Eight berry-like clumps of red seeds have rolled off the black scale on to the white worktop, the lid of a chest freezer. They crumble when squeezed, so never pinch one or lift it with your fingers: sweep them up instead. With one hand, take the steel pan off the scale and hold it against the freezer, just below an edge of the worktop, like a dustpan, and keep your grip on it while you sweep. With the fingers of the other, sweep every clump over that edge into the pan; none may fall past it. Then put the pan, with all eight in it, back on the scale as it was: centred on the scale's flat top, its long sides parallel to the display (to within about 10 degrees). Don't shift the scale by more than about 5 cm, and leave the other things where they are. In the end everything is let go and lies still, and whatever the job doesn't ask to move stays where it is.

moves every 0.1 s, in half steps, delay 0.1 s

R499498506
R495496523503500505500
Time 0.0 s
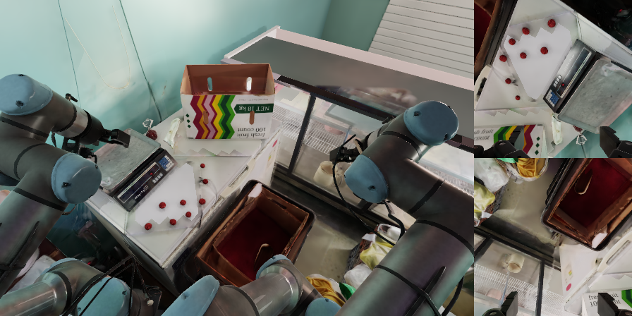C548 R585628364504588548400499510088 L407627378503587550400500506087

R486492552504498511500
R474486588508498518500
R455484627508496527500
R430486665510496535500
R400492699508496545500
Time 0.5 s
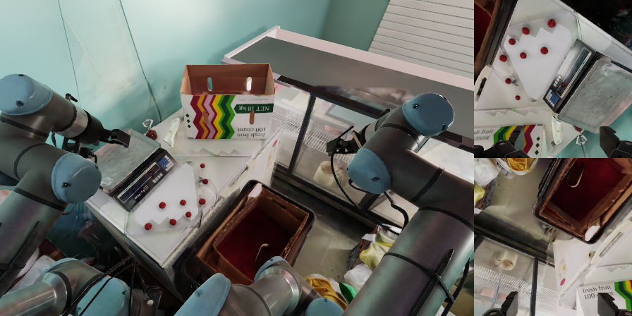C548 R582627376496586550401490509088 L407627378503587550400500506087

R364502728505494552500
R383506683503494542500
R347520695500494547500
R306536706494492552500
R334532663495492542500
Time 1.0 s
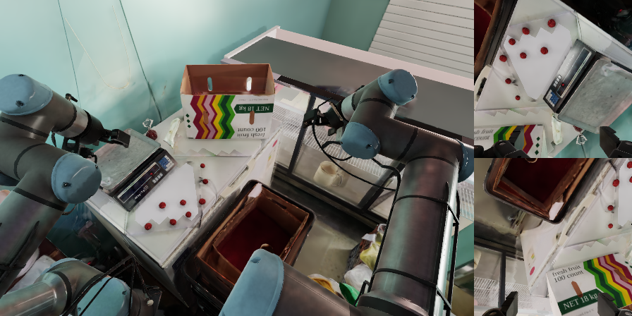C548 R563628406474582552406467506088 L407627378503587550400500506087

R283552678489490549500
R332542628490492535500
R274564639484490544500
R321550601487492532500
R254576610479490540500
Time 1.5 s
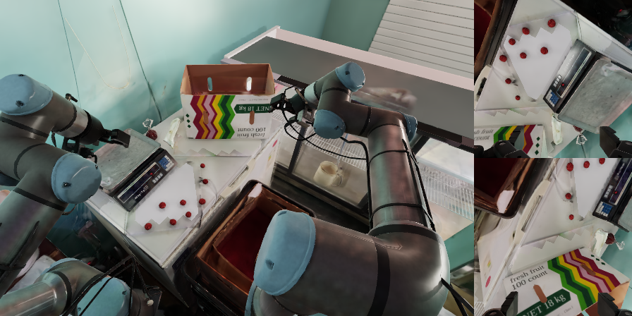C548 R534635429454576546415447504088 L407627378503587550400500506087

R305562581483492531500
R235590582473490537500
R292572557479492528500
R224600550470488534500
R283580533475490527500
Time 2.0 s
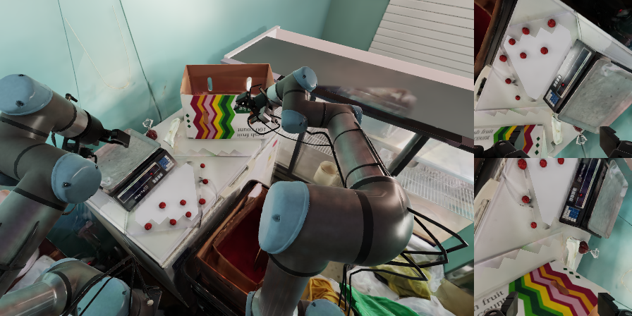C548 R500647441439572535426434507088 L407627378503587550400500506087

R219610516468486532500
R283586506474490525500
R225616485465486527500
R289590483473490520500
R239616457466486523500
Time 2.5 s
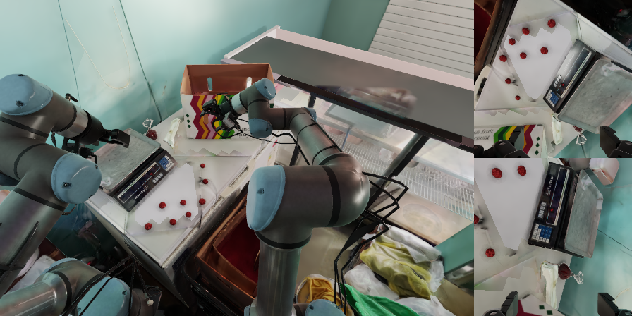C548 R463661443428566520435425514088 L407627378503587550400500506087

R302590461474490517500
R262614436467488517500
R321588447475490513500
R292606422468488513500
R282616403466486513500
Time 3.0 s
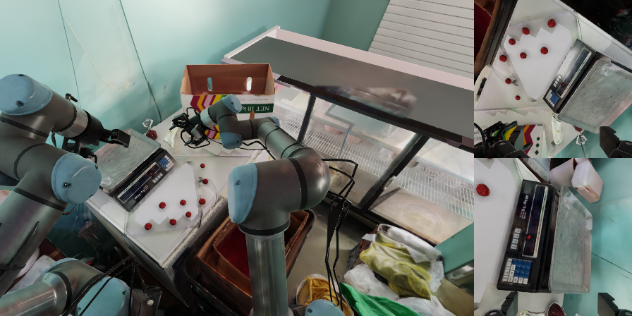C548 R431676436421561506441422522088 L407627378503587550400500506087

R324594419473488510500
R328596410471488510500
R353584415475490509500
R383568428480492506500
R417548448487494503500
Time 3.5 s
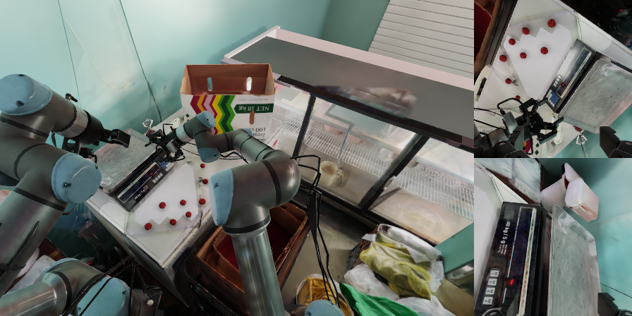C548 R405691423418557492444423530088 L407627378503587550400500506087

R450530468491496502500
R473516482
R488508491
R493504496
R496502499
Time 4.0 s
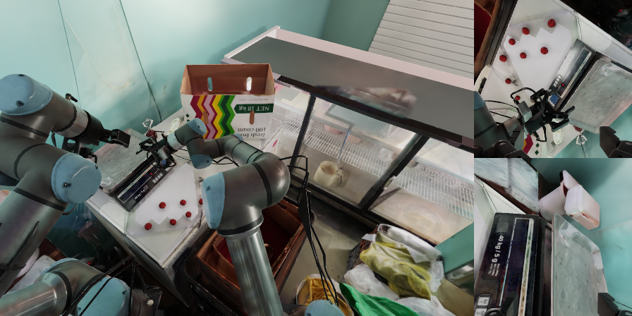C548 R399694419418556489444424532088 L407627378503587550400500506087

hold
hold
hold
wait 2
R498506502503502505486
R495512505508502510486
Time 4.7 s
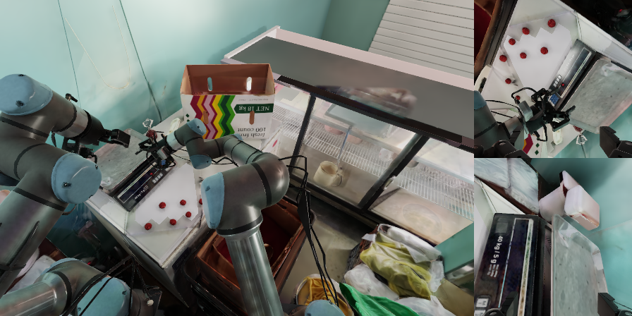C548 R399694419418556489444424532088 L407627378503587550400500506087

R490518506511502515471
R488522508514502518471
R488524508514500520469
R488524509516500522471
R486526509514500520472
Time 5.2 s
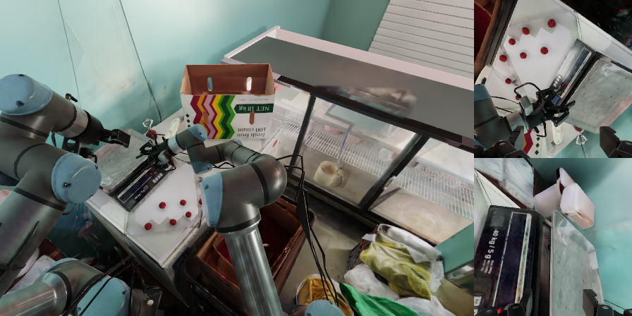C548 R397697420413549493451417527058 L407627378503587550400500506087

R484526509514502520473
R478526505511502515482
R473524502506502510483
R469522499503500505494
R467518499
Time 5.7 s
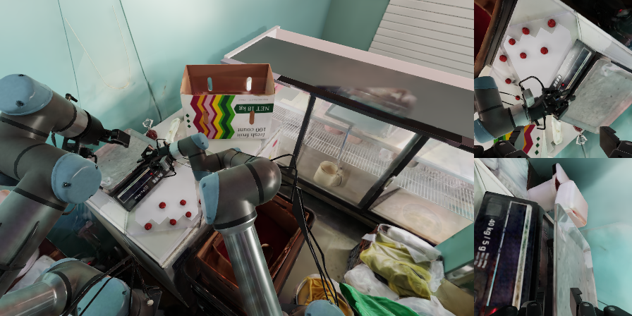C548 R394701421410542496458412523028 L407627378503587550400500506087

R469518499
R471516500
R480512499
R484510500
R485508501
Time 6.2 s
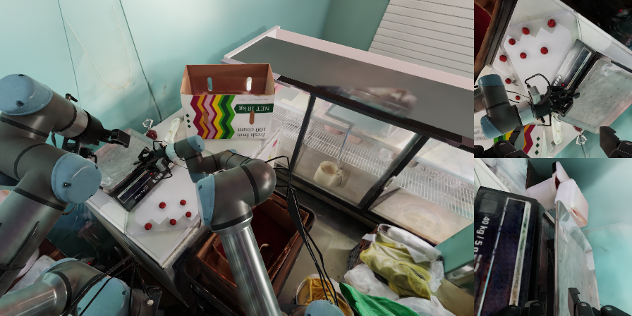C548 R390703421409542496458412522027 L407627378503587550400500506087

R490506500502500500473
R492504500502500500473
R496502499500500500473
hold
R500500500500500500489
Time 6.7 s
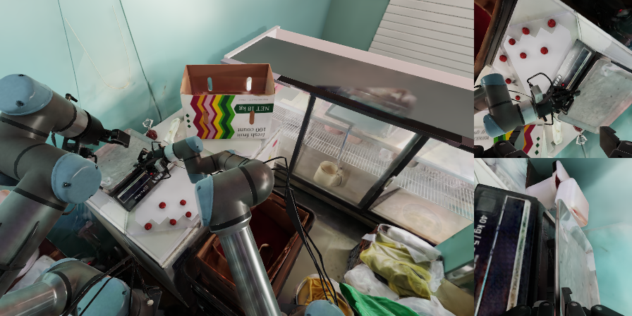C548 R388704421409542496458412522005 L407627378503587550400500506087

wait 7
R500492500
R500486500
R500474500
R500462500
R500454500
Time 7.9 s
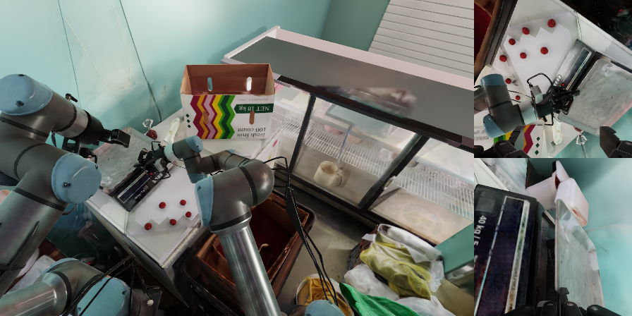C548 R388702421409542496458412522005 L407627378503587550400500506087

R500460500
R500470500
R500480500
R500488500
R500492500
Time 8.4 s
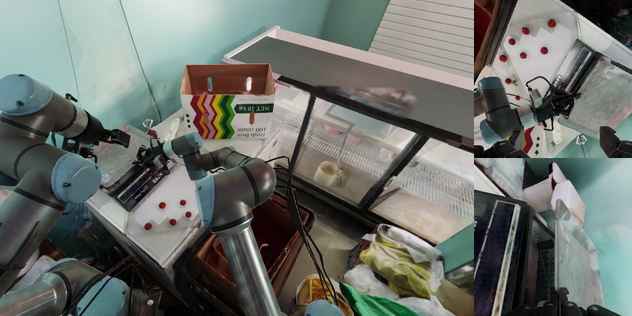C548 R388698421409542496458412522005 L407627378503587550400500506087

R500496502
R500498502
hold
hold
hold
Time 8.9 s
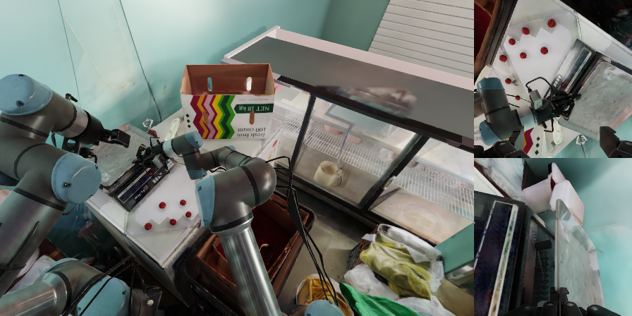C548 R388697421409542496458412522005 L407627378503587550400500506087

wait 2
R510502492 L502508498500494498500
R520502486 L504514499498490498500
R530502478 L507522497499484496500
R536498475498502500496 L509526498497482495500
R539498472 L509528496497480495500
R541498472 L509530496497478495500
R542498470 L509530496497478495500
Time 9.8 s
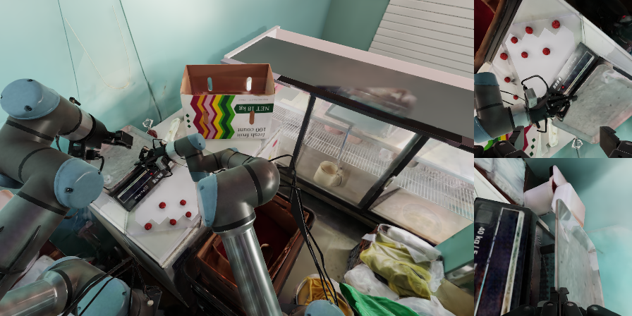C548 R393697418409542496458412523005 L408630378501587549400503497087

R542498470 L509532496497478495500
R542496470 L509532496497478495500
R542496470 L510532494497478495500
R542496470 L510532494497478495500
R544498471498500500496 L510532494497478495500
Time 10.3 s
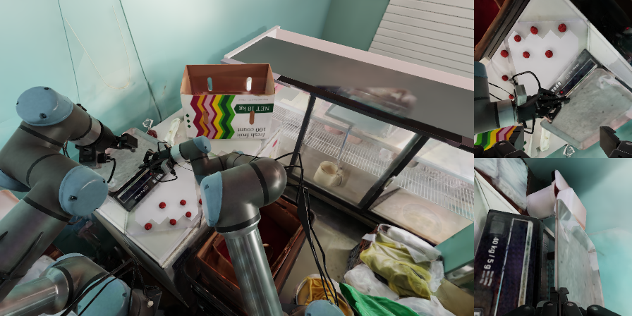C548 R399697413409542496458412523005 L410635377498588548401505486087

R544498471 L509532496497478493500
R543498473 L509530496497478493500
R541498472 L507530495497478493500
R542498470498502498496 L507530495497478495500
R542498470 L507532495497478495500
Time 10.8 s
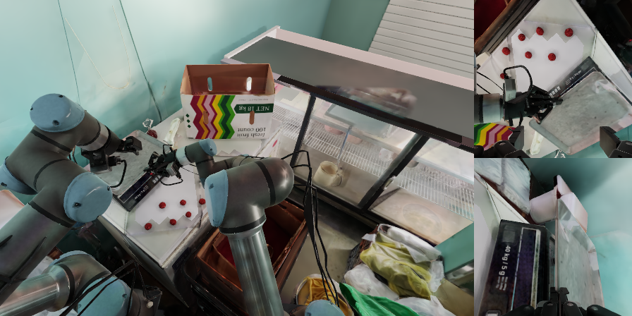C548 R405697409410543496458413524005 L411639377495589546404508475087

R542498470 L509532496497478495500
R544498471 L509532496497478495500
R544498471 L510532494497478495500
R544498471 L510532494497478495500
R542498470 L510530494497478495500
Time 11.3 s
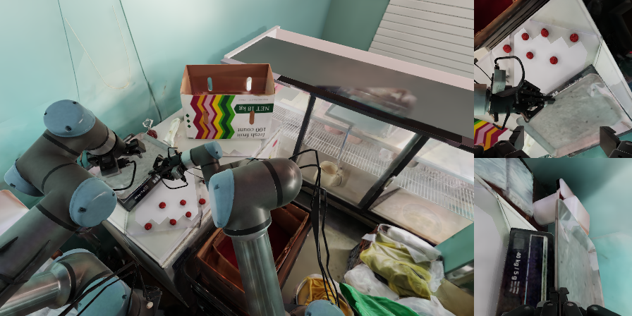C548 R411697405410543496457413525005 L413644376493589544407510464087

R542498470 L509530496499478496500
R542498470498500500496 L509530496499478496500
R542498470 L509532496499478496500
R542498470 L509532496497478493500
R542498470 L509532496497478493500
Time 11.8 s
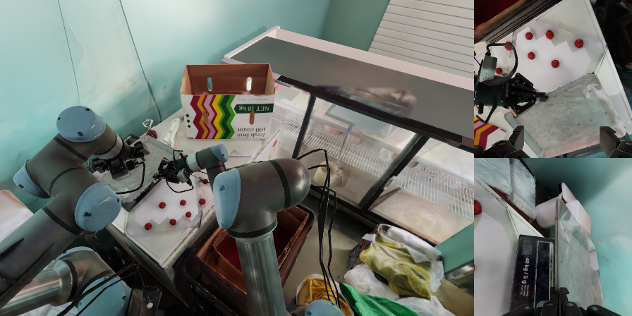C548 R417697401410543496457413525005 L414648375490590543413512453087

R542498470 L509532496497478493500
R542500470498502500496 L509532496497478495500
R542500470 L509532496497478495500
R542500470 L510532494497478495500
R542502470 L510532494497478495500
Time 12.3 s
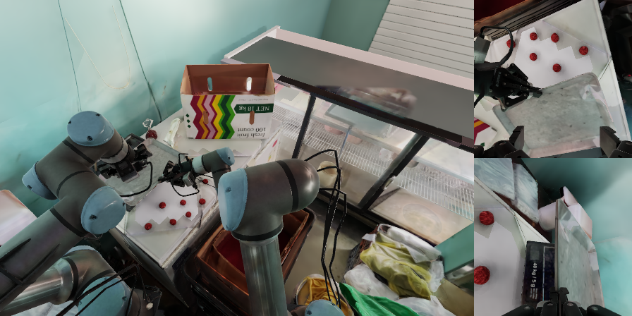C548 R424697396410544496457414527005 L415653375488591540419515443087

R542502470 L510532494497478495500
R542504470498500498496 L509532496497478495500
R542504470 L509532496497478495500
R542506470 L509532496497478495500
R542508470 L509532496497478495500
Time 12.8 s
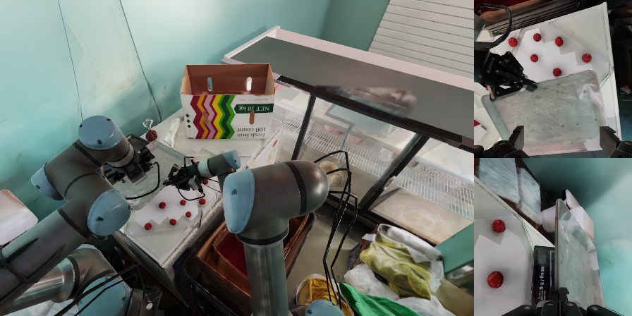C548 R430697392410544496456414527005 L417657374486592537427516434087

R542508470 L509532496497478495500
R542510470 L509532496497476495500
R541510472 L510532494497478495500
R539512472 L510532494497478495500
R539512472500502500496 L510532494497478495500
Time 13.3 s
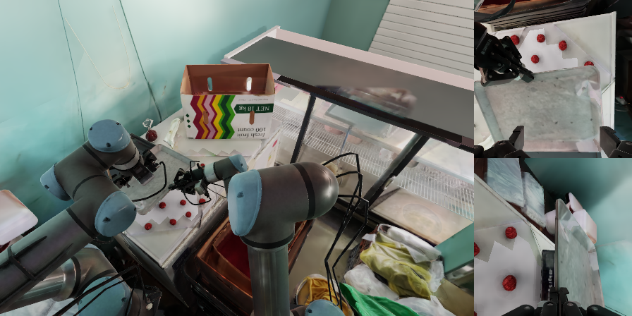C548 R436699388411545496456414527005 L418662373485593535435517426087

R539514472 L512532494497478495500
R540514470 L512532494497478493500
R540514470 L512532494497478493500
R532510478 L509526496497484495500
R532510478 L509526498497484495500
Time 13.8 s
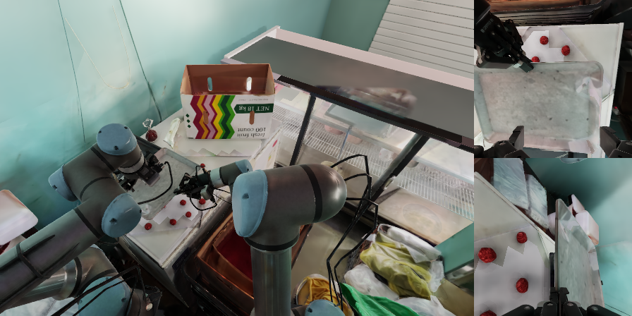C548 R441701384411545497456414527005 L420666372484593532445518419087

R532510478 L509526498497482495500
R534512475 L509528496497480495500
R537512473 L509530496497480495500
R539514472 L510530494497478495500
R530510478 L507524495499484496500
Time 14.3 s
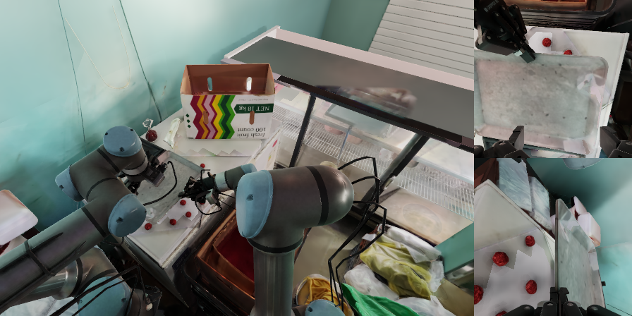C548 R446702381411545497456414527005 L421670372483594529453518413087

R530510478 L509524496499484496500
R530510476 L509524496497484495500
R534512475 L509526496497482495500
R537514473 L509530496497480495500
R539514472500502500496 L509530496497478495500
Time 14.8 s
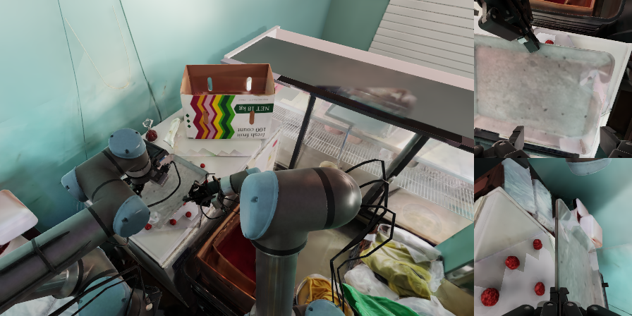C548 R451704377411545497456414527005 L422673371483595526462518409087

R530510478 L507524495499482496500
R530510476 L509524496497482495500
R530510476 L509526496497482495500
R532512475 L509528496497482495500
R537514473 L509530496497480495500
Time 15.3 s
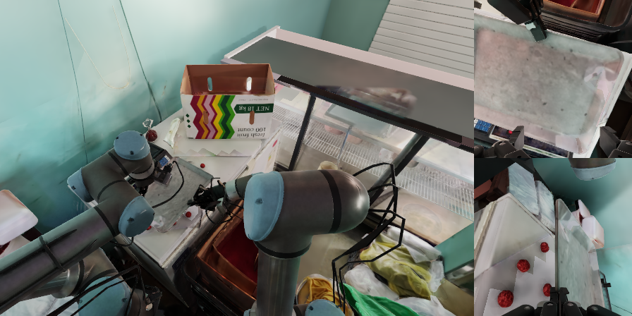C548 R456706374411545498456414528005 L423677371483596523471518406087

R539514472 L509530496497480495500
R530510478 L507524495499484496500
R530510478 L507524495499484496500
R530510476 L507524495499482496500
R532512475 L509528496497480495500
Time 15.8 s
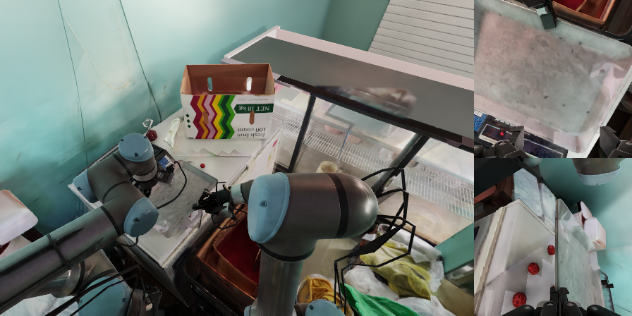C548 R461707370411545498456414528005 L424681370483596521481518404087

R537514473 L511530496497480495500
R537514472 L511530496497478495500
R530512478 L507524495497484495500
R530512476500502500496 L507524495497484495500
R530512476 L507524495497482495500
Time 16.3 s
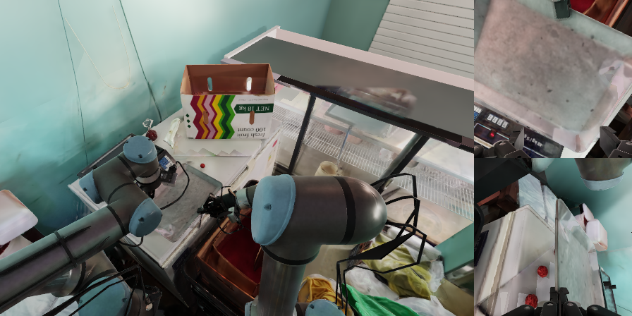C548 R466709367411545498457414528005 L426685370484597518491517402087

R534512475 L507528495497480495500
R537514473 L509530496497480495500
R539514472 L509530496497478495500
R530512478 L507524497499484496500
R530512476 L507524495499482496500
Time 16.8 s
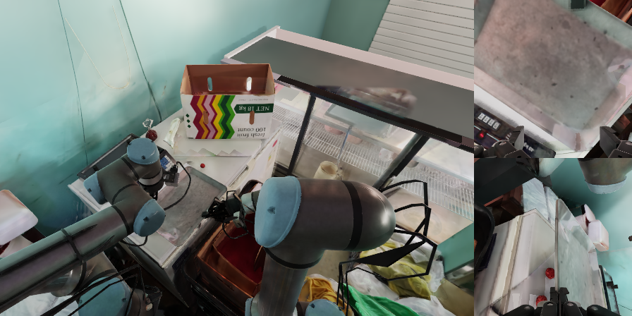C548 R471711363411545498457414528005 L427689369485598515501515401087

R530512476 L507524495499482496500
R532512475 L507528495497480495500
R537514472 L509530496497480495500
R537514472 L509530496497478495500
R530512476 L507524495497484495500
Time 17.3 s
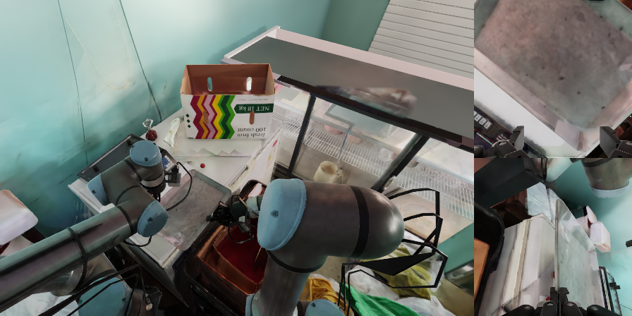C548 R476713360411545499457414528005 L429692369486598513511515402087

R530512476 L507524495497484495500
R530512476498502500496 L507524495497482495500
R532514475 L507528495497480495500
R537514473 L509530496497480495500
R537514472 L509530496497478495500
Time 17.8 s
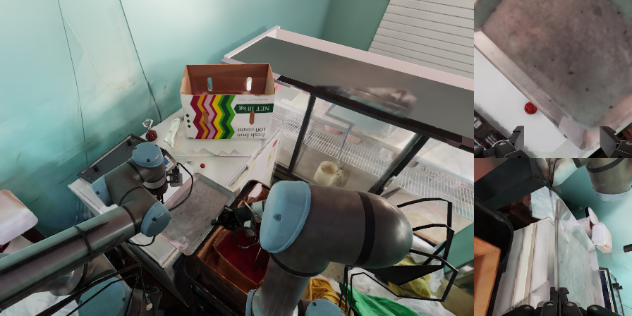C548 R481714357411545499457414528005 L430696368487599510520513403087

R530512478 L507524495499484496500
R530512476 L507524495499484496500
R530512476 L507524495499482496500
R533512473 L507526495497480495500
R535514471 L509530496497480495500
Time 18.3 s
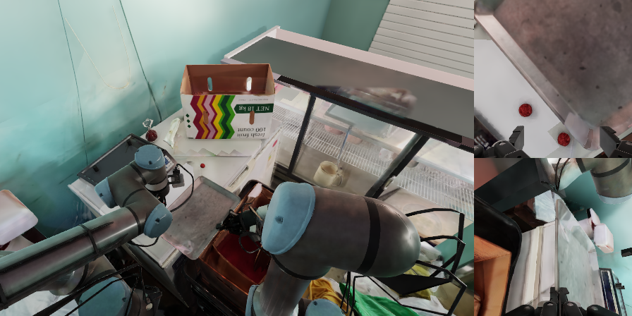C548 R485716353411545499457415529005 L431700367488599508529512405087

R538514470 L509530496497478495500
R528512476 L507524495497484495500
R530512476 L507524495497482495500
R530512476 L507524495497482495500
R532512475 L507528495497480495500
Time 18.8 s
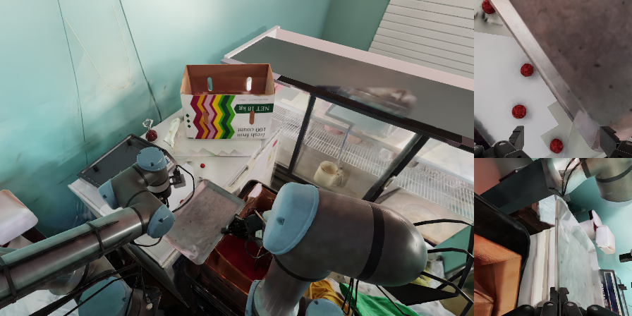C548 R490718350411545499457415529005 L432703367490599506539509408087

R535514473 L507530495497480495500
R537514472500502502496 L509530496497478495500
R528510476 L507524495499484496500
R528512476 L507524495499484496500
R530512476 L507524495499482496500
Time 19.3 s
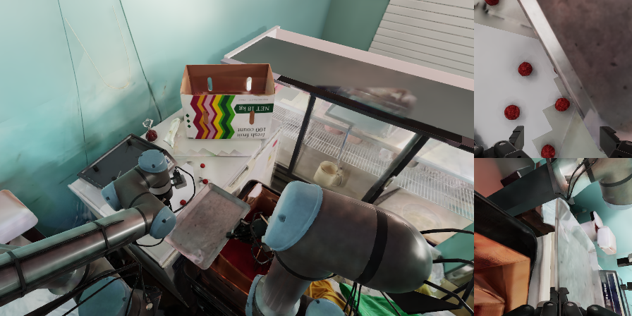C548 R495720346410544500457414529005 L434707366492600504548507413087

R532512475 L507526495497480495500
R535514471 L509530496497478495500
R535514471 L509530496497478495500
R535518471 L509532496497478495500
R535520471 L510534494497476493500
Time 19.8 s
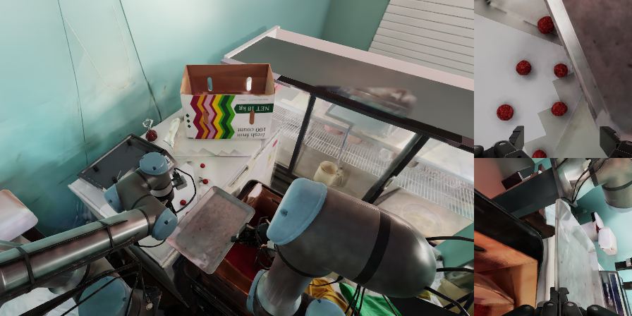C548 R501722343410544500458414529005 L435711366494600502557505418087

R533524473 L512536494497474493500
R533526473 L512538494497474493500
R526522477 L509530496497478495500
R519526482 L510530494497480495500
R514530485 L510530494497480495500
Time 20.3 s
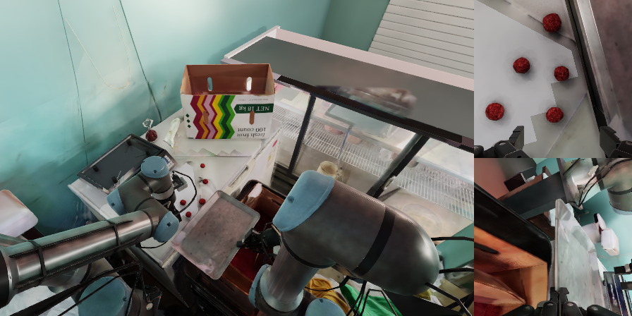C548 R506725339410544500458414529005 L437716365497600501567502425087

R511534488 L510532494497480495500
R509534488 L510532494497480495500
R509534490 L509532496497482495500
R507532489 L509530496497484495500
R504530493 L507526495499486496500
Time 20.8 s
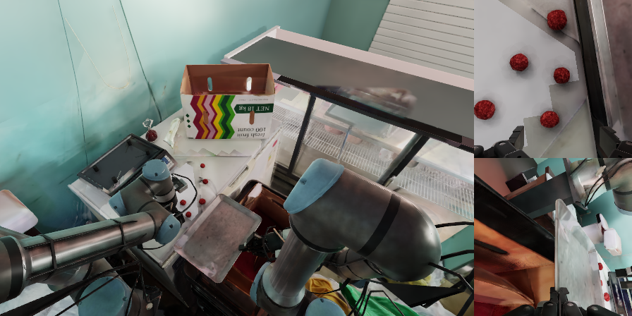C548 R507730338410544500458414529005 L438721364500600499574499432087

R503528495 L507524495498486498500
R501524496 L505520497498488498500
R501522496 L505518497498490498500
R499520496 L505516497498490498500
R499518496 L505514497498492498500
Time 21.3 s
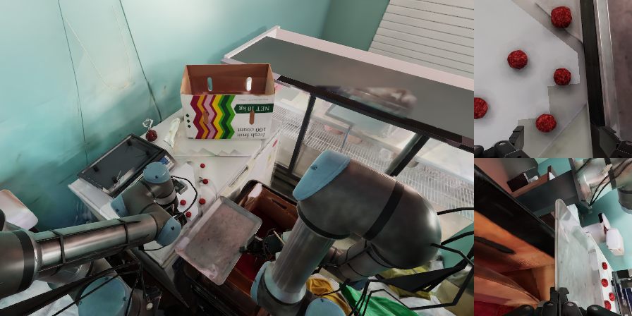C548 R508734338410544500458414529005 L439724364502600498578498437087

R499516496 L503514497498492498500
R498516498 L502512498498494498500
R498514498 L502512498498494498500
R498512498 L502510498
R497512497 L502510498498494500500
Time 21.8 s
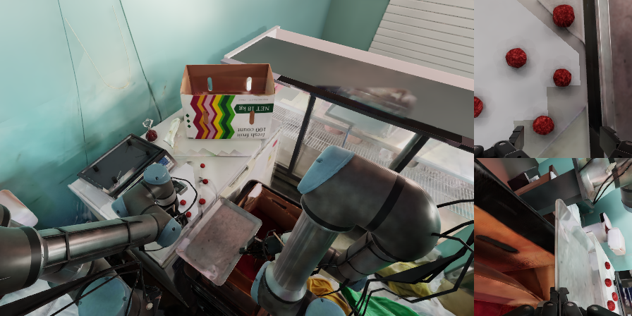C548 R508736338410544500458414529005 L440726364503600498580497440087

R497510497 L502508498
R497510497 L500508498
R497508497 L500508498500496500500
R497508495 L502508498
R497508495 L502508498500496498500
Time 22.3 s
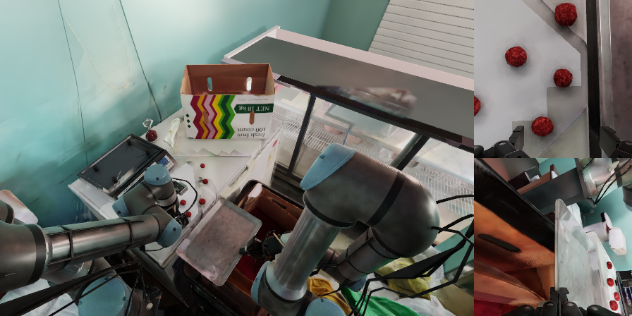C548 R508737338410544500457414529005 L440727364503600498581496442087

R497508495 L502508498
R498508498 L502508498498496498500
R498508498 L503508497
R498508498 L500508498498496500500
R498508498 L500506498
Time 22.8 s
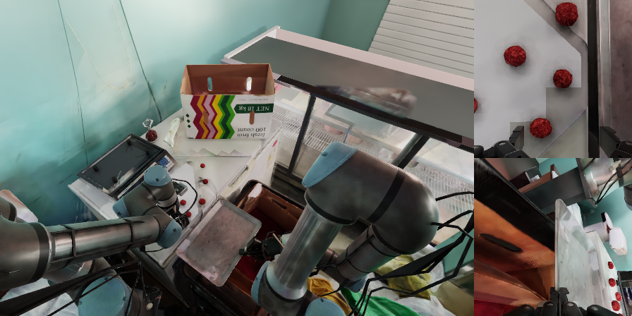C548 R508739338410544500458414529005 L441728364504600498582495443087

R498506498 L500504498
R498504498
hold
hold
hold
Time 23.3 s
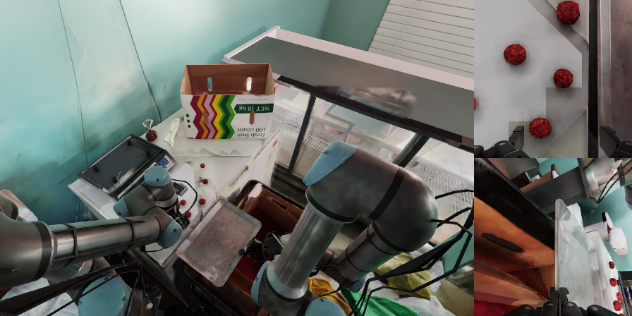C548 R508739338410544500458414529005 L441728363504600497583495444087

hold
R493500503 L498512500
R488500506500502500496 L498524502
R483502511 L495534503
R480502514 L493542503
R482502514 L495536503
R484500515 L496530501
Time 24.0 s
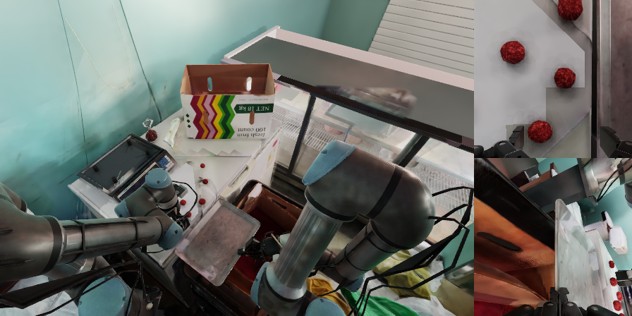C548 R506740339410544500458414530005 L440732364504600497583495444087

R491500512 L505520497
R494500509 L512512491
R497500505 L522506484
R499500504 L531502480
L536500477
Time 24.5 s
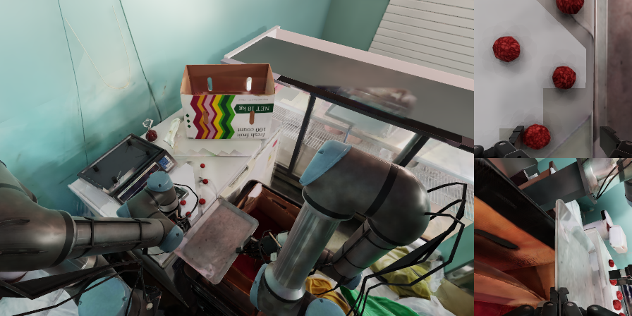C548 R504740340410544501458414530005 L442735362504600497583495444087

L538498476
L541498474
L541498472
L539500474
L539500474
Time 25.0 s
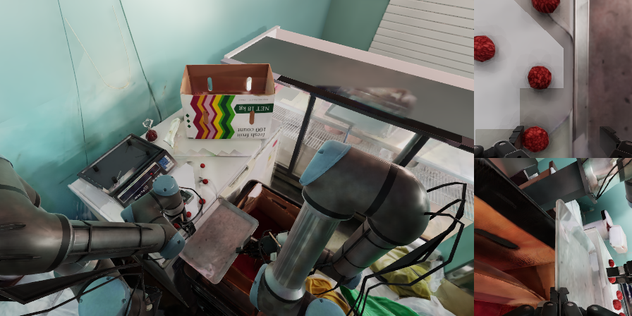C548 R504740340410544501458414530005 L448735358504600497583495444087

L539500474
L538498476
L538498476
L536498477
L533498479
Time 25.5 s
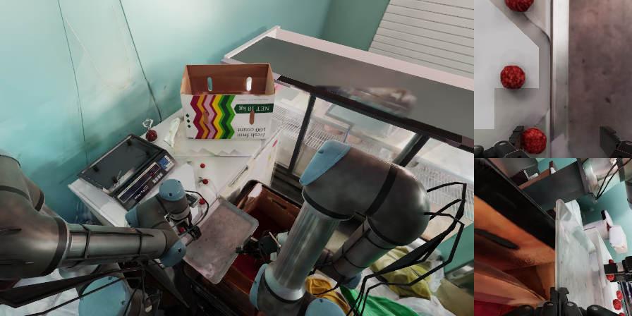C548 R504740340410544501458414530005 L454735354504600497583495444087

L529498482
L526498483
L524498485
L519498490
L514494493
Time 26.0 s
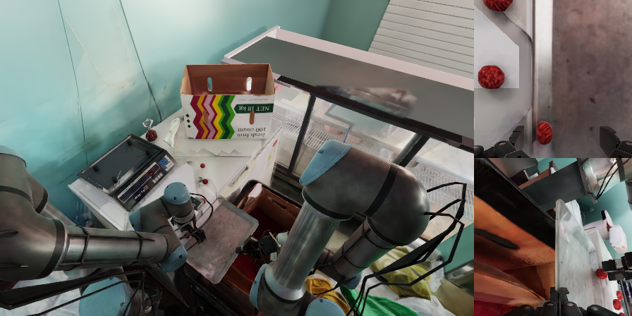C548 R504740340410544501458414530005 L458735351504600497583495444087

L512490494
L507488495
L507486497
L506486499
L504484501
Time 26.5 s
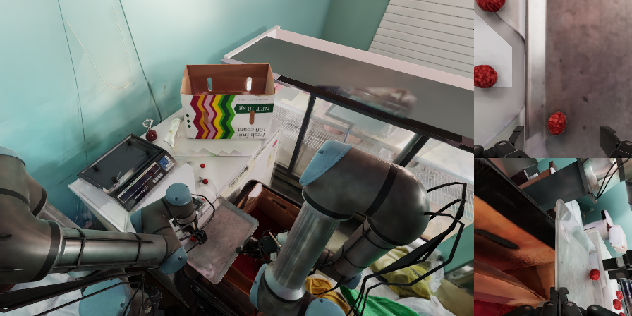C548 R504740340410544501458414530005 L459734350504600497583495444087

L504486501
L502486502
L502486502
L499488504
L499488504
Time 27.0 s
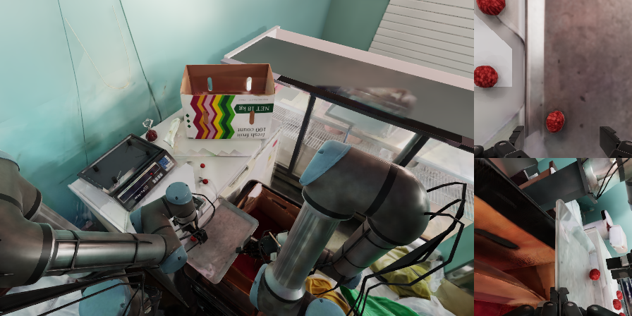C548 R504740340410544501458414530005 L459732350504600497583495444087

L499488504
L499488504
L499490504
L499490504
L499490504
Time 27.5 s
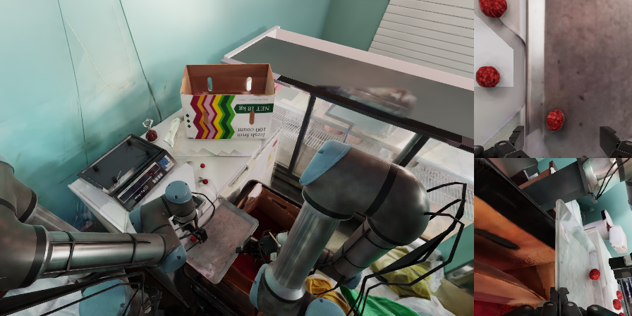C548 R504740340410544501458414530005 L459731350504600497583495444087

L499490504
L499490504
L499488504
L499490504
L500492502
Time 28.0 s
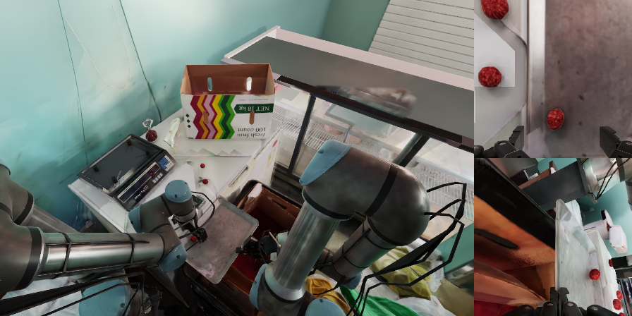C548 R504740340410544501458414530005 L459729350504600497583495444087

L500494502
L500496502
hold
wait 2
L500496529500496500500
L494496589500490500500
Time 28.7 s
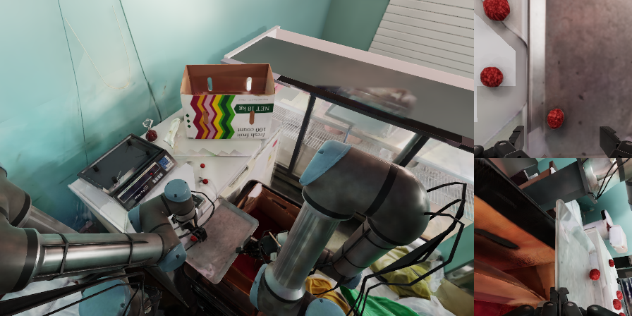C548 R504740340410544501458414530005 L459729351504600497583495444087

L480498651500484500500
L472502668500482500500
L473504635500486500500
L477506591500490500500
L487504550
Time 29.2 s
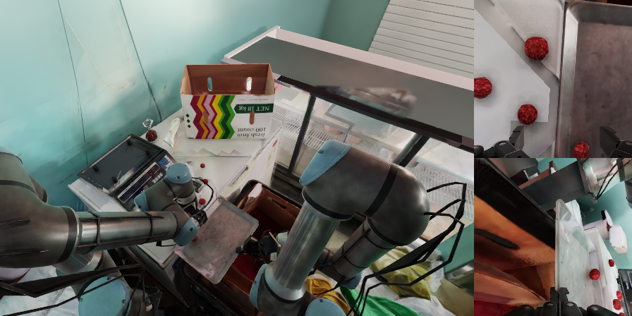C548 R504740340410544501458414530005 L457728370504600498587495450087

L492504525
L497502512
L499502506
hold
hold
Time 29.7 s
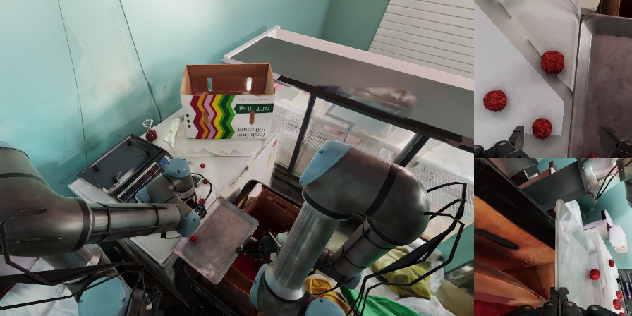C548 R504740340410544501458414530005 L456729374504600498587495451087

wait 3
L500512498
L500524498
L500536498
L500538498
L500534498
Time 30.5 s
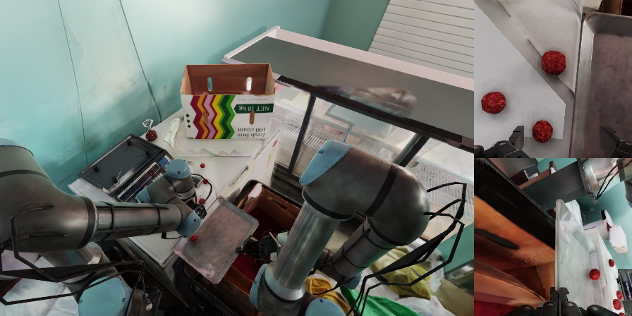C548 R504740340410544501458414530005 L456731374504600498587495451087

L501528496
L508518494
L515512489
L524506483
L533504481
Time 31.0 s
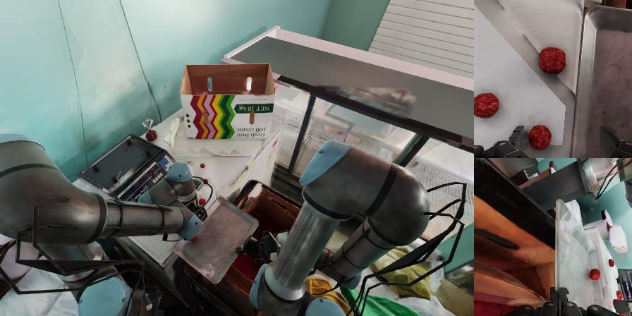C548 R504740340410544501458414530005 L457735373504600498587495451087

L538502478
L540500476
L535500479
L533500479
L533500481
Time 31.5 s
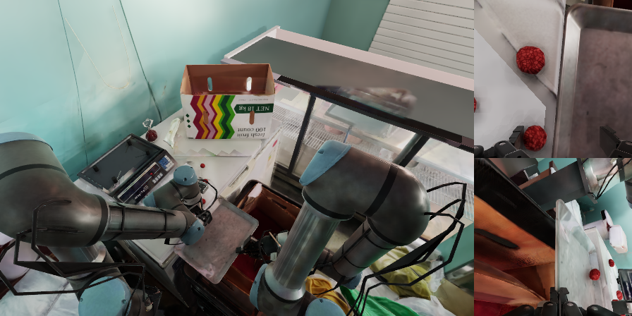C548 R504740340410544501458414530005 L462735370504600497587495451087

L533500481
L531500482
L529500482
L526500483
L522500486
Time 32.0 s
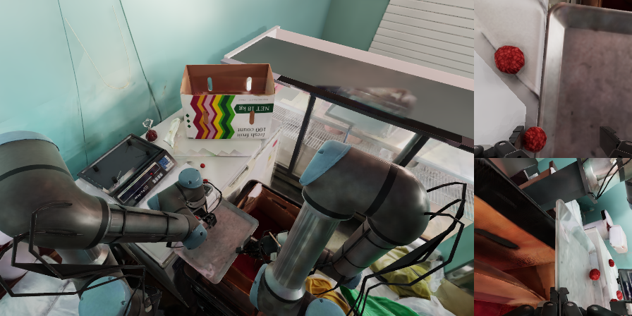C548 R504740340410544501458414530005 L467735367504600497587495451087

L519490488
L517480489
L510470494
L507460497
L502460500
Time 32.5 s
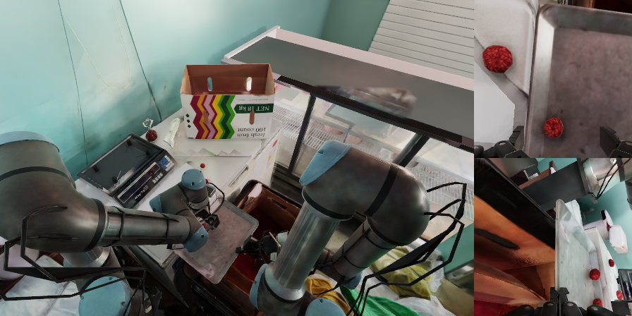C548 R504740340410544501458414530005 L469733366504600497587495451087

L500468500
L500478502
L500488502
L500494502
hold
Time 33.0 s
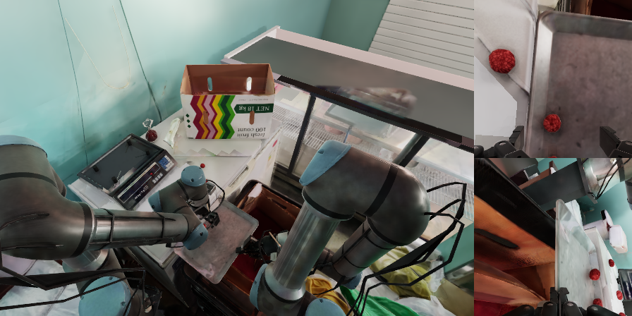C548 R504740340410544501458414530005 L469729366504600497587495451087

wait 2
L474498504
L409496512500492500500
L321494513500482500500
L240496498500472500500
L274498492500476500500
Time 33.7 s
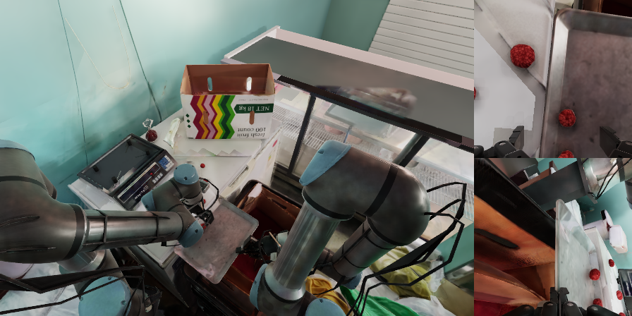C548 R504740340410544501458414530005 L456728368504600498589495455087

L251502466498472500500
L266506445498474500500
L300508440498476500500
L355508451500482500500
L412506464500488500500
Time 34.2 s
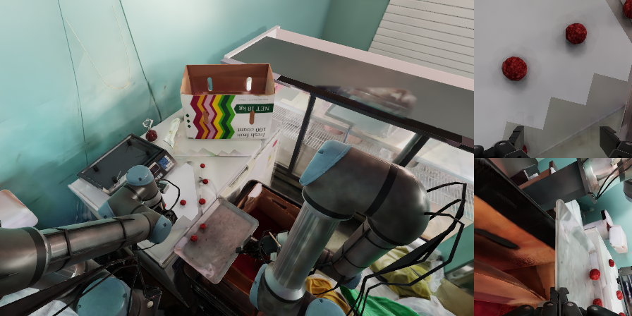C548 R504740340410544501458414530005 L421728362505600498594495468087

L454504477
L478504487
L489502493
L495502497
hold
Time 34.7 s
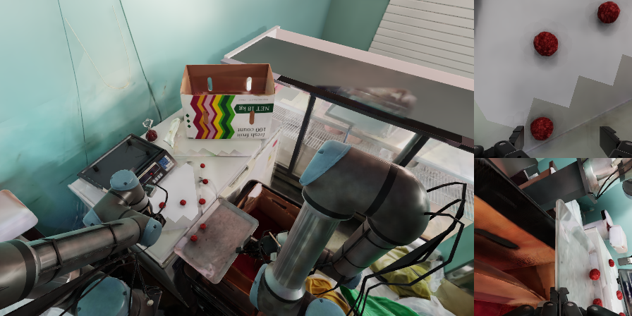C548 R504740340410544501458414530005 L416729360505600499595495470087

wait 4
L502512500
L502524502
L502536502
L502536502
L502532500
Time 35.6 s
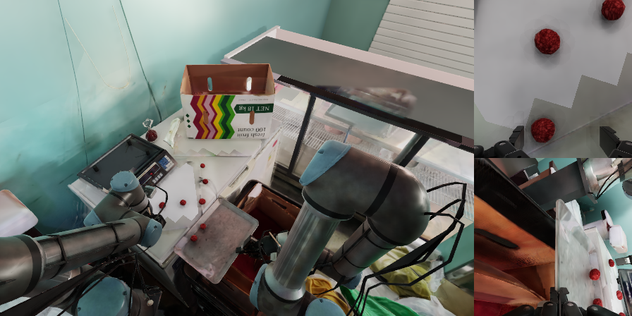C548 R504740340410544501458414530005 L415732360505600498595495471087

L502526500
L509516498
L517510496
L528506492
L536502488
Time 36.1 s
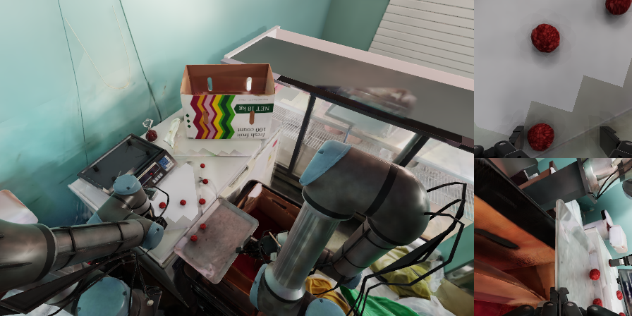C548 R504740340410544501458414530005 L417735360505600498595495470087

L542502487
L544500485
L546500486
L548498486
L544498487
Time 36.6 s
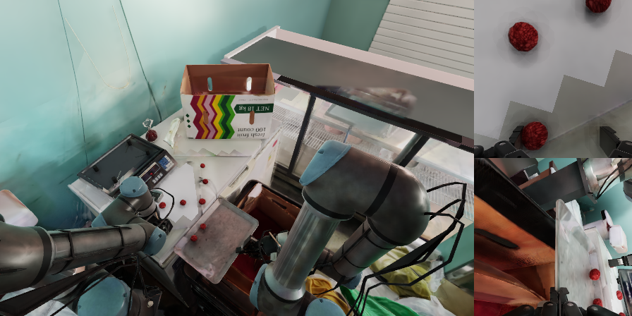C548 R505740340410544501458414530005 L423735358505600498595495470087

L544498487
L544500485
L544500485
L547500484
L547500484
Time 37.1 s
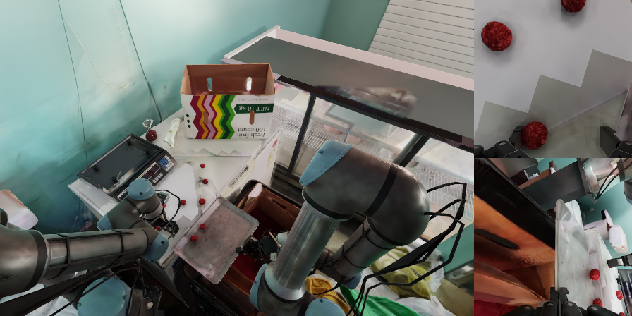C548 R505740340410544501458414530005 L430735356504600498595495470087

L549498484
L544498487
L544498487
L544500487
L546500486
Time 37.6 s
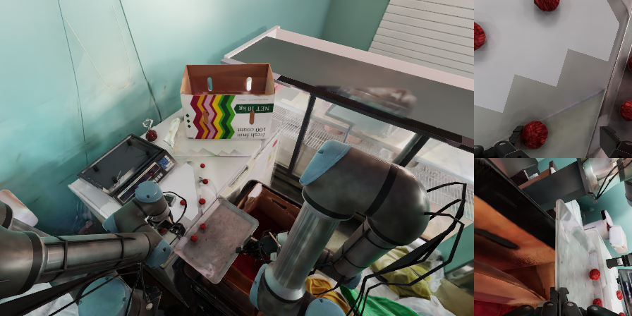C548 R505740340410544501458414530005 L436735353504600498595495470087

L546500486
L549500484
L549500484
L544498485
L542500487
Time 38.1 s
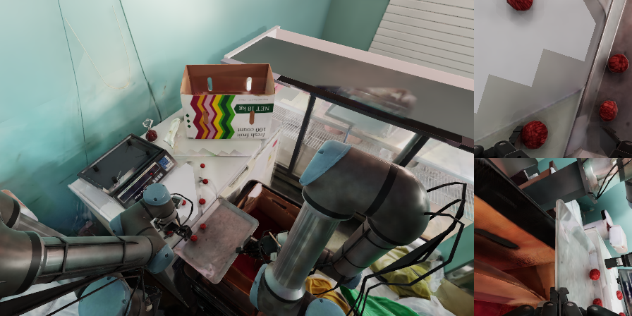C548 R505740340410544501458414530005 L443735351505600498595495470087

L542500487
L544500487
L544498487
L541498489
L540498488
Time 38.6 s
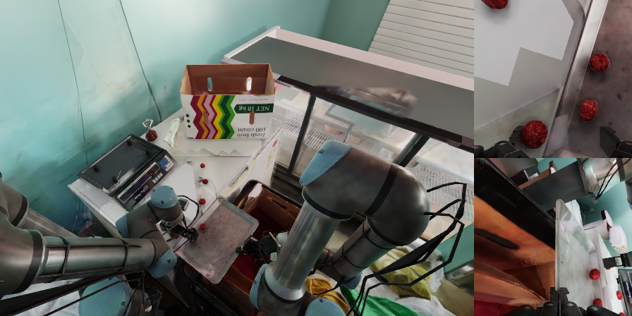C548 R505740340410544501458414530005 L449735349504600498595495470087

L535498490
L533498491
L530500493
L522500495
L519490496
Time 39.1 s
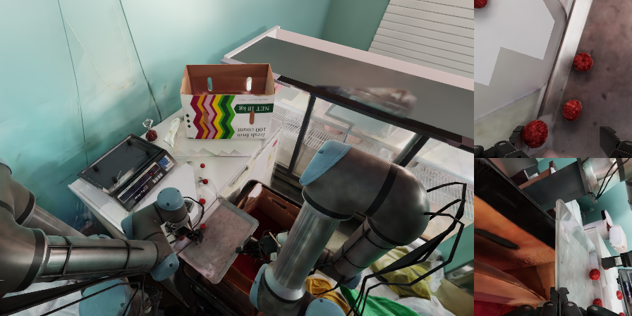C548 R505740340410544501458414530005 L454735348504600498595495470087

L517480496
L511470498
L506460499
L502460500
L502468500
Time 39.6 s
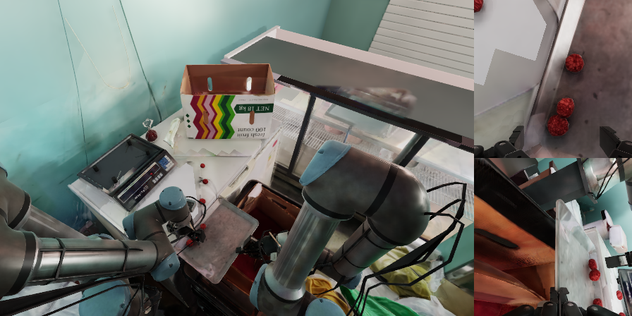C548 R505740340410544501458414530005 L456731347504600498595495470087

L500478500
L502486500
L502492500
L502496502
hold
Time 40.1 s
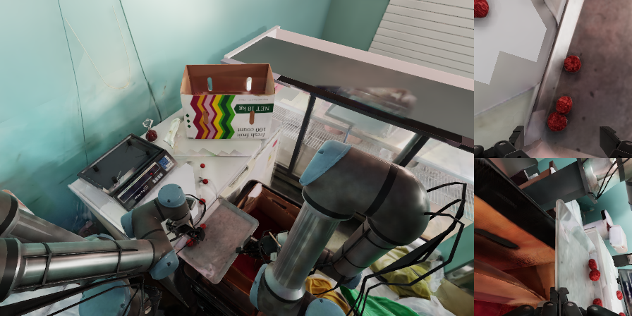C548 R505740340410544501458414530005 L456729347504600498595495470087

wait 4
L497500505500502500500
L492498519500504500500
L481496541500510500500
L467494566500514500500
L451494591500518500500
L432494612500522500500
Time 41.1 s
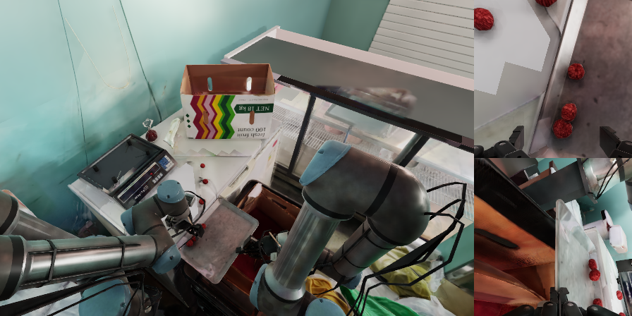C548 R505740340410544501458414530005 L453728353505600499594495466087

L414496628500524500500
L396500634500526500500
L379504635498526500500
L373506625498526500500
L372508611498524500500
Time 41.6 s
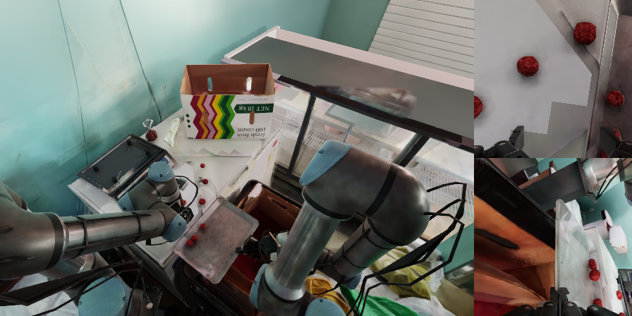C548 R505740340410544501458414530005 L439728373504600498589495454087

L385510591498520500500
L409508566500516500500
L439508542500510500500
L464506523500506500500
L481504510
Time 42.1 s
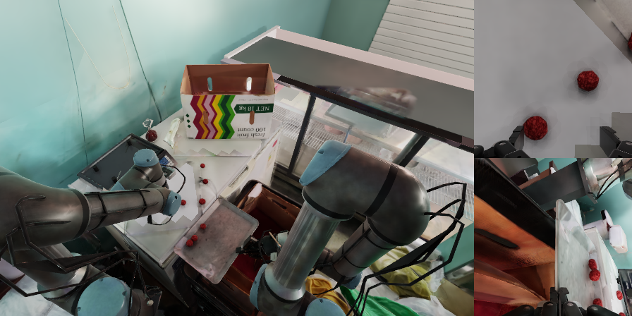C548 R505740340410544501458414530005 L425729384504600497585495447087

L493502505
hold
hold
hold
hold
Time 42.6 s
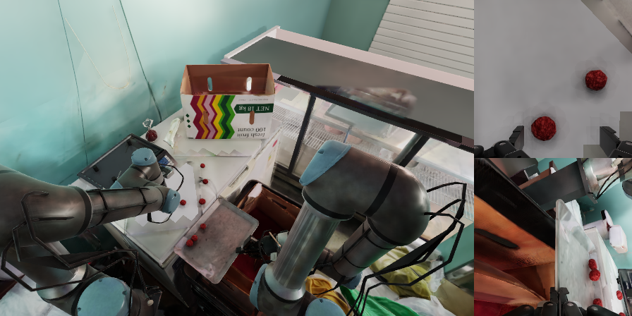C548 R505740340410544501458414530005 L424729384504600497584495446087

hold
L500512500
L500524500
L500536500
L500538498
L500532498
L501526496
L508518492
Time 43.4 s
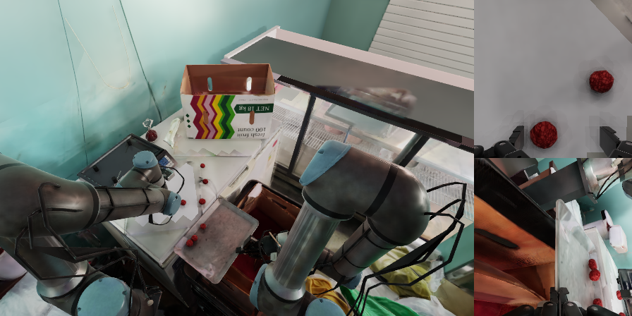C548 R505740340410544501458414530005 L424733385504600497584495446087

L515512489
L524506483
L532504478
L536502475
L541500474
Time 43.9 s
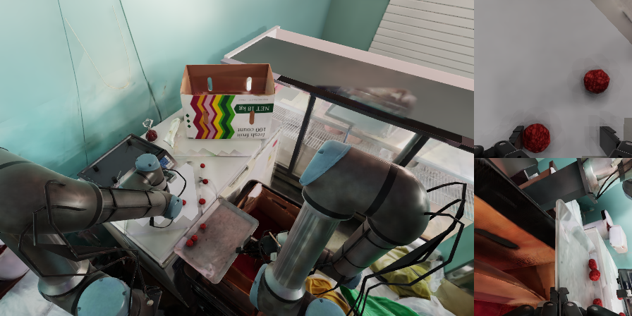C548 R505740340410544501458414530005 L427735383504600497584495446087

L541500472
L541500472
L542500470
L536500475
L537498473
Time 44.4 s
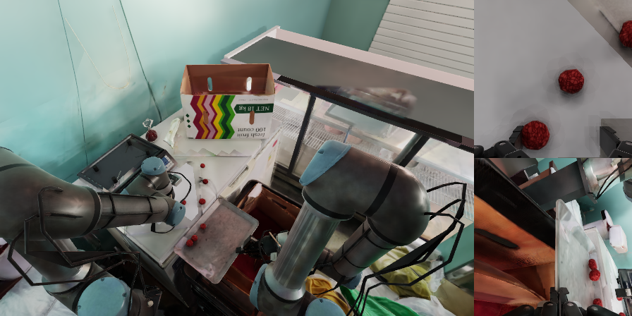C548 R505740340410544501458414530005 L433735379504600497584495446087

L539498474
L541498474
L541500472
L541500472
L541500472
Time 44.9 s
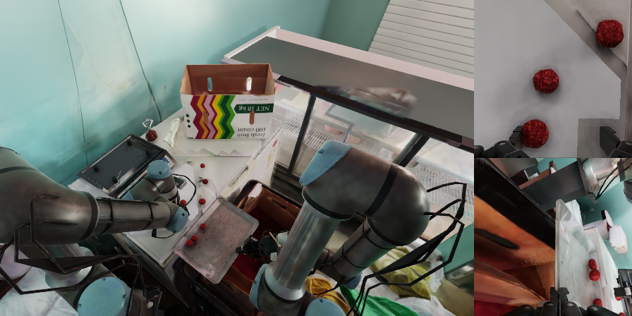C548 R505740340410544501458414530005 L439735375504600497584495446087

L541500472
L536500475
L536500475
L539498474
L539498474
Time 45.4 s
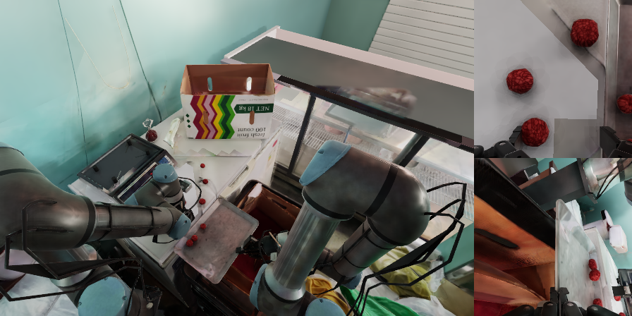C548 R505740340410544501458414530005 L445735371504600497584495446087

L541498472
L541500472
L541500472
L541500472
L536500475
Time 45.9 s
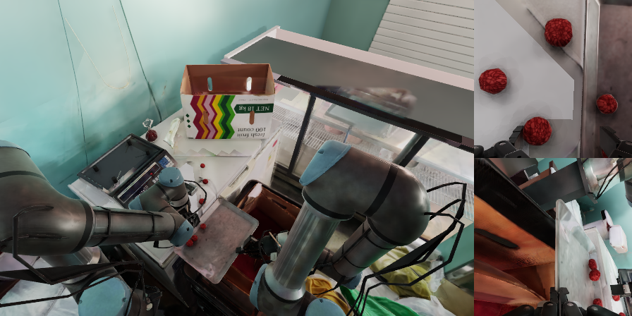C548 R505740340410544501458414530005 L451735367504600497584495446087

L536500475
L539500474
L539500474
L539500474
L536498475
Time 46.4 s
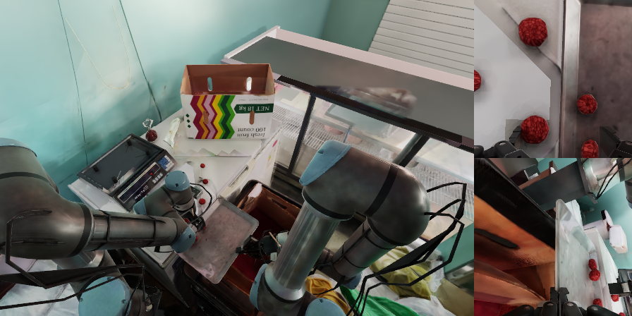C548 R505740340410544501458414530005 L456735364504600497584495446087

L534498477
L532498478
L529500480
L527500481
L524500483
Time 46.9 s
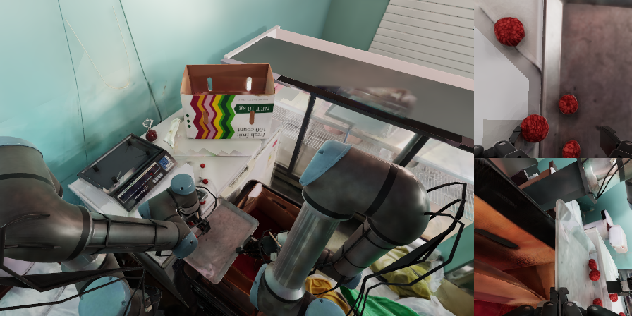C548 R505740340410544501458414530005 L461735361504600497584495446087

L520490486
L517482487
L510470492
L505462495
L502460498
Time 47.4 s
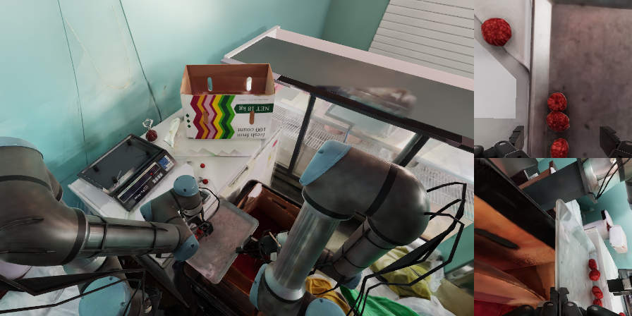C548 R505740340410544501458414530005 L464733359504600497584495446087

L500468500
L500478500
L500488500
L500494500
hold
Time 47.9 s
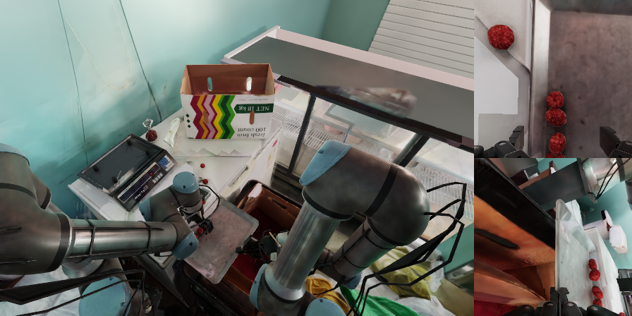C548 R505740340410544501458414530005 L464729359504600497584495446087

hold
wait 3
L501500504
L508498520500508500500
L515494542500516500500
L522490573500526500500
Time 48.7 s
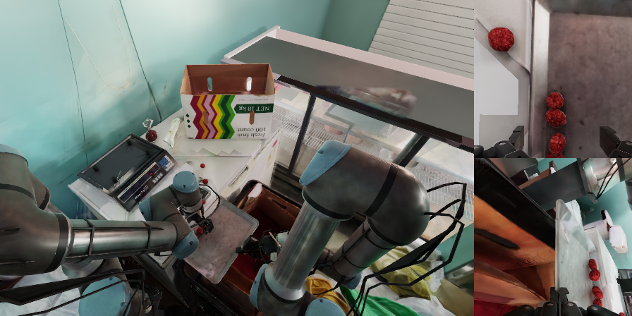C548 R505740340410544501458414530005 L465728360504600497583495445087

L528488601500536502500
L530488628500544502500
L529490652500550502500
L523494669500554500500
L514500682500558500500
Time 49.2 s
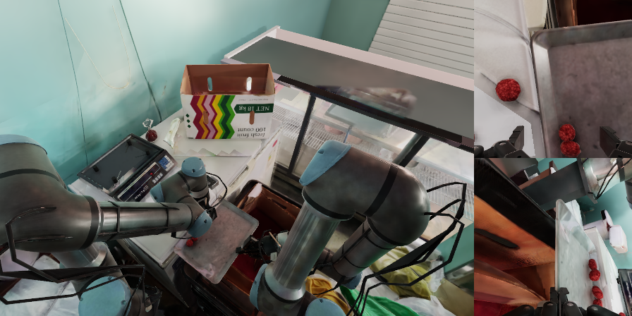C548 R505740340410544501458414530005 L469726378503600497570496429087

L503504685500558500500
L493510683500558500500
L483514673498554500500
L478516653498548500500
L477518628498540500500
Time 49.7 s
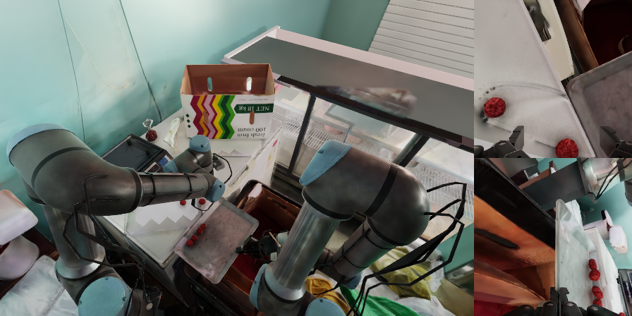C548 R505740340410544501458414530005 L469727404502600496546495411087

L481516594498530500500
L486512560500520500500
L490508535500510500500
L494506517
L496504509
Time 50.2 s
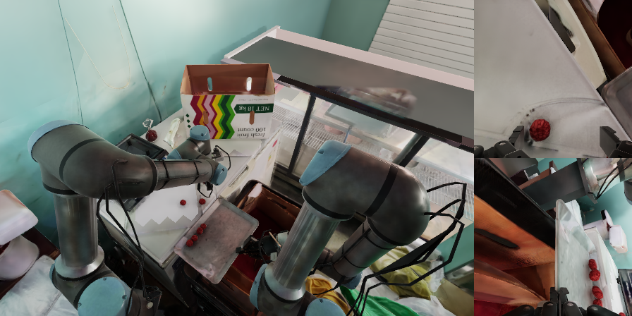C548 R505740340410544501458414530005 L467729416502600495534495406087

L497504503
hold
hold
hold
hold
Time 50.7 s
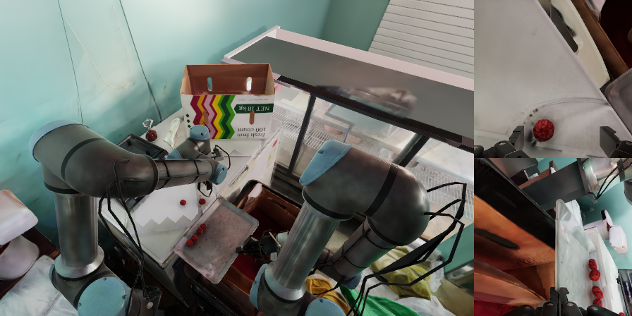C548 R505740340410544501458414530005 L467729416502600495534495406087

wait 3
L500510500
L500522498
L498534498
L499536496
L499532496
L499526496
L503518488
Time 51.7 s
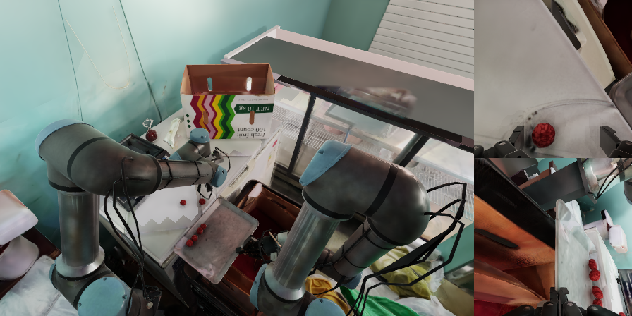C548 R505740340410544501458414530005 L467734416502600496535495406087

L506512481
L511506472
L515504462
L516500458
L518498455
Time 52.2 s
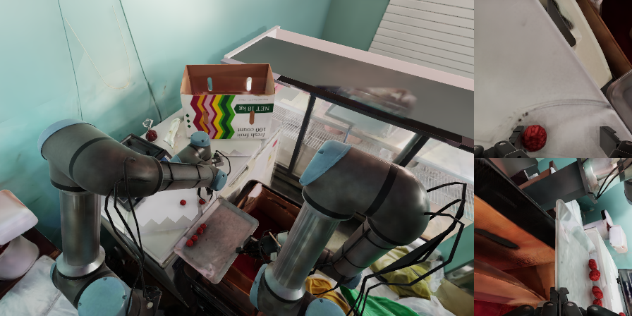C548 R505740340410544501458414530005 L468735413501600495535495406087

L519498453
L519498453
L519498451
L515498460
L516498458
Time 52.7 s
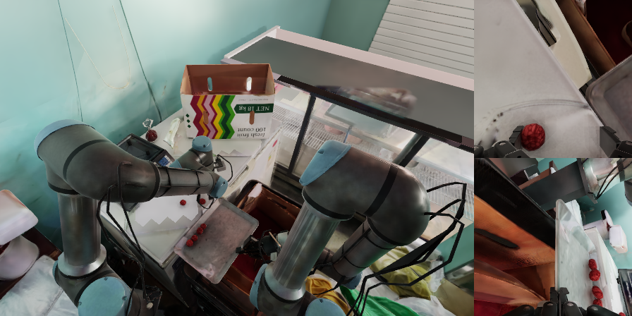C548 R505740340410544501458414530005 L470735406501600495535495406087

L516498458
L518498457
L518498455
L519498453
L519498451
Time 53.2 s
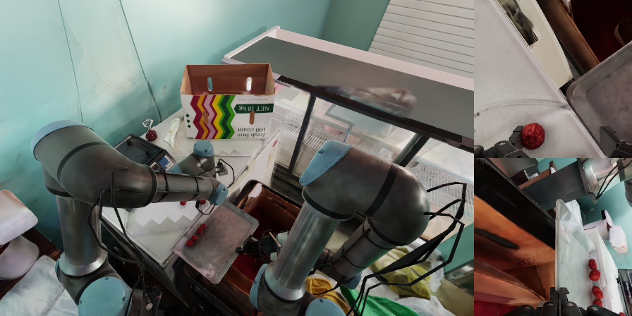C548 R505740340410544501458414530005 L472735400501600495535495406087

L519498451
L516498458
L516498458
L516498458
L516498456
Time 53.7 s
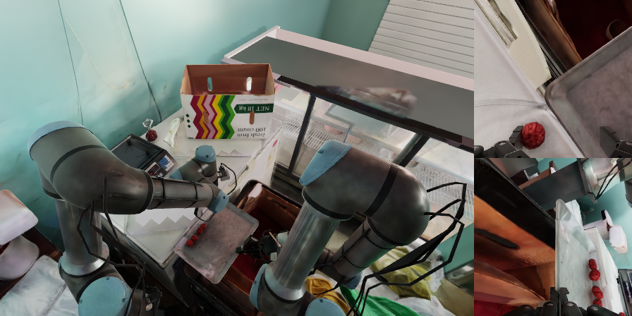C548 R505740340410544501458414530005 L474735393501600495535495406087

L518498457
L516498456
L515498460
L515498462
L514498466
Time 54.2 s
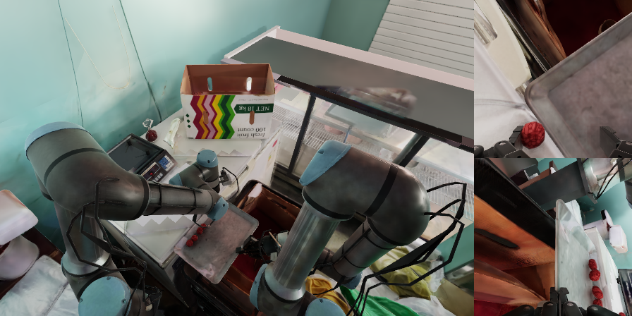C548 R505740340410544501458414530005 L477735387501600495535495406087

L513498468
L510498474
L510490476
L509480479
L505470485
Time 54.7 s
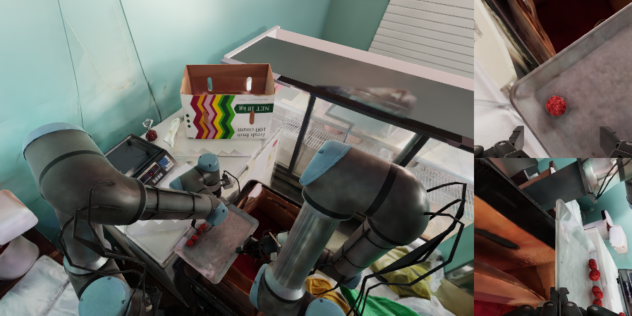C548 R505740340410544501458414530005 L478735383502600496535495406087

L504460491
L501460496
L502468498
L502478500
L502486500
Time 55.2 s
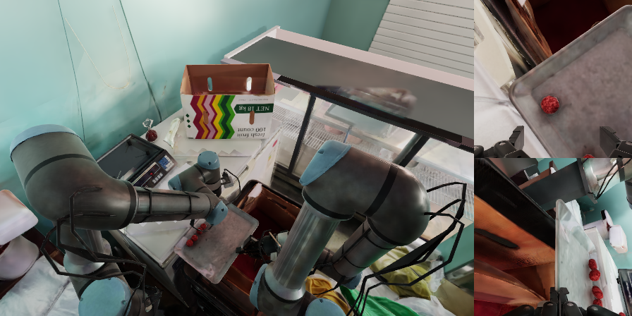C548 R505740340410544501458414530005 L478730382501600495535495406087

L502492500
L502494500
hold
hold
hold
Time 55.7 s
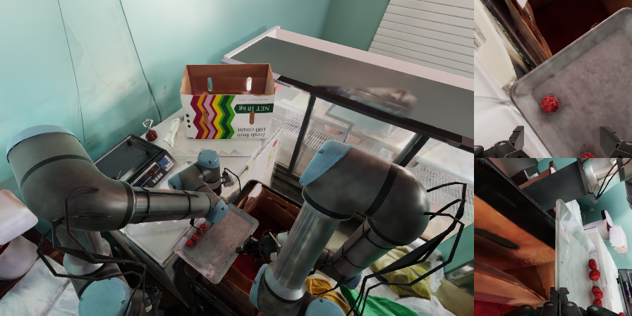C548 R505740340410544501458414530005 L479729383501600495535495406087

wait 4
L499500512500502500500
L497498549500506500500
L494496601500514500500
L480496660500520500500
L462496711500526502500
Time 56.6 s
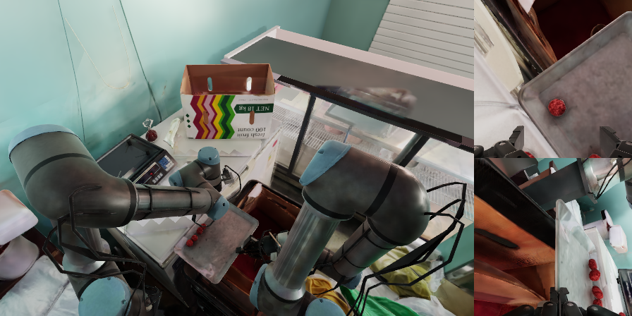C548 R505740340410544501458414530005 L479728390502600495531495405087

L436500748500530502500
L440502700500524502500
L421506706500524500500
L409508695500524500500
L401512683500522500500
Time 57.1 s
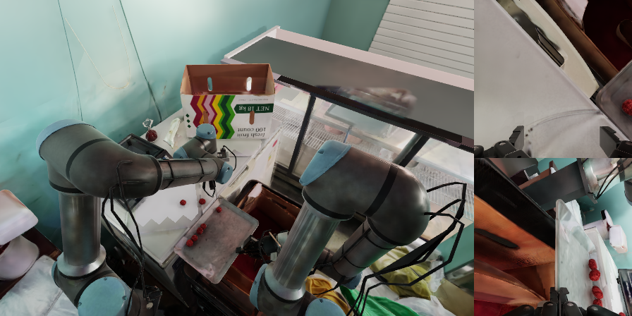C548 R505740340410544501458414530005 L470728422501600495518495402087

L411512650500518500500
L434510602500514502500
L457508562500508502500
L476506532
L486504515
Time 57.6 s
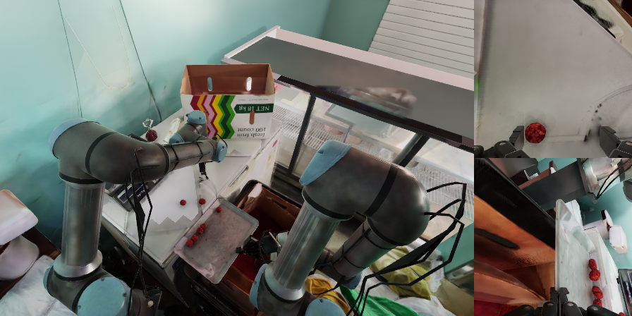C548 R505740340410544501458414530005 L460729440500600495510495401087

L492504506
L495504503
L498504502
hold
hold
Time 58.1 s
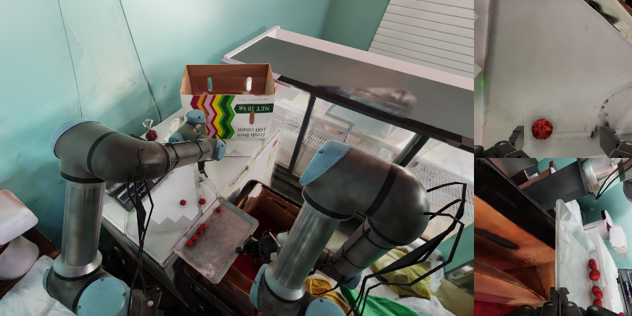C548 R505740340410544501458414530005 L459729441500600495510495401087

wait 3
L500510498
L500522500
L500534500
L500538500
L500534498
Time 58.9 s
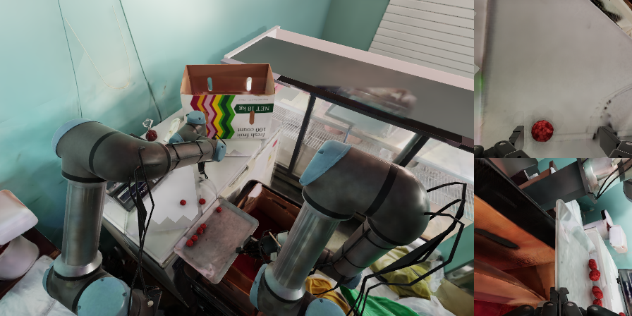C548 R505740340410544501458414530005 L459732441500600495510495401087

L499528496
L501518488
L502512482
L503506470
L504502462
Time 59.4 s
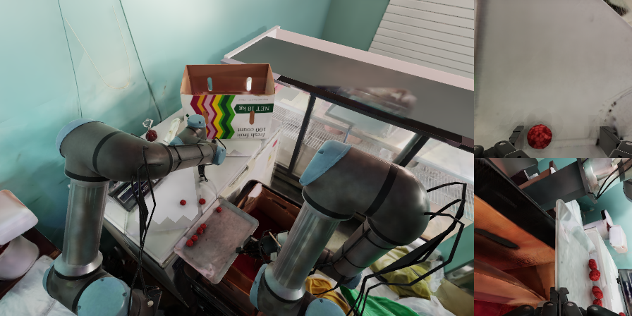C548 R505740340410544501458414530005 L459736439500600495510495401087

L506498456
L506496454
L507496452
L507496452
L507498450
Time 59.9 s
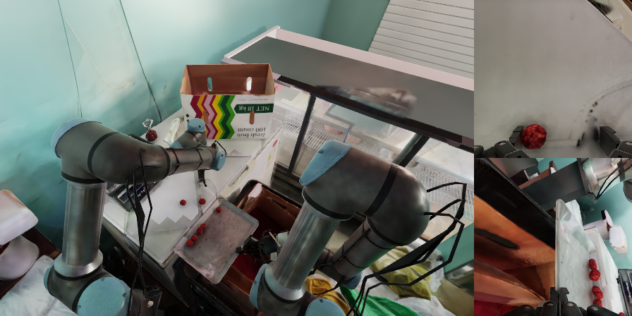C548 R505740340410544501458414530005 L459735433500600495510495401087

L507498450
L507498450
L507498450
L507496450
L507496450
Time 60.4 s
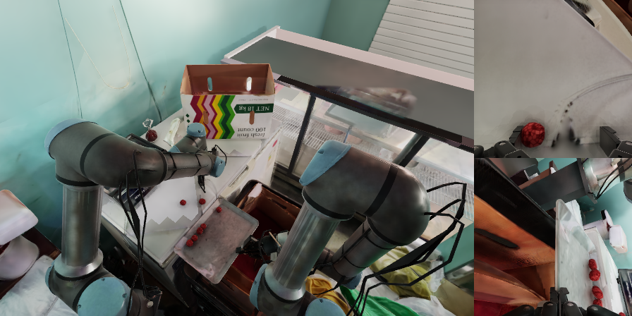C548 R505740340410544501458414530005 L460736426500600495510495401087

L507498450
L507498450502500498500
L509500451504500499500
L509500451506500499500
L507500450506500499500
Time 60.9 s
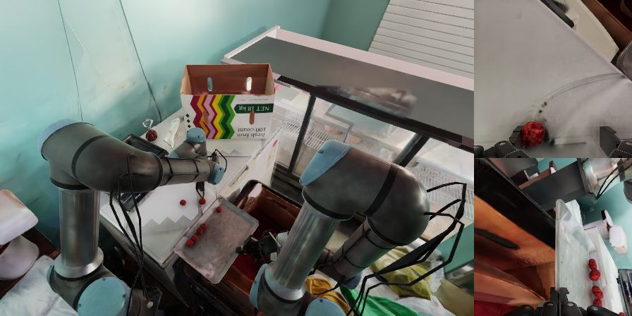C548 R505740340410544501458414530005 L461736418500600496510496401087

L507500452506500499500
L507498452
L507498452
L505498452
L505498450
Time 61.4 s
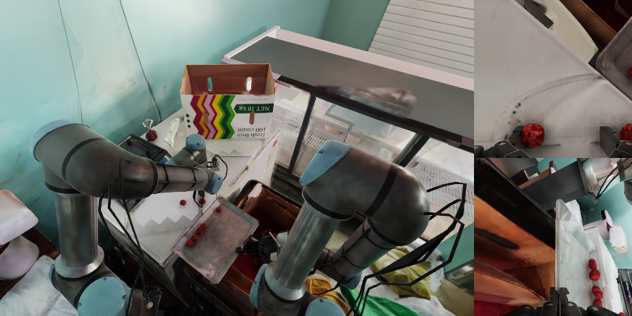C548 R505740340410544501458414530005 L462736411500600498510498401087

L505498450
L505498450
L507498450
L507498452
L507498450
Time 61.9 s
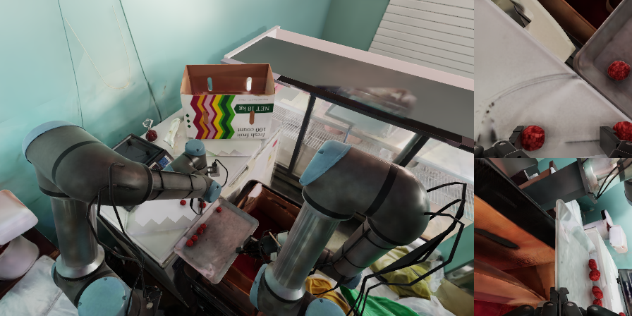C548 R505740340410544501458414530005 L463736404500600498510498401087

L507498450
L505498450
L505498452
L505496452
L505496452498500500500
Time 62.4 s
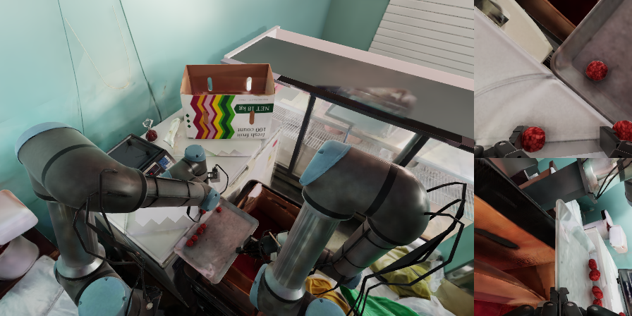C548 R505740340410544501458414530005 L463736396500600498510498401087

L507496450
L507496450496500499500
L508496448494502499500
L508496448494502499500
L505496458
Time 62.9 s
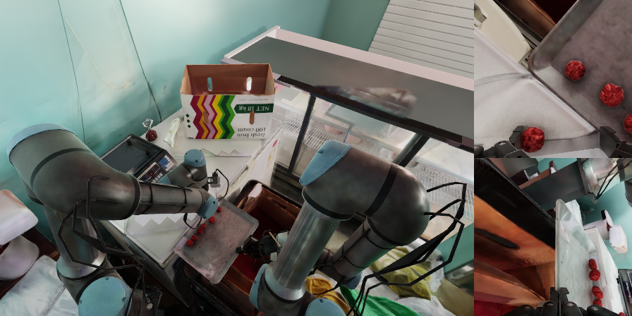C548 R505740340410544501458414530005 L464735389500600497510497401087

L505498458
L505498458
L506498456
L506498454
L507498452
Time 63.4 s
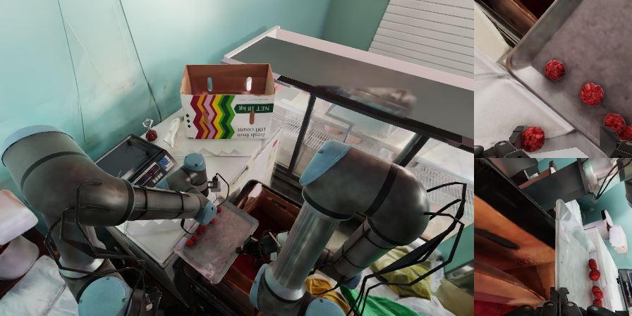C548 R505740340410544501458414530005 L465735383500600495510495401087

L507498450
L505498460
L505498460
L505498460
L505498458
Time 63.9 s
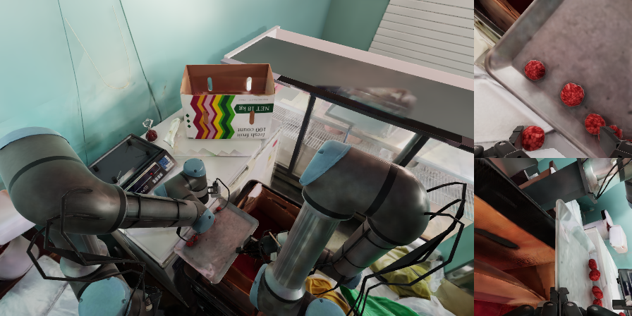C548 R505740340410544501458414530005 L465735376500600495510495401087

L505498458
L505498460
L506498462
L506498466
L505500468
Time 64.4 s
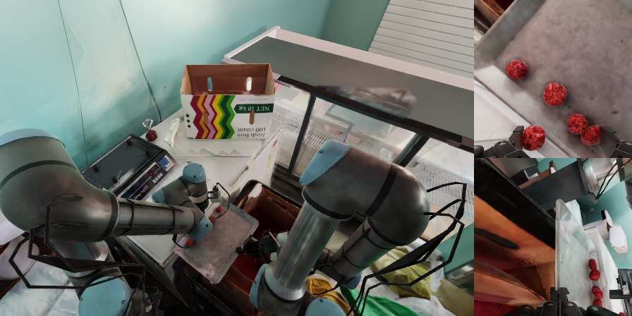C548 R505740340410544501458414530005 L466735371500600495510495401087

L504500474
L503490478
L504480480
L503468486
L502460492
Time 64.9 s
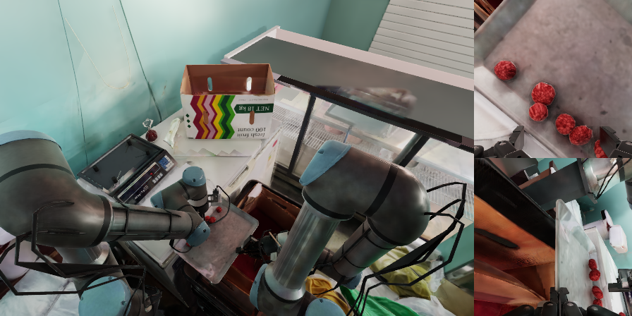C548 R505740340410544501458414530005 L466734367500600495510495401087

L501460496
L502468500
L502478500
L502488500
L502492500
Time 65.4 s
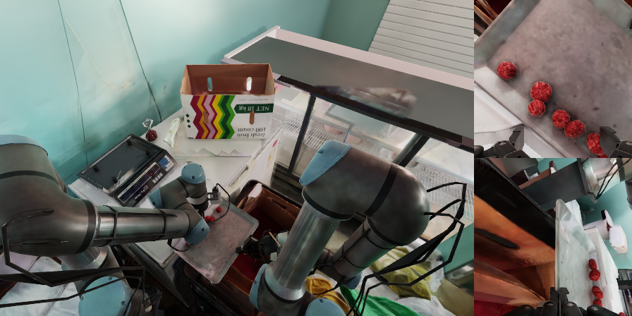C548 R505740340410544501458414530005 L466729367500600495510495401087

L502496500
hold
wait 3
L499502504500496500500
L494502509500486500500
L487502520500470500500
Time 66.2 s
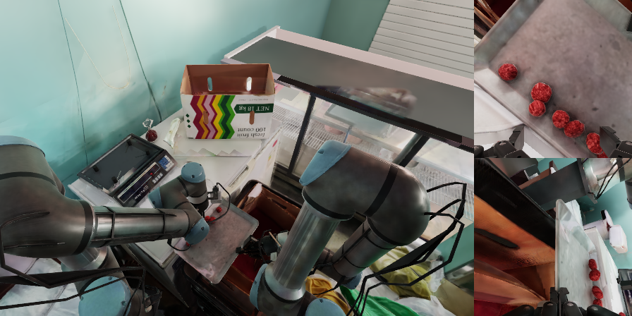C548 R505740340410544501458414530005 L466729367501600495510495401087

L480500532500450500500
L471500545500432500500
L462500557500416502500
L454500566500404502500
L447500570500394500500
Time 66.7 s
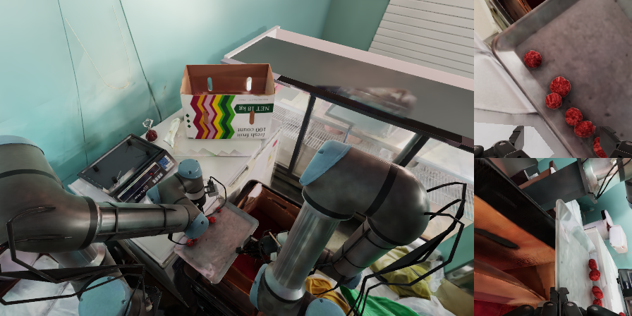C548 R505740340410544501458414530005 L463729373502600496540495409087

L440502573500388500500
L437502572500386500500
L437502570500390500500
L438502566500396500500
L442502557498408500500
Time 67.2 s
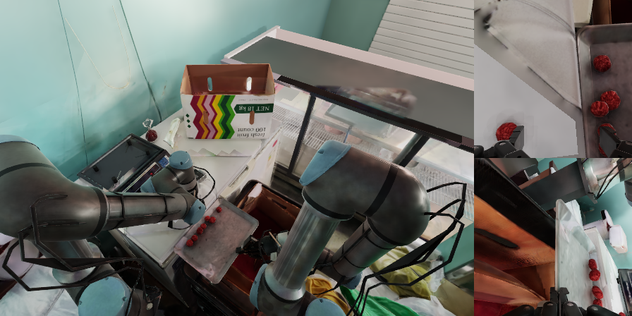C548 R505740340410544501458414530005 L454729384504600498584495445087

L450502548498424500500
L461502534498442500500
L474502523500462500500
L485500513500478500500
L492500506500488500500
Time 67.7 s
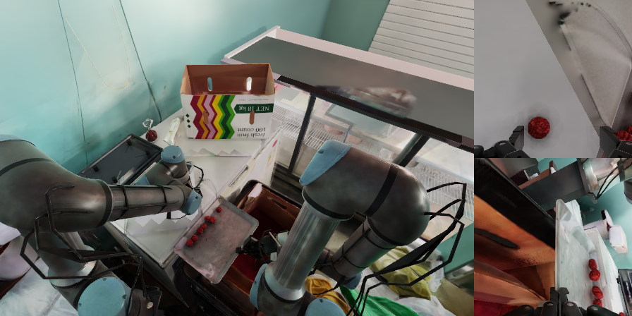C548 R505740340410544501458414530005 L448729390505600498597495475087

L495500503
hold
hold
hold
hold
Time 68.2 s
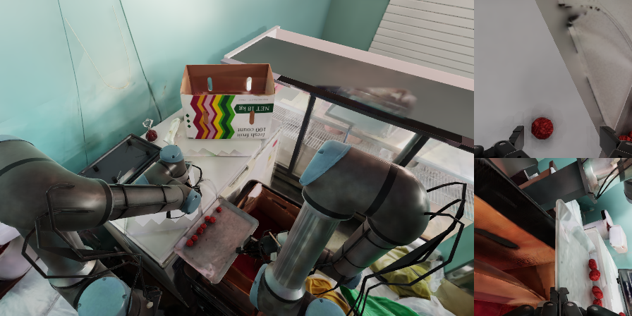C548 R505740340410544501458414530005 L448729390505600499597495478087

hold
L500512500
L500524500
L500536500
L500538500
L500534498
L502526498
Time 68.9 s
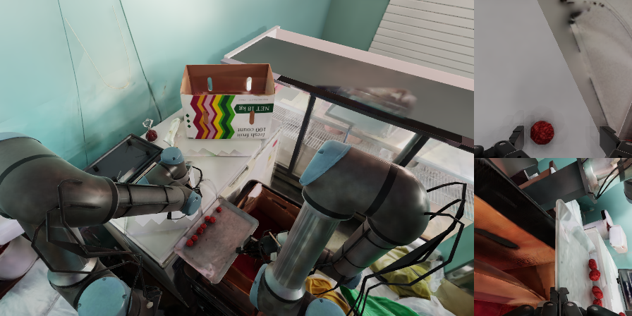C548 R505740340410544501458414530005 L448733390505600499597495478087

L509518496
L517512496
L528506492
L537504490
L543502489
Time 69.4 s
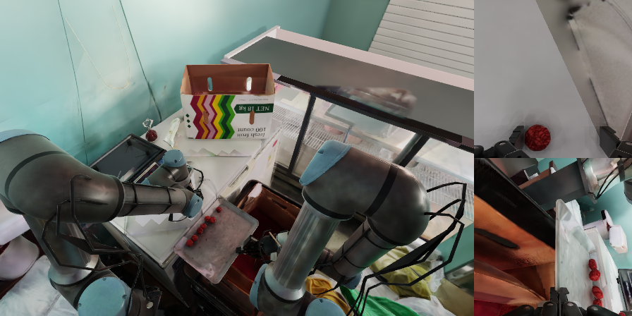C548 R505740340410544501458414530005 L450735390505600499597495478087

L546500488
L548500488
L550500489
L548500488
L548500488
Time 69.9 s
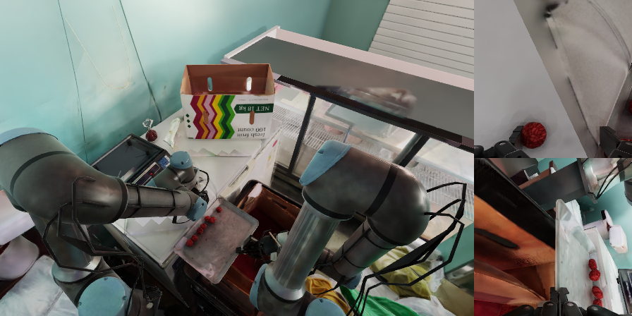C548 R505740340410544501458414530005 L456735388505600498597495478087

L550500489
L550500489
L550500489
L550500489
L550500489
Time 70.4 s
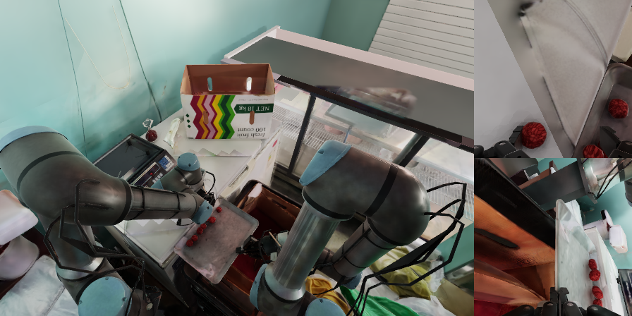C548 R505740340410544501458414530005 L463735386505600498597495478087

L547500490
L547498490
L550498489
L550498489
L550500487
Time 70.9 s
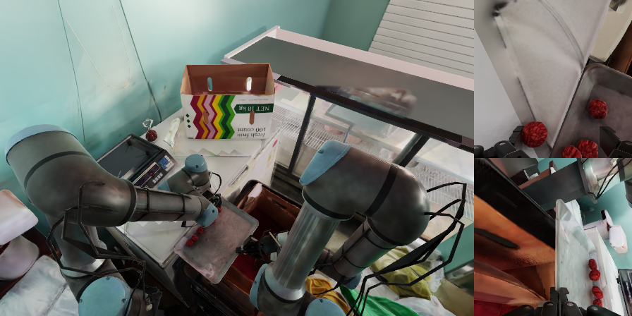C548 R505740340410544501458414530005 L471735385505600499597495478087

L550500487
L550500487
L548500488
L539492490
L532482493
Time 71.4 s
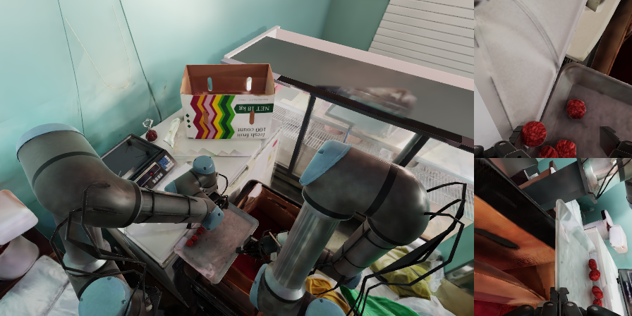C548 R505740340410544501458414530005 L478735383505600499597495478087

L516472493
L503462495
L495456497
L488454497
L488462497
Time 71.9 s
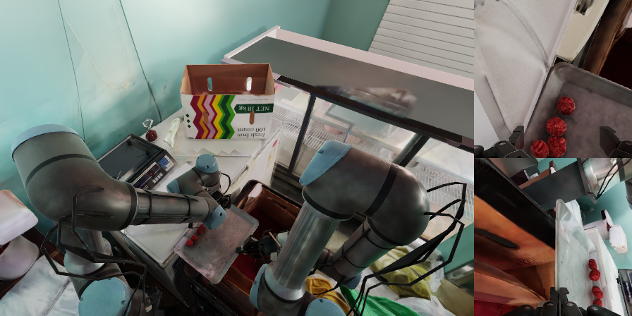C548 R505740340410544501458414530005 L479731382505600498597495478087

L482464496
L477466495
L473464494
L467464491
L465464490
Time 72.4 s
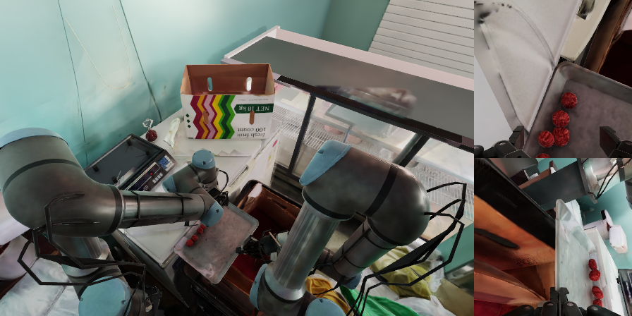C548 R505740340410544501458414530005 L476725382505600499597495478087

L467466491
L475476492
L483484494
L491490496
L494496499
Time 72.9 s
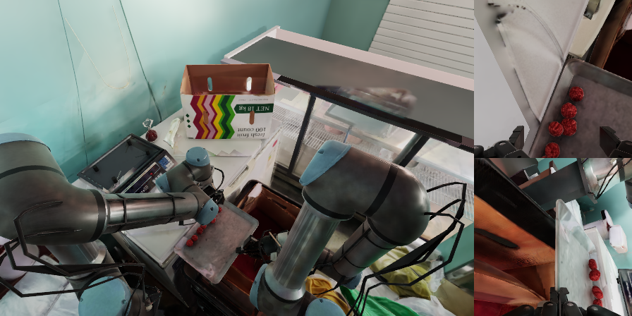C548 R505740340410544501458414530005 L472721381505600499597495478087

L496498499
hold
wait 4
R503494497 L496490499502510502500
R508488492 L488480499501518504500
R511482486 L482470498503526507500
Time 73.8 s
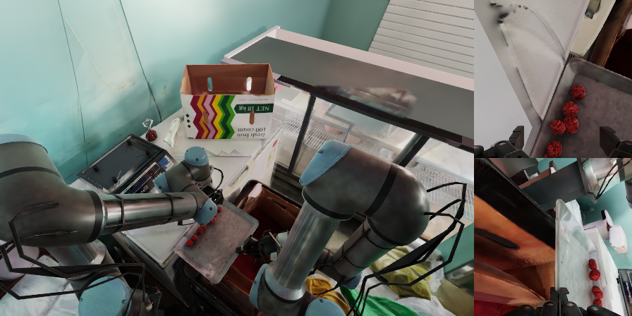C548 R505739340410544501458414530005 L471721380504600499597495476087

R514480483500498498496 L480466499502530509500
R511472486 L480464499503530507500
R509464490 L480466499503528507500
R503458495 L480468499503528507500
R500454498 L482468500503526507500
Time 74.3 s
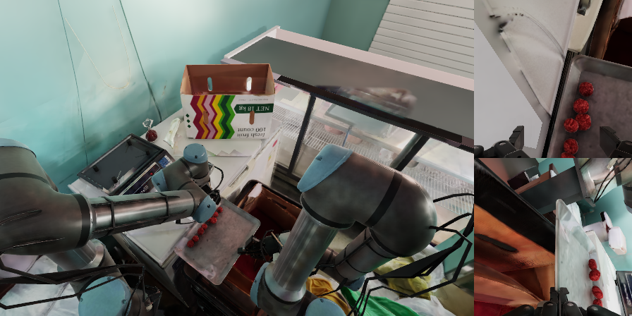C548 R506735338411545500457414529005 L468716380500600499592499462087

R500452500 L481470502503526507500
R500456500 L484472500501522506500
R493458505 L484472500501524506500
R486460509 L482470500503526507500
R480462514 L479468501503528507500
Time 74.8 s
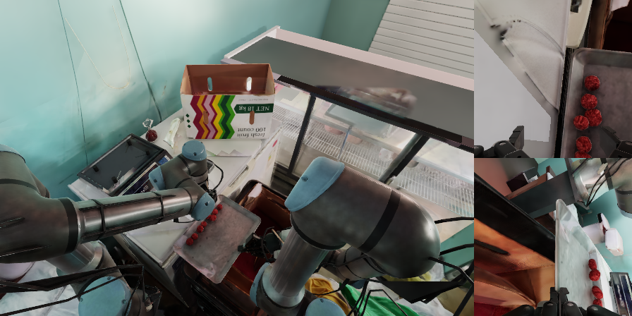C548 R506729338411545500457414529005 L465712380497600500587503450087

R476462517 L479466501503528507500
R478466517 L482468500503526507500
R473472519 L482470500503526507500
R470476522 L482470500503526507500
R466480523 L482470500503526507500
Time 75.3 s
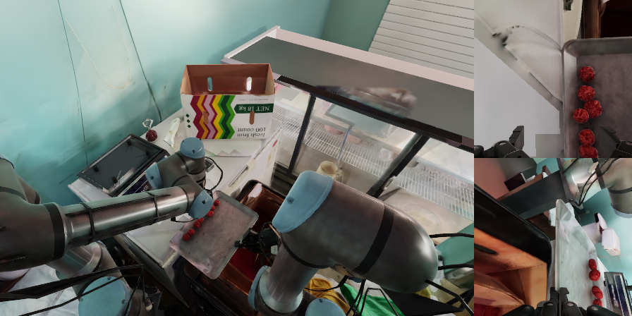C548 R502724341411545500457415529005 L461707380494600502579506439087

R463482527 L482470500503526507500
R463482527 L482470500503526507500
R468484524 L485472501501522506500
R468484524 L485472501501522506500
R466486525500498500496 L485472501501522506500
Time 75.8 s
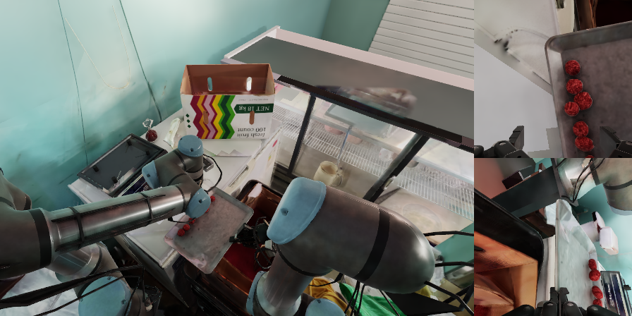C548 R497722344411545500457415529005 L459703380491599503570509429087

R465486527 L484472500503522507500
R463486527 L484472500503524507500
R461486528 L484472500503524507500
R464486525 L485474501503522505500
R463486527 L485472501501522504500
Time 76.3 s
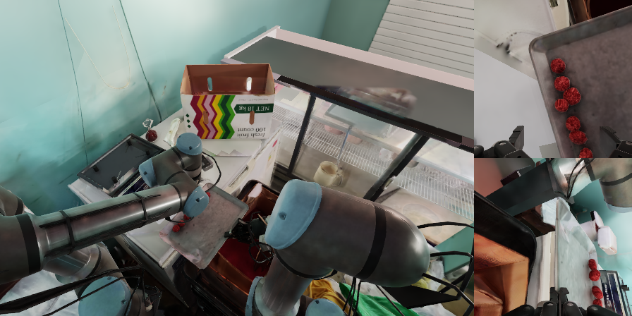C548 R492720348411545499457415529005 L456699380488599506561512422087

R463486527 L484472500501522504500
R463484527 L484472500501524506500
R463484528 L481470502503524507500
R463484528 L481470502503524507500
R465486527 L484472500503522507500
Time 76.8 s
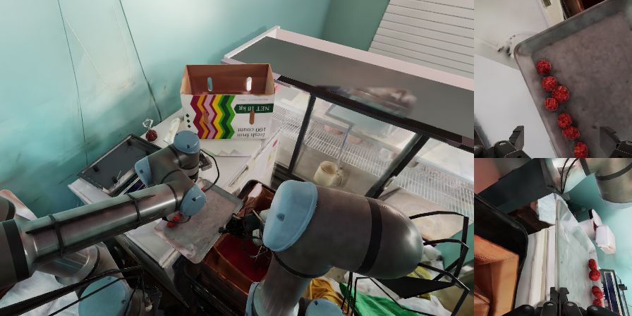C548 R486717352411545499457415529005 L453695380486599508551514415087

R463486527 L485472501503522507500
R463486527 L485472501503524507500
R463486527 L484472500503524507500
R461484526500498500496 L484472500501524506500
R461484528 L484470500501524506500
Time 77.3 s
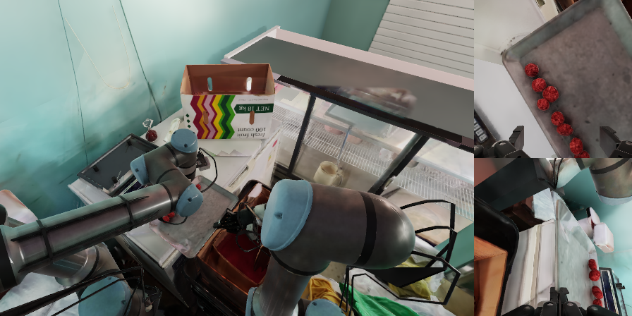C548 R481715356411545499457415529005 L450691380483598511540516410087

R466486525 L484472500501522504500
R465486527 L484472500503522505500
R465486527 L484472500503524505500
R463486527 L484472500503524507500
R461484528 L484472500503524507500
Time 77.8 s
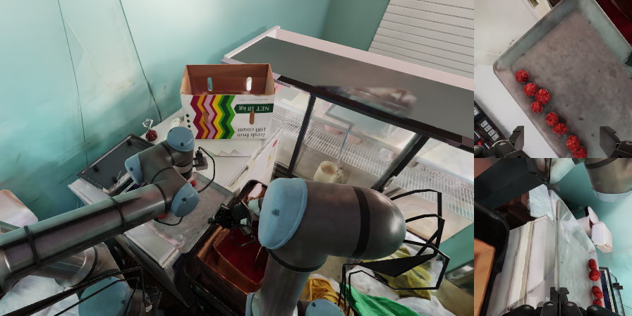C548 R475714360411545498456415529005 L448687379482598513529518406087

R461484528 L482472500501524506500
R463486527 L484474500501522506500
R463486527 L484472500501522506500
R463486527 L484472500503522507500
R463484527 L484472500503524507500
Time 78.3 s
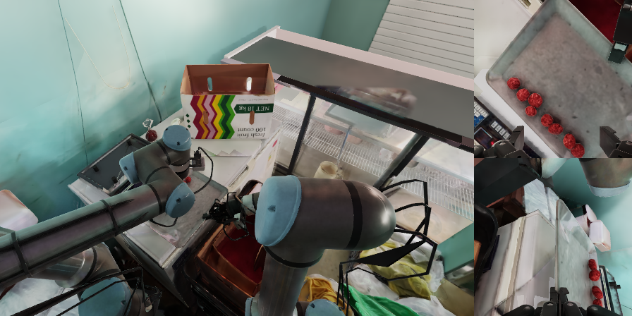C548 R470712364411545498456415529005 L445684379481597516517519403087

R463484528500498500496 L484470500503524507500
R463484528 L484470500503526507500
R465486527 L484472500501522504500
R463486527 L484472500501522504500
R463486527 L484472500501522504500
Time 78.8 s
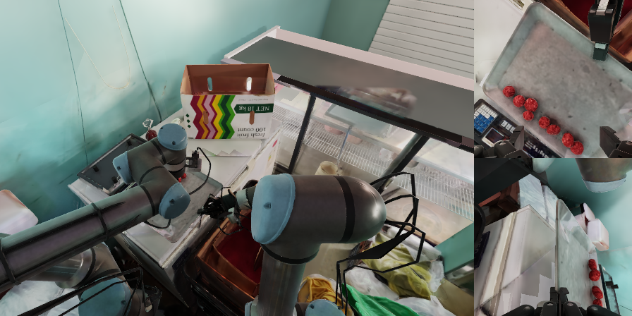C548 R464709368411545497456415529005 L442680379480596519504520402087

R463484527 L483472502503524507500
R461484526 L481472502503524507500
R461484528 L481470502503524507500
R463484527 L484472500503522507500
R465486527 L484472500503522507500
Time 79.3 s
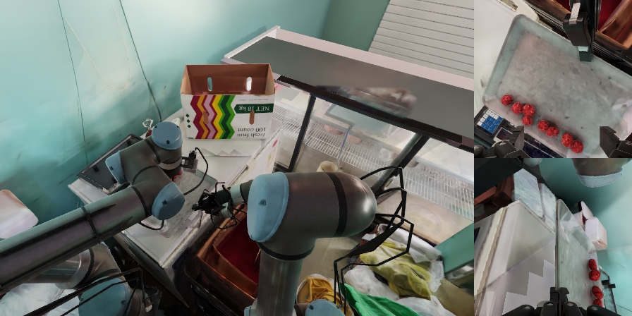C548 R458707372411545497456415529005 L440676379479595522491521403087

R465486527 L484472500503522507500
R463486527 L484472500501524506500
R463486528502498500496 L484470500501524504500
R461484528 L484470500501526504500
R465486527 L483472502503522505500
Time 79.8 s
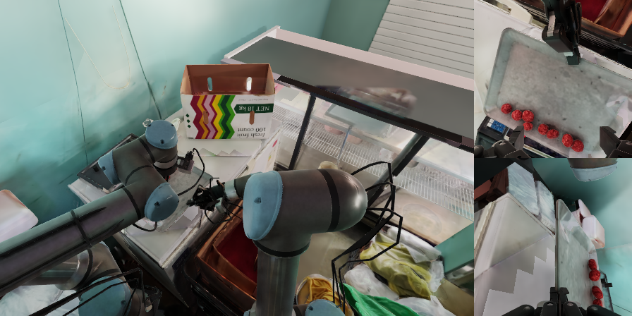C548 R453705375411545497456415528005 L437672379479594526479521405087

R465486527 L483472502503522507500
R465486527 L483472502503522507500
R463486527 L482472500503524507500
R463484528 L482470500503524507500
R461484528 L482470500503524507500
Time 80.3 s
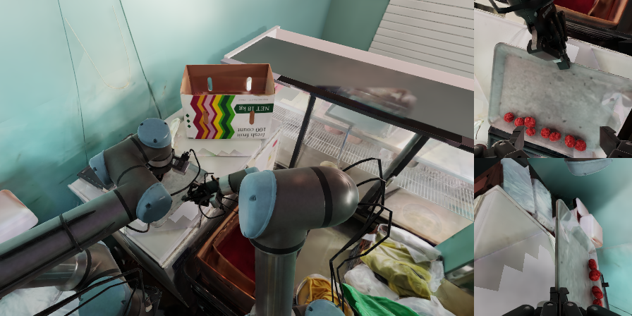C548 R448703379411545497456415528005 L434668379480594529467521408087

R465486527 L484472500501522506500
R463486527 L484472500501522506500
R463486527 L484472500501522506500
R463486527 L481472502503524505500
R463484528 L481470502503524505500
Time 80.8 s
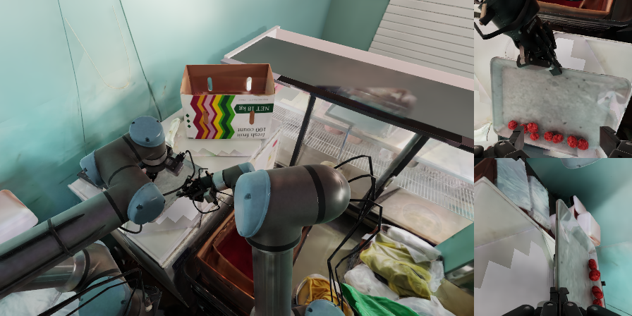C548 R442701383411545497456415528005 L432664379480593532456521413087

R463484528 L481470502503524507500
R465486527500498500496 L484472500503522505500
R465486527 L484472500503522507500
R463488527 L482472500501522506500
R463488528 L482472500501522506500
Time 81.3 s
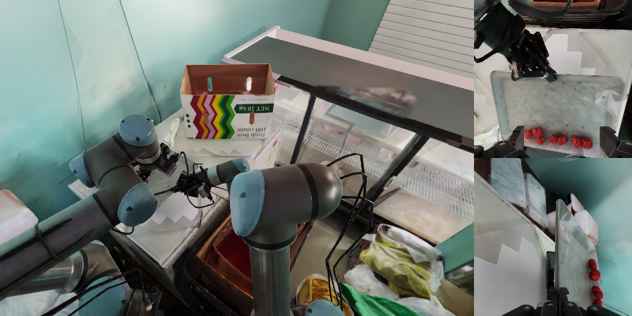C548 R437699387411545496456415527005 L429660379482592535445520419087

R461488528 L482470500501524506500
R461488528 L482470500503524507500
R465490527 L484472500503522505500
R465492527 L484472500503522505500
R465494529 L483472502503522507500
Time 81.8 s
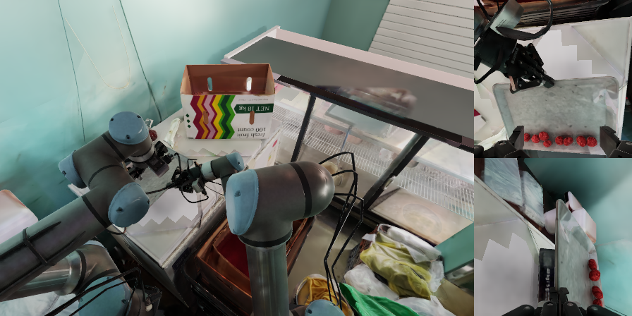C548 R431698391411545496456415528005 L426656379483591538435519426087

R463494528 L481472502503524507500
R460494530 L481470502503524507500
R460494530 L481470502503524507500
R463496528502498500496 L484472500501522504500
R465496529 L484472500501522504500
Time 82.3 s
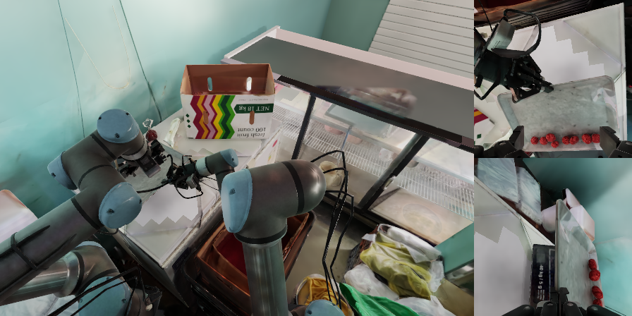C548 R425697395411545496456415528005 L424652379485590541426517435087

R463498528 L484472500501522504500
R463498528 L484470500501522504500
R462500530 L484470500503524507500
R460500530 L484470500503524507500
R465500529500500502496 L484472500503522507500
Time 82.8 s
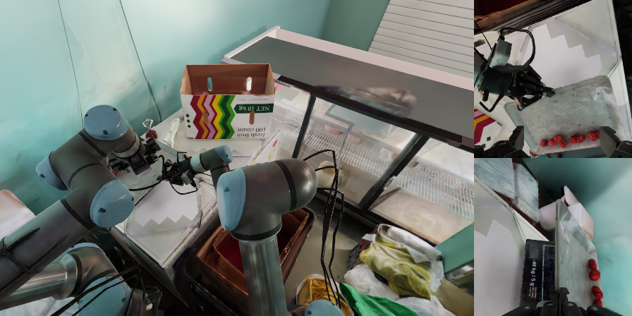C548 R420697400411545495456414527005 L421648379487590543418515444087

R463500528 L484472500503522505500
R463498528 L484472500503522505500
R462498530 L484470500501524504500
R460498530 L484470500501524506500
R460498532 L482470500501524506500
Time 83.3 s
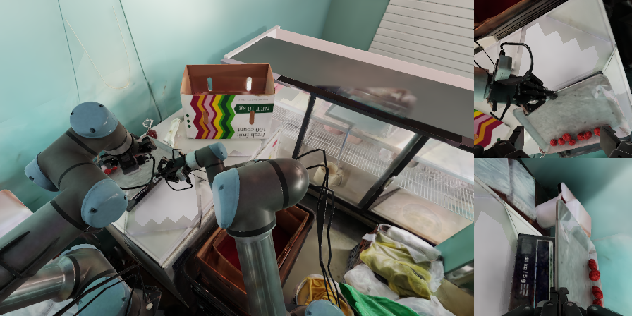C548 R414697404410544495456414527005 L418644379490589545412513455087

R465500529502500500496 L484472500503522507500
R465500529 L484472500503522505500
R465500529 L484472500503522505500
R462500530502498502496 L484470500503524505500
R460500530 L484470500503524507500
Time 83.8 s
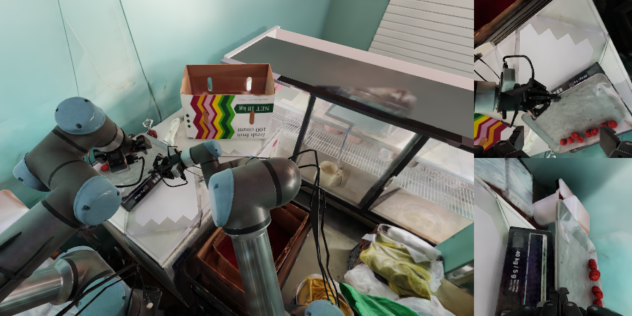C548 R409697408410544495457414526005 L416640379492588547407510466087

R460500530 L484470500503524507500
R463498527 L484472498501522506500
R463498528 L484472498501522504500
R463498528 L484472498501522504500
R463500528 L484472500501522504500
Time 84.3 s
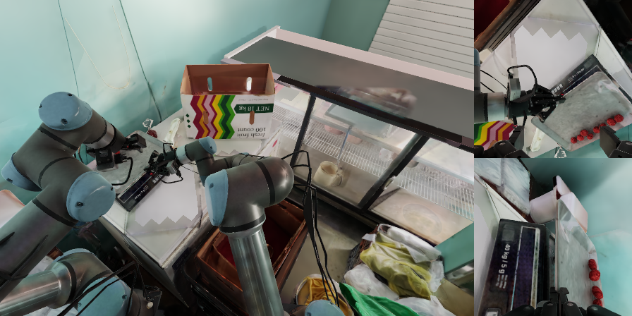C548 R403697412410543494457413526005 L413637378495588548403507477087

R465500527 L484472500503522505500
R468500525 L485474501503520505500
R470500524 L485476501503518505500
R472500522 L487478501501518504500
R480500518 L492482500501514504500
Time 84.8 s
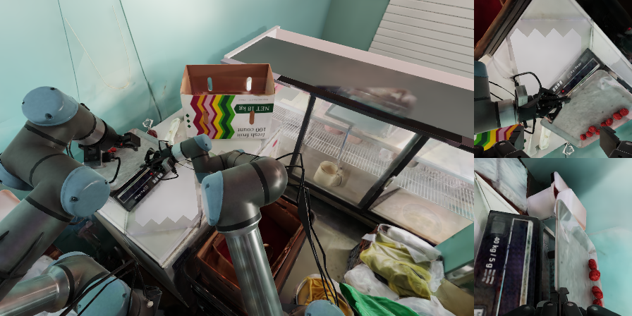C548 R398697416410543494457413526005 L411633378498587549401505488087

R482502516 L492484500502512502500
R482504514502500502496 L494484501502512502500
R485506513 L492486500502510502500
R485506513 L492486500502510502500
R485506511 L494486501502510502500
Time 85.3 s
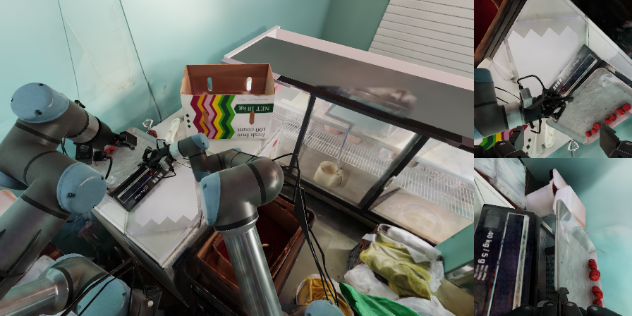C548 R395698418410542494458413526005 L409631378500587550400503494087

R486504509 L494486501500510502500
R488504509 L494488501500510502500
R488504508 L496488501500508502500
R490504508 L496490501500508502500
R492504508502500502496 L496492501502506502500
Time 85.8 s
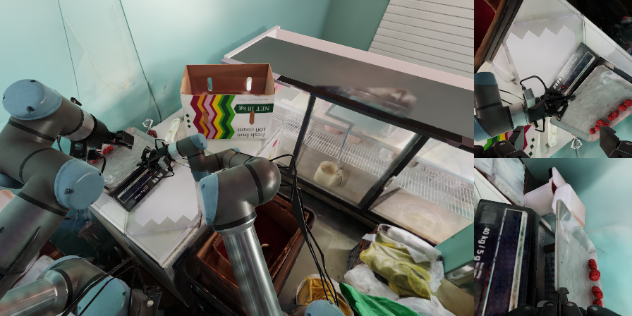C548 R393699419409542494458413526005 L408629378502587550400502499087

R492502508 L496492501502506502500
R492502506 L496492501
R492502506 L496492501500504502500
R493502505 L498492502500504500500
R493502505 L498492502500504500500
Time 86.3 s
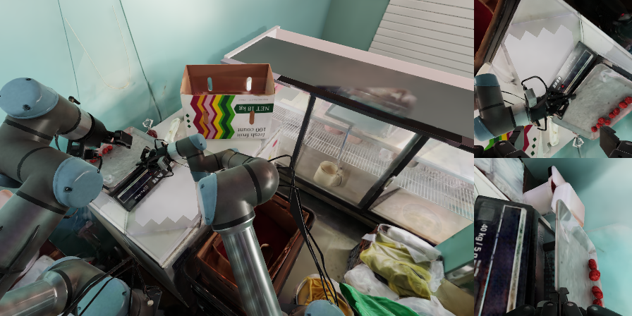C548 R392700420409541494459412525005 L408628378502587550400501502087

R495502505 L498494502500506500500
R495500505 L498494502
R494500507 L498494502
R494500507 L498494502502504502500
R494502507 L498492502
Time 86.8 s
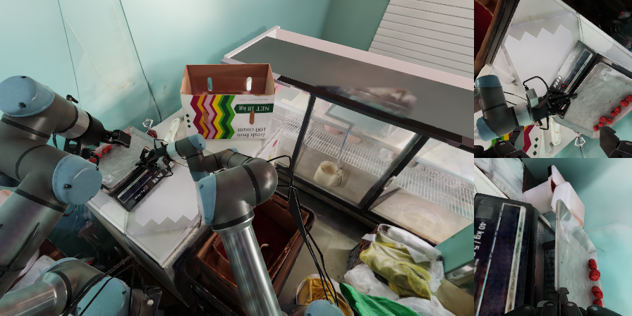C548 R391700421409541494459412525005 L407628378503587550400501504087

R495502505 L498494502502504502500
R495502503 L498494502
R497500503 L498496502
L498496500
hold
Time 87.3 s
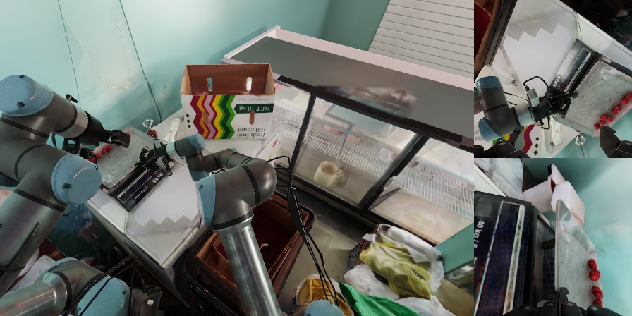C548 R390701421409541494459412525005 L407627378503587550400500506087

hold
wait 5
R500504500502498500496
R498506498
R498508498
R498510498
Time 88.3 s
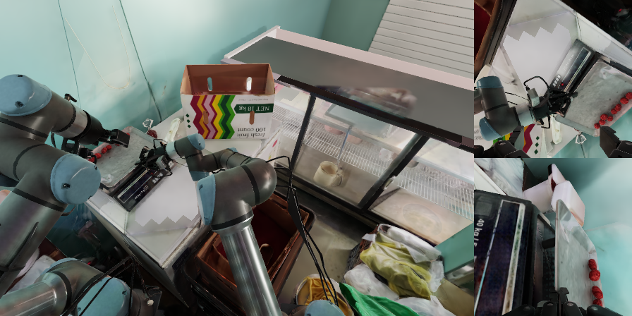C548 R390701421409541494459412524005 L407627378503586550400500506087

R497508497
R496508499
R496506499
R497506497
R495504497
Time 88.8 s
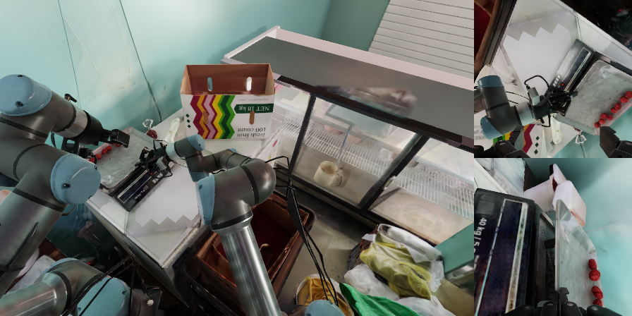C548 R390702421409541494459412524005 L407627378503586550400500506087

R493502496
R493502496
R493500496
R493500496
R493500496
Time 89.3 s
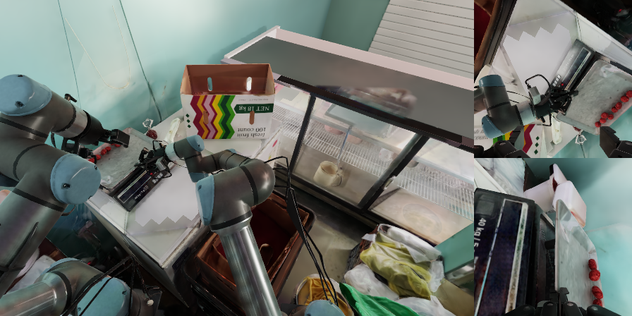C548 R389703421409541494459412524005 L407627378503586550400500506087

R495500497
R496502499501500496496
R496504499502500490496
R498504500502500490496
R498498500502500492496
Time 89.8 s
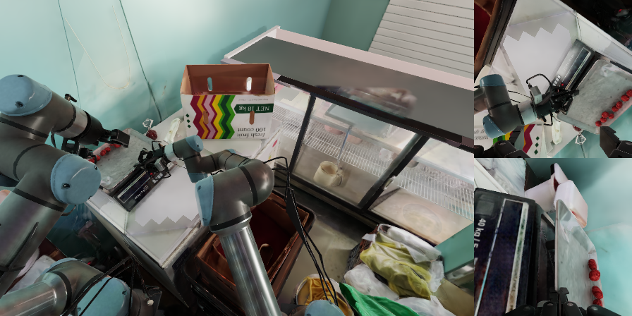C548 R388704421410543494457413524005 L407627378503586550400500506087

R500496500
R500496500
R500496500
R500496500
R500496500
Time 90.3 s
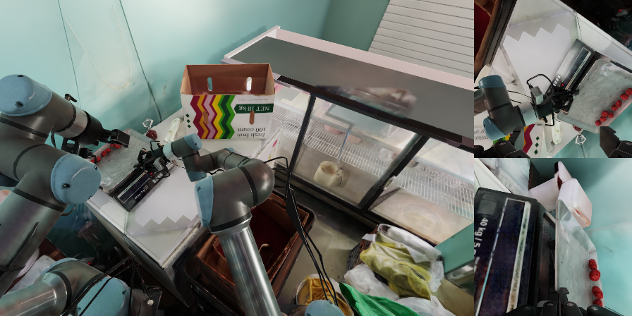C548 R388704421411545494455414524005 L407627378503586550400500506087

R500496500
R500496500
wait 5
R500504500
R500506500
R500506500500500500522
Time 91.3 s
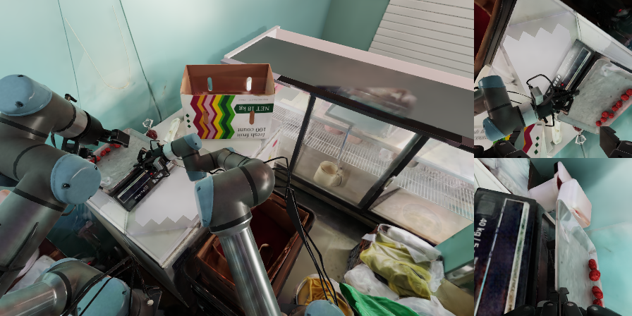C548 R388703421411545495455414523005 L407627378503586550400500506087

R500508500500500500522
R500508500500500500522
R500508498498500500522
R500510500498500500508
R500508500
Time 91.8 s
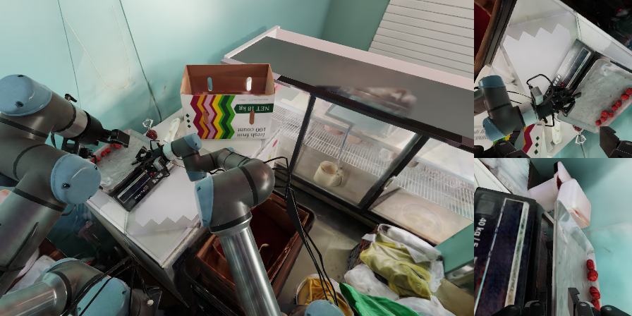C548 R388703421411544495456413523026 L407627378503586550400500506087

R500506500
hold
hold
hold
hold
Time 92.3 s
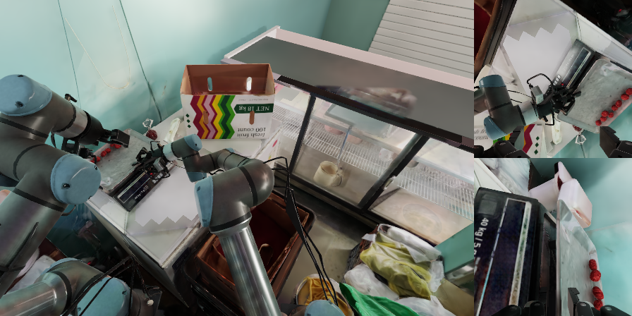C548 R388704421411545494455414524026 L407627378503586550400500506087

hold
R512492501500500500508
R522486501500500500508
R533482501500500500508
R534478502502500500507
R538476503502500500526
R541474501502500500526
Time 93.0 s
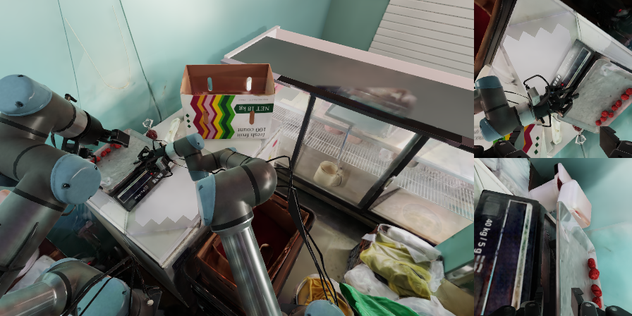C548 R392702421411545494455414524035 L407627378503586550400500506087

R541472501500500500526
R537474500500500500526
R533470501500500500538
R526464502500500500527
R524458501500500500527
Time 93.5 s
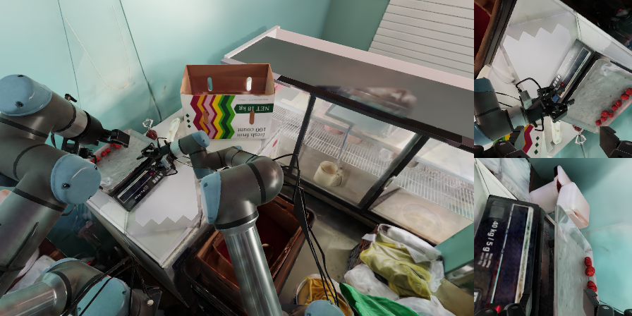C548 R397699421411545494455414524061 L407627378503586550400500506087

R522454501500500500527
R518456500502500500512
R515468499
R508478500
R504486499
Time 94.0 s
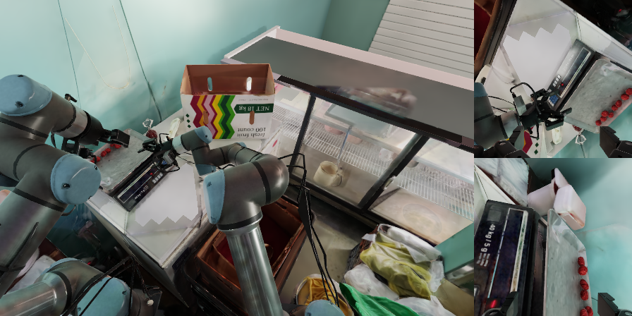C548 R400693421411545494455414524088 L407627378503586550400500506087

R502492498
R502494498
R502496498
hold
hold
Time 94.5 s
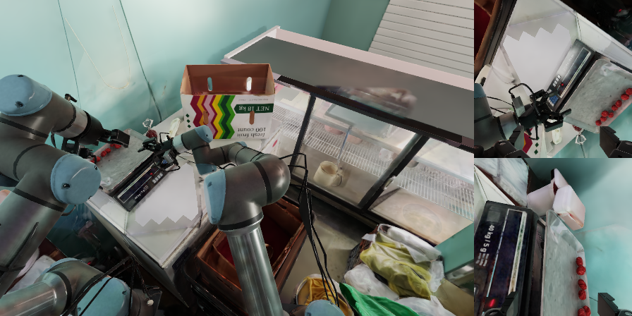C548 R400692421411545495455414523088 L407627378503586550400500506087

hold
hold
hold
hold
hold
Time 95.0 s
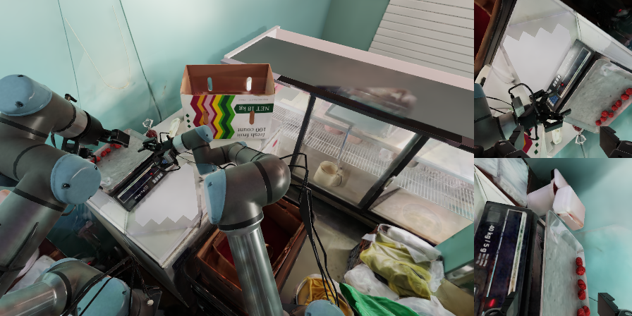C548 R400692421411545495455413523088 L407627378503586550400500506087

hold
hold
hold
hold
hold
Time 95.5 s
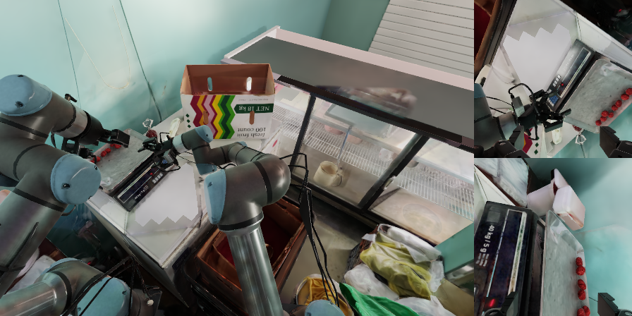C548 R400692421411545495455413523088 L407627378503586550400500506087

hold
hold
hold
hold
hold
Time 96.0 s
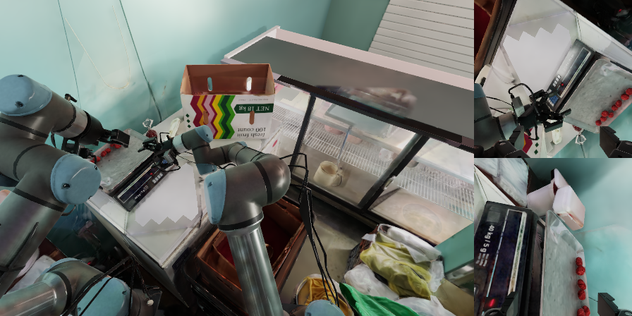C548 R400692421411545495456413523088 L407627378503586550400500506087

done
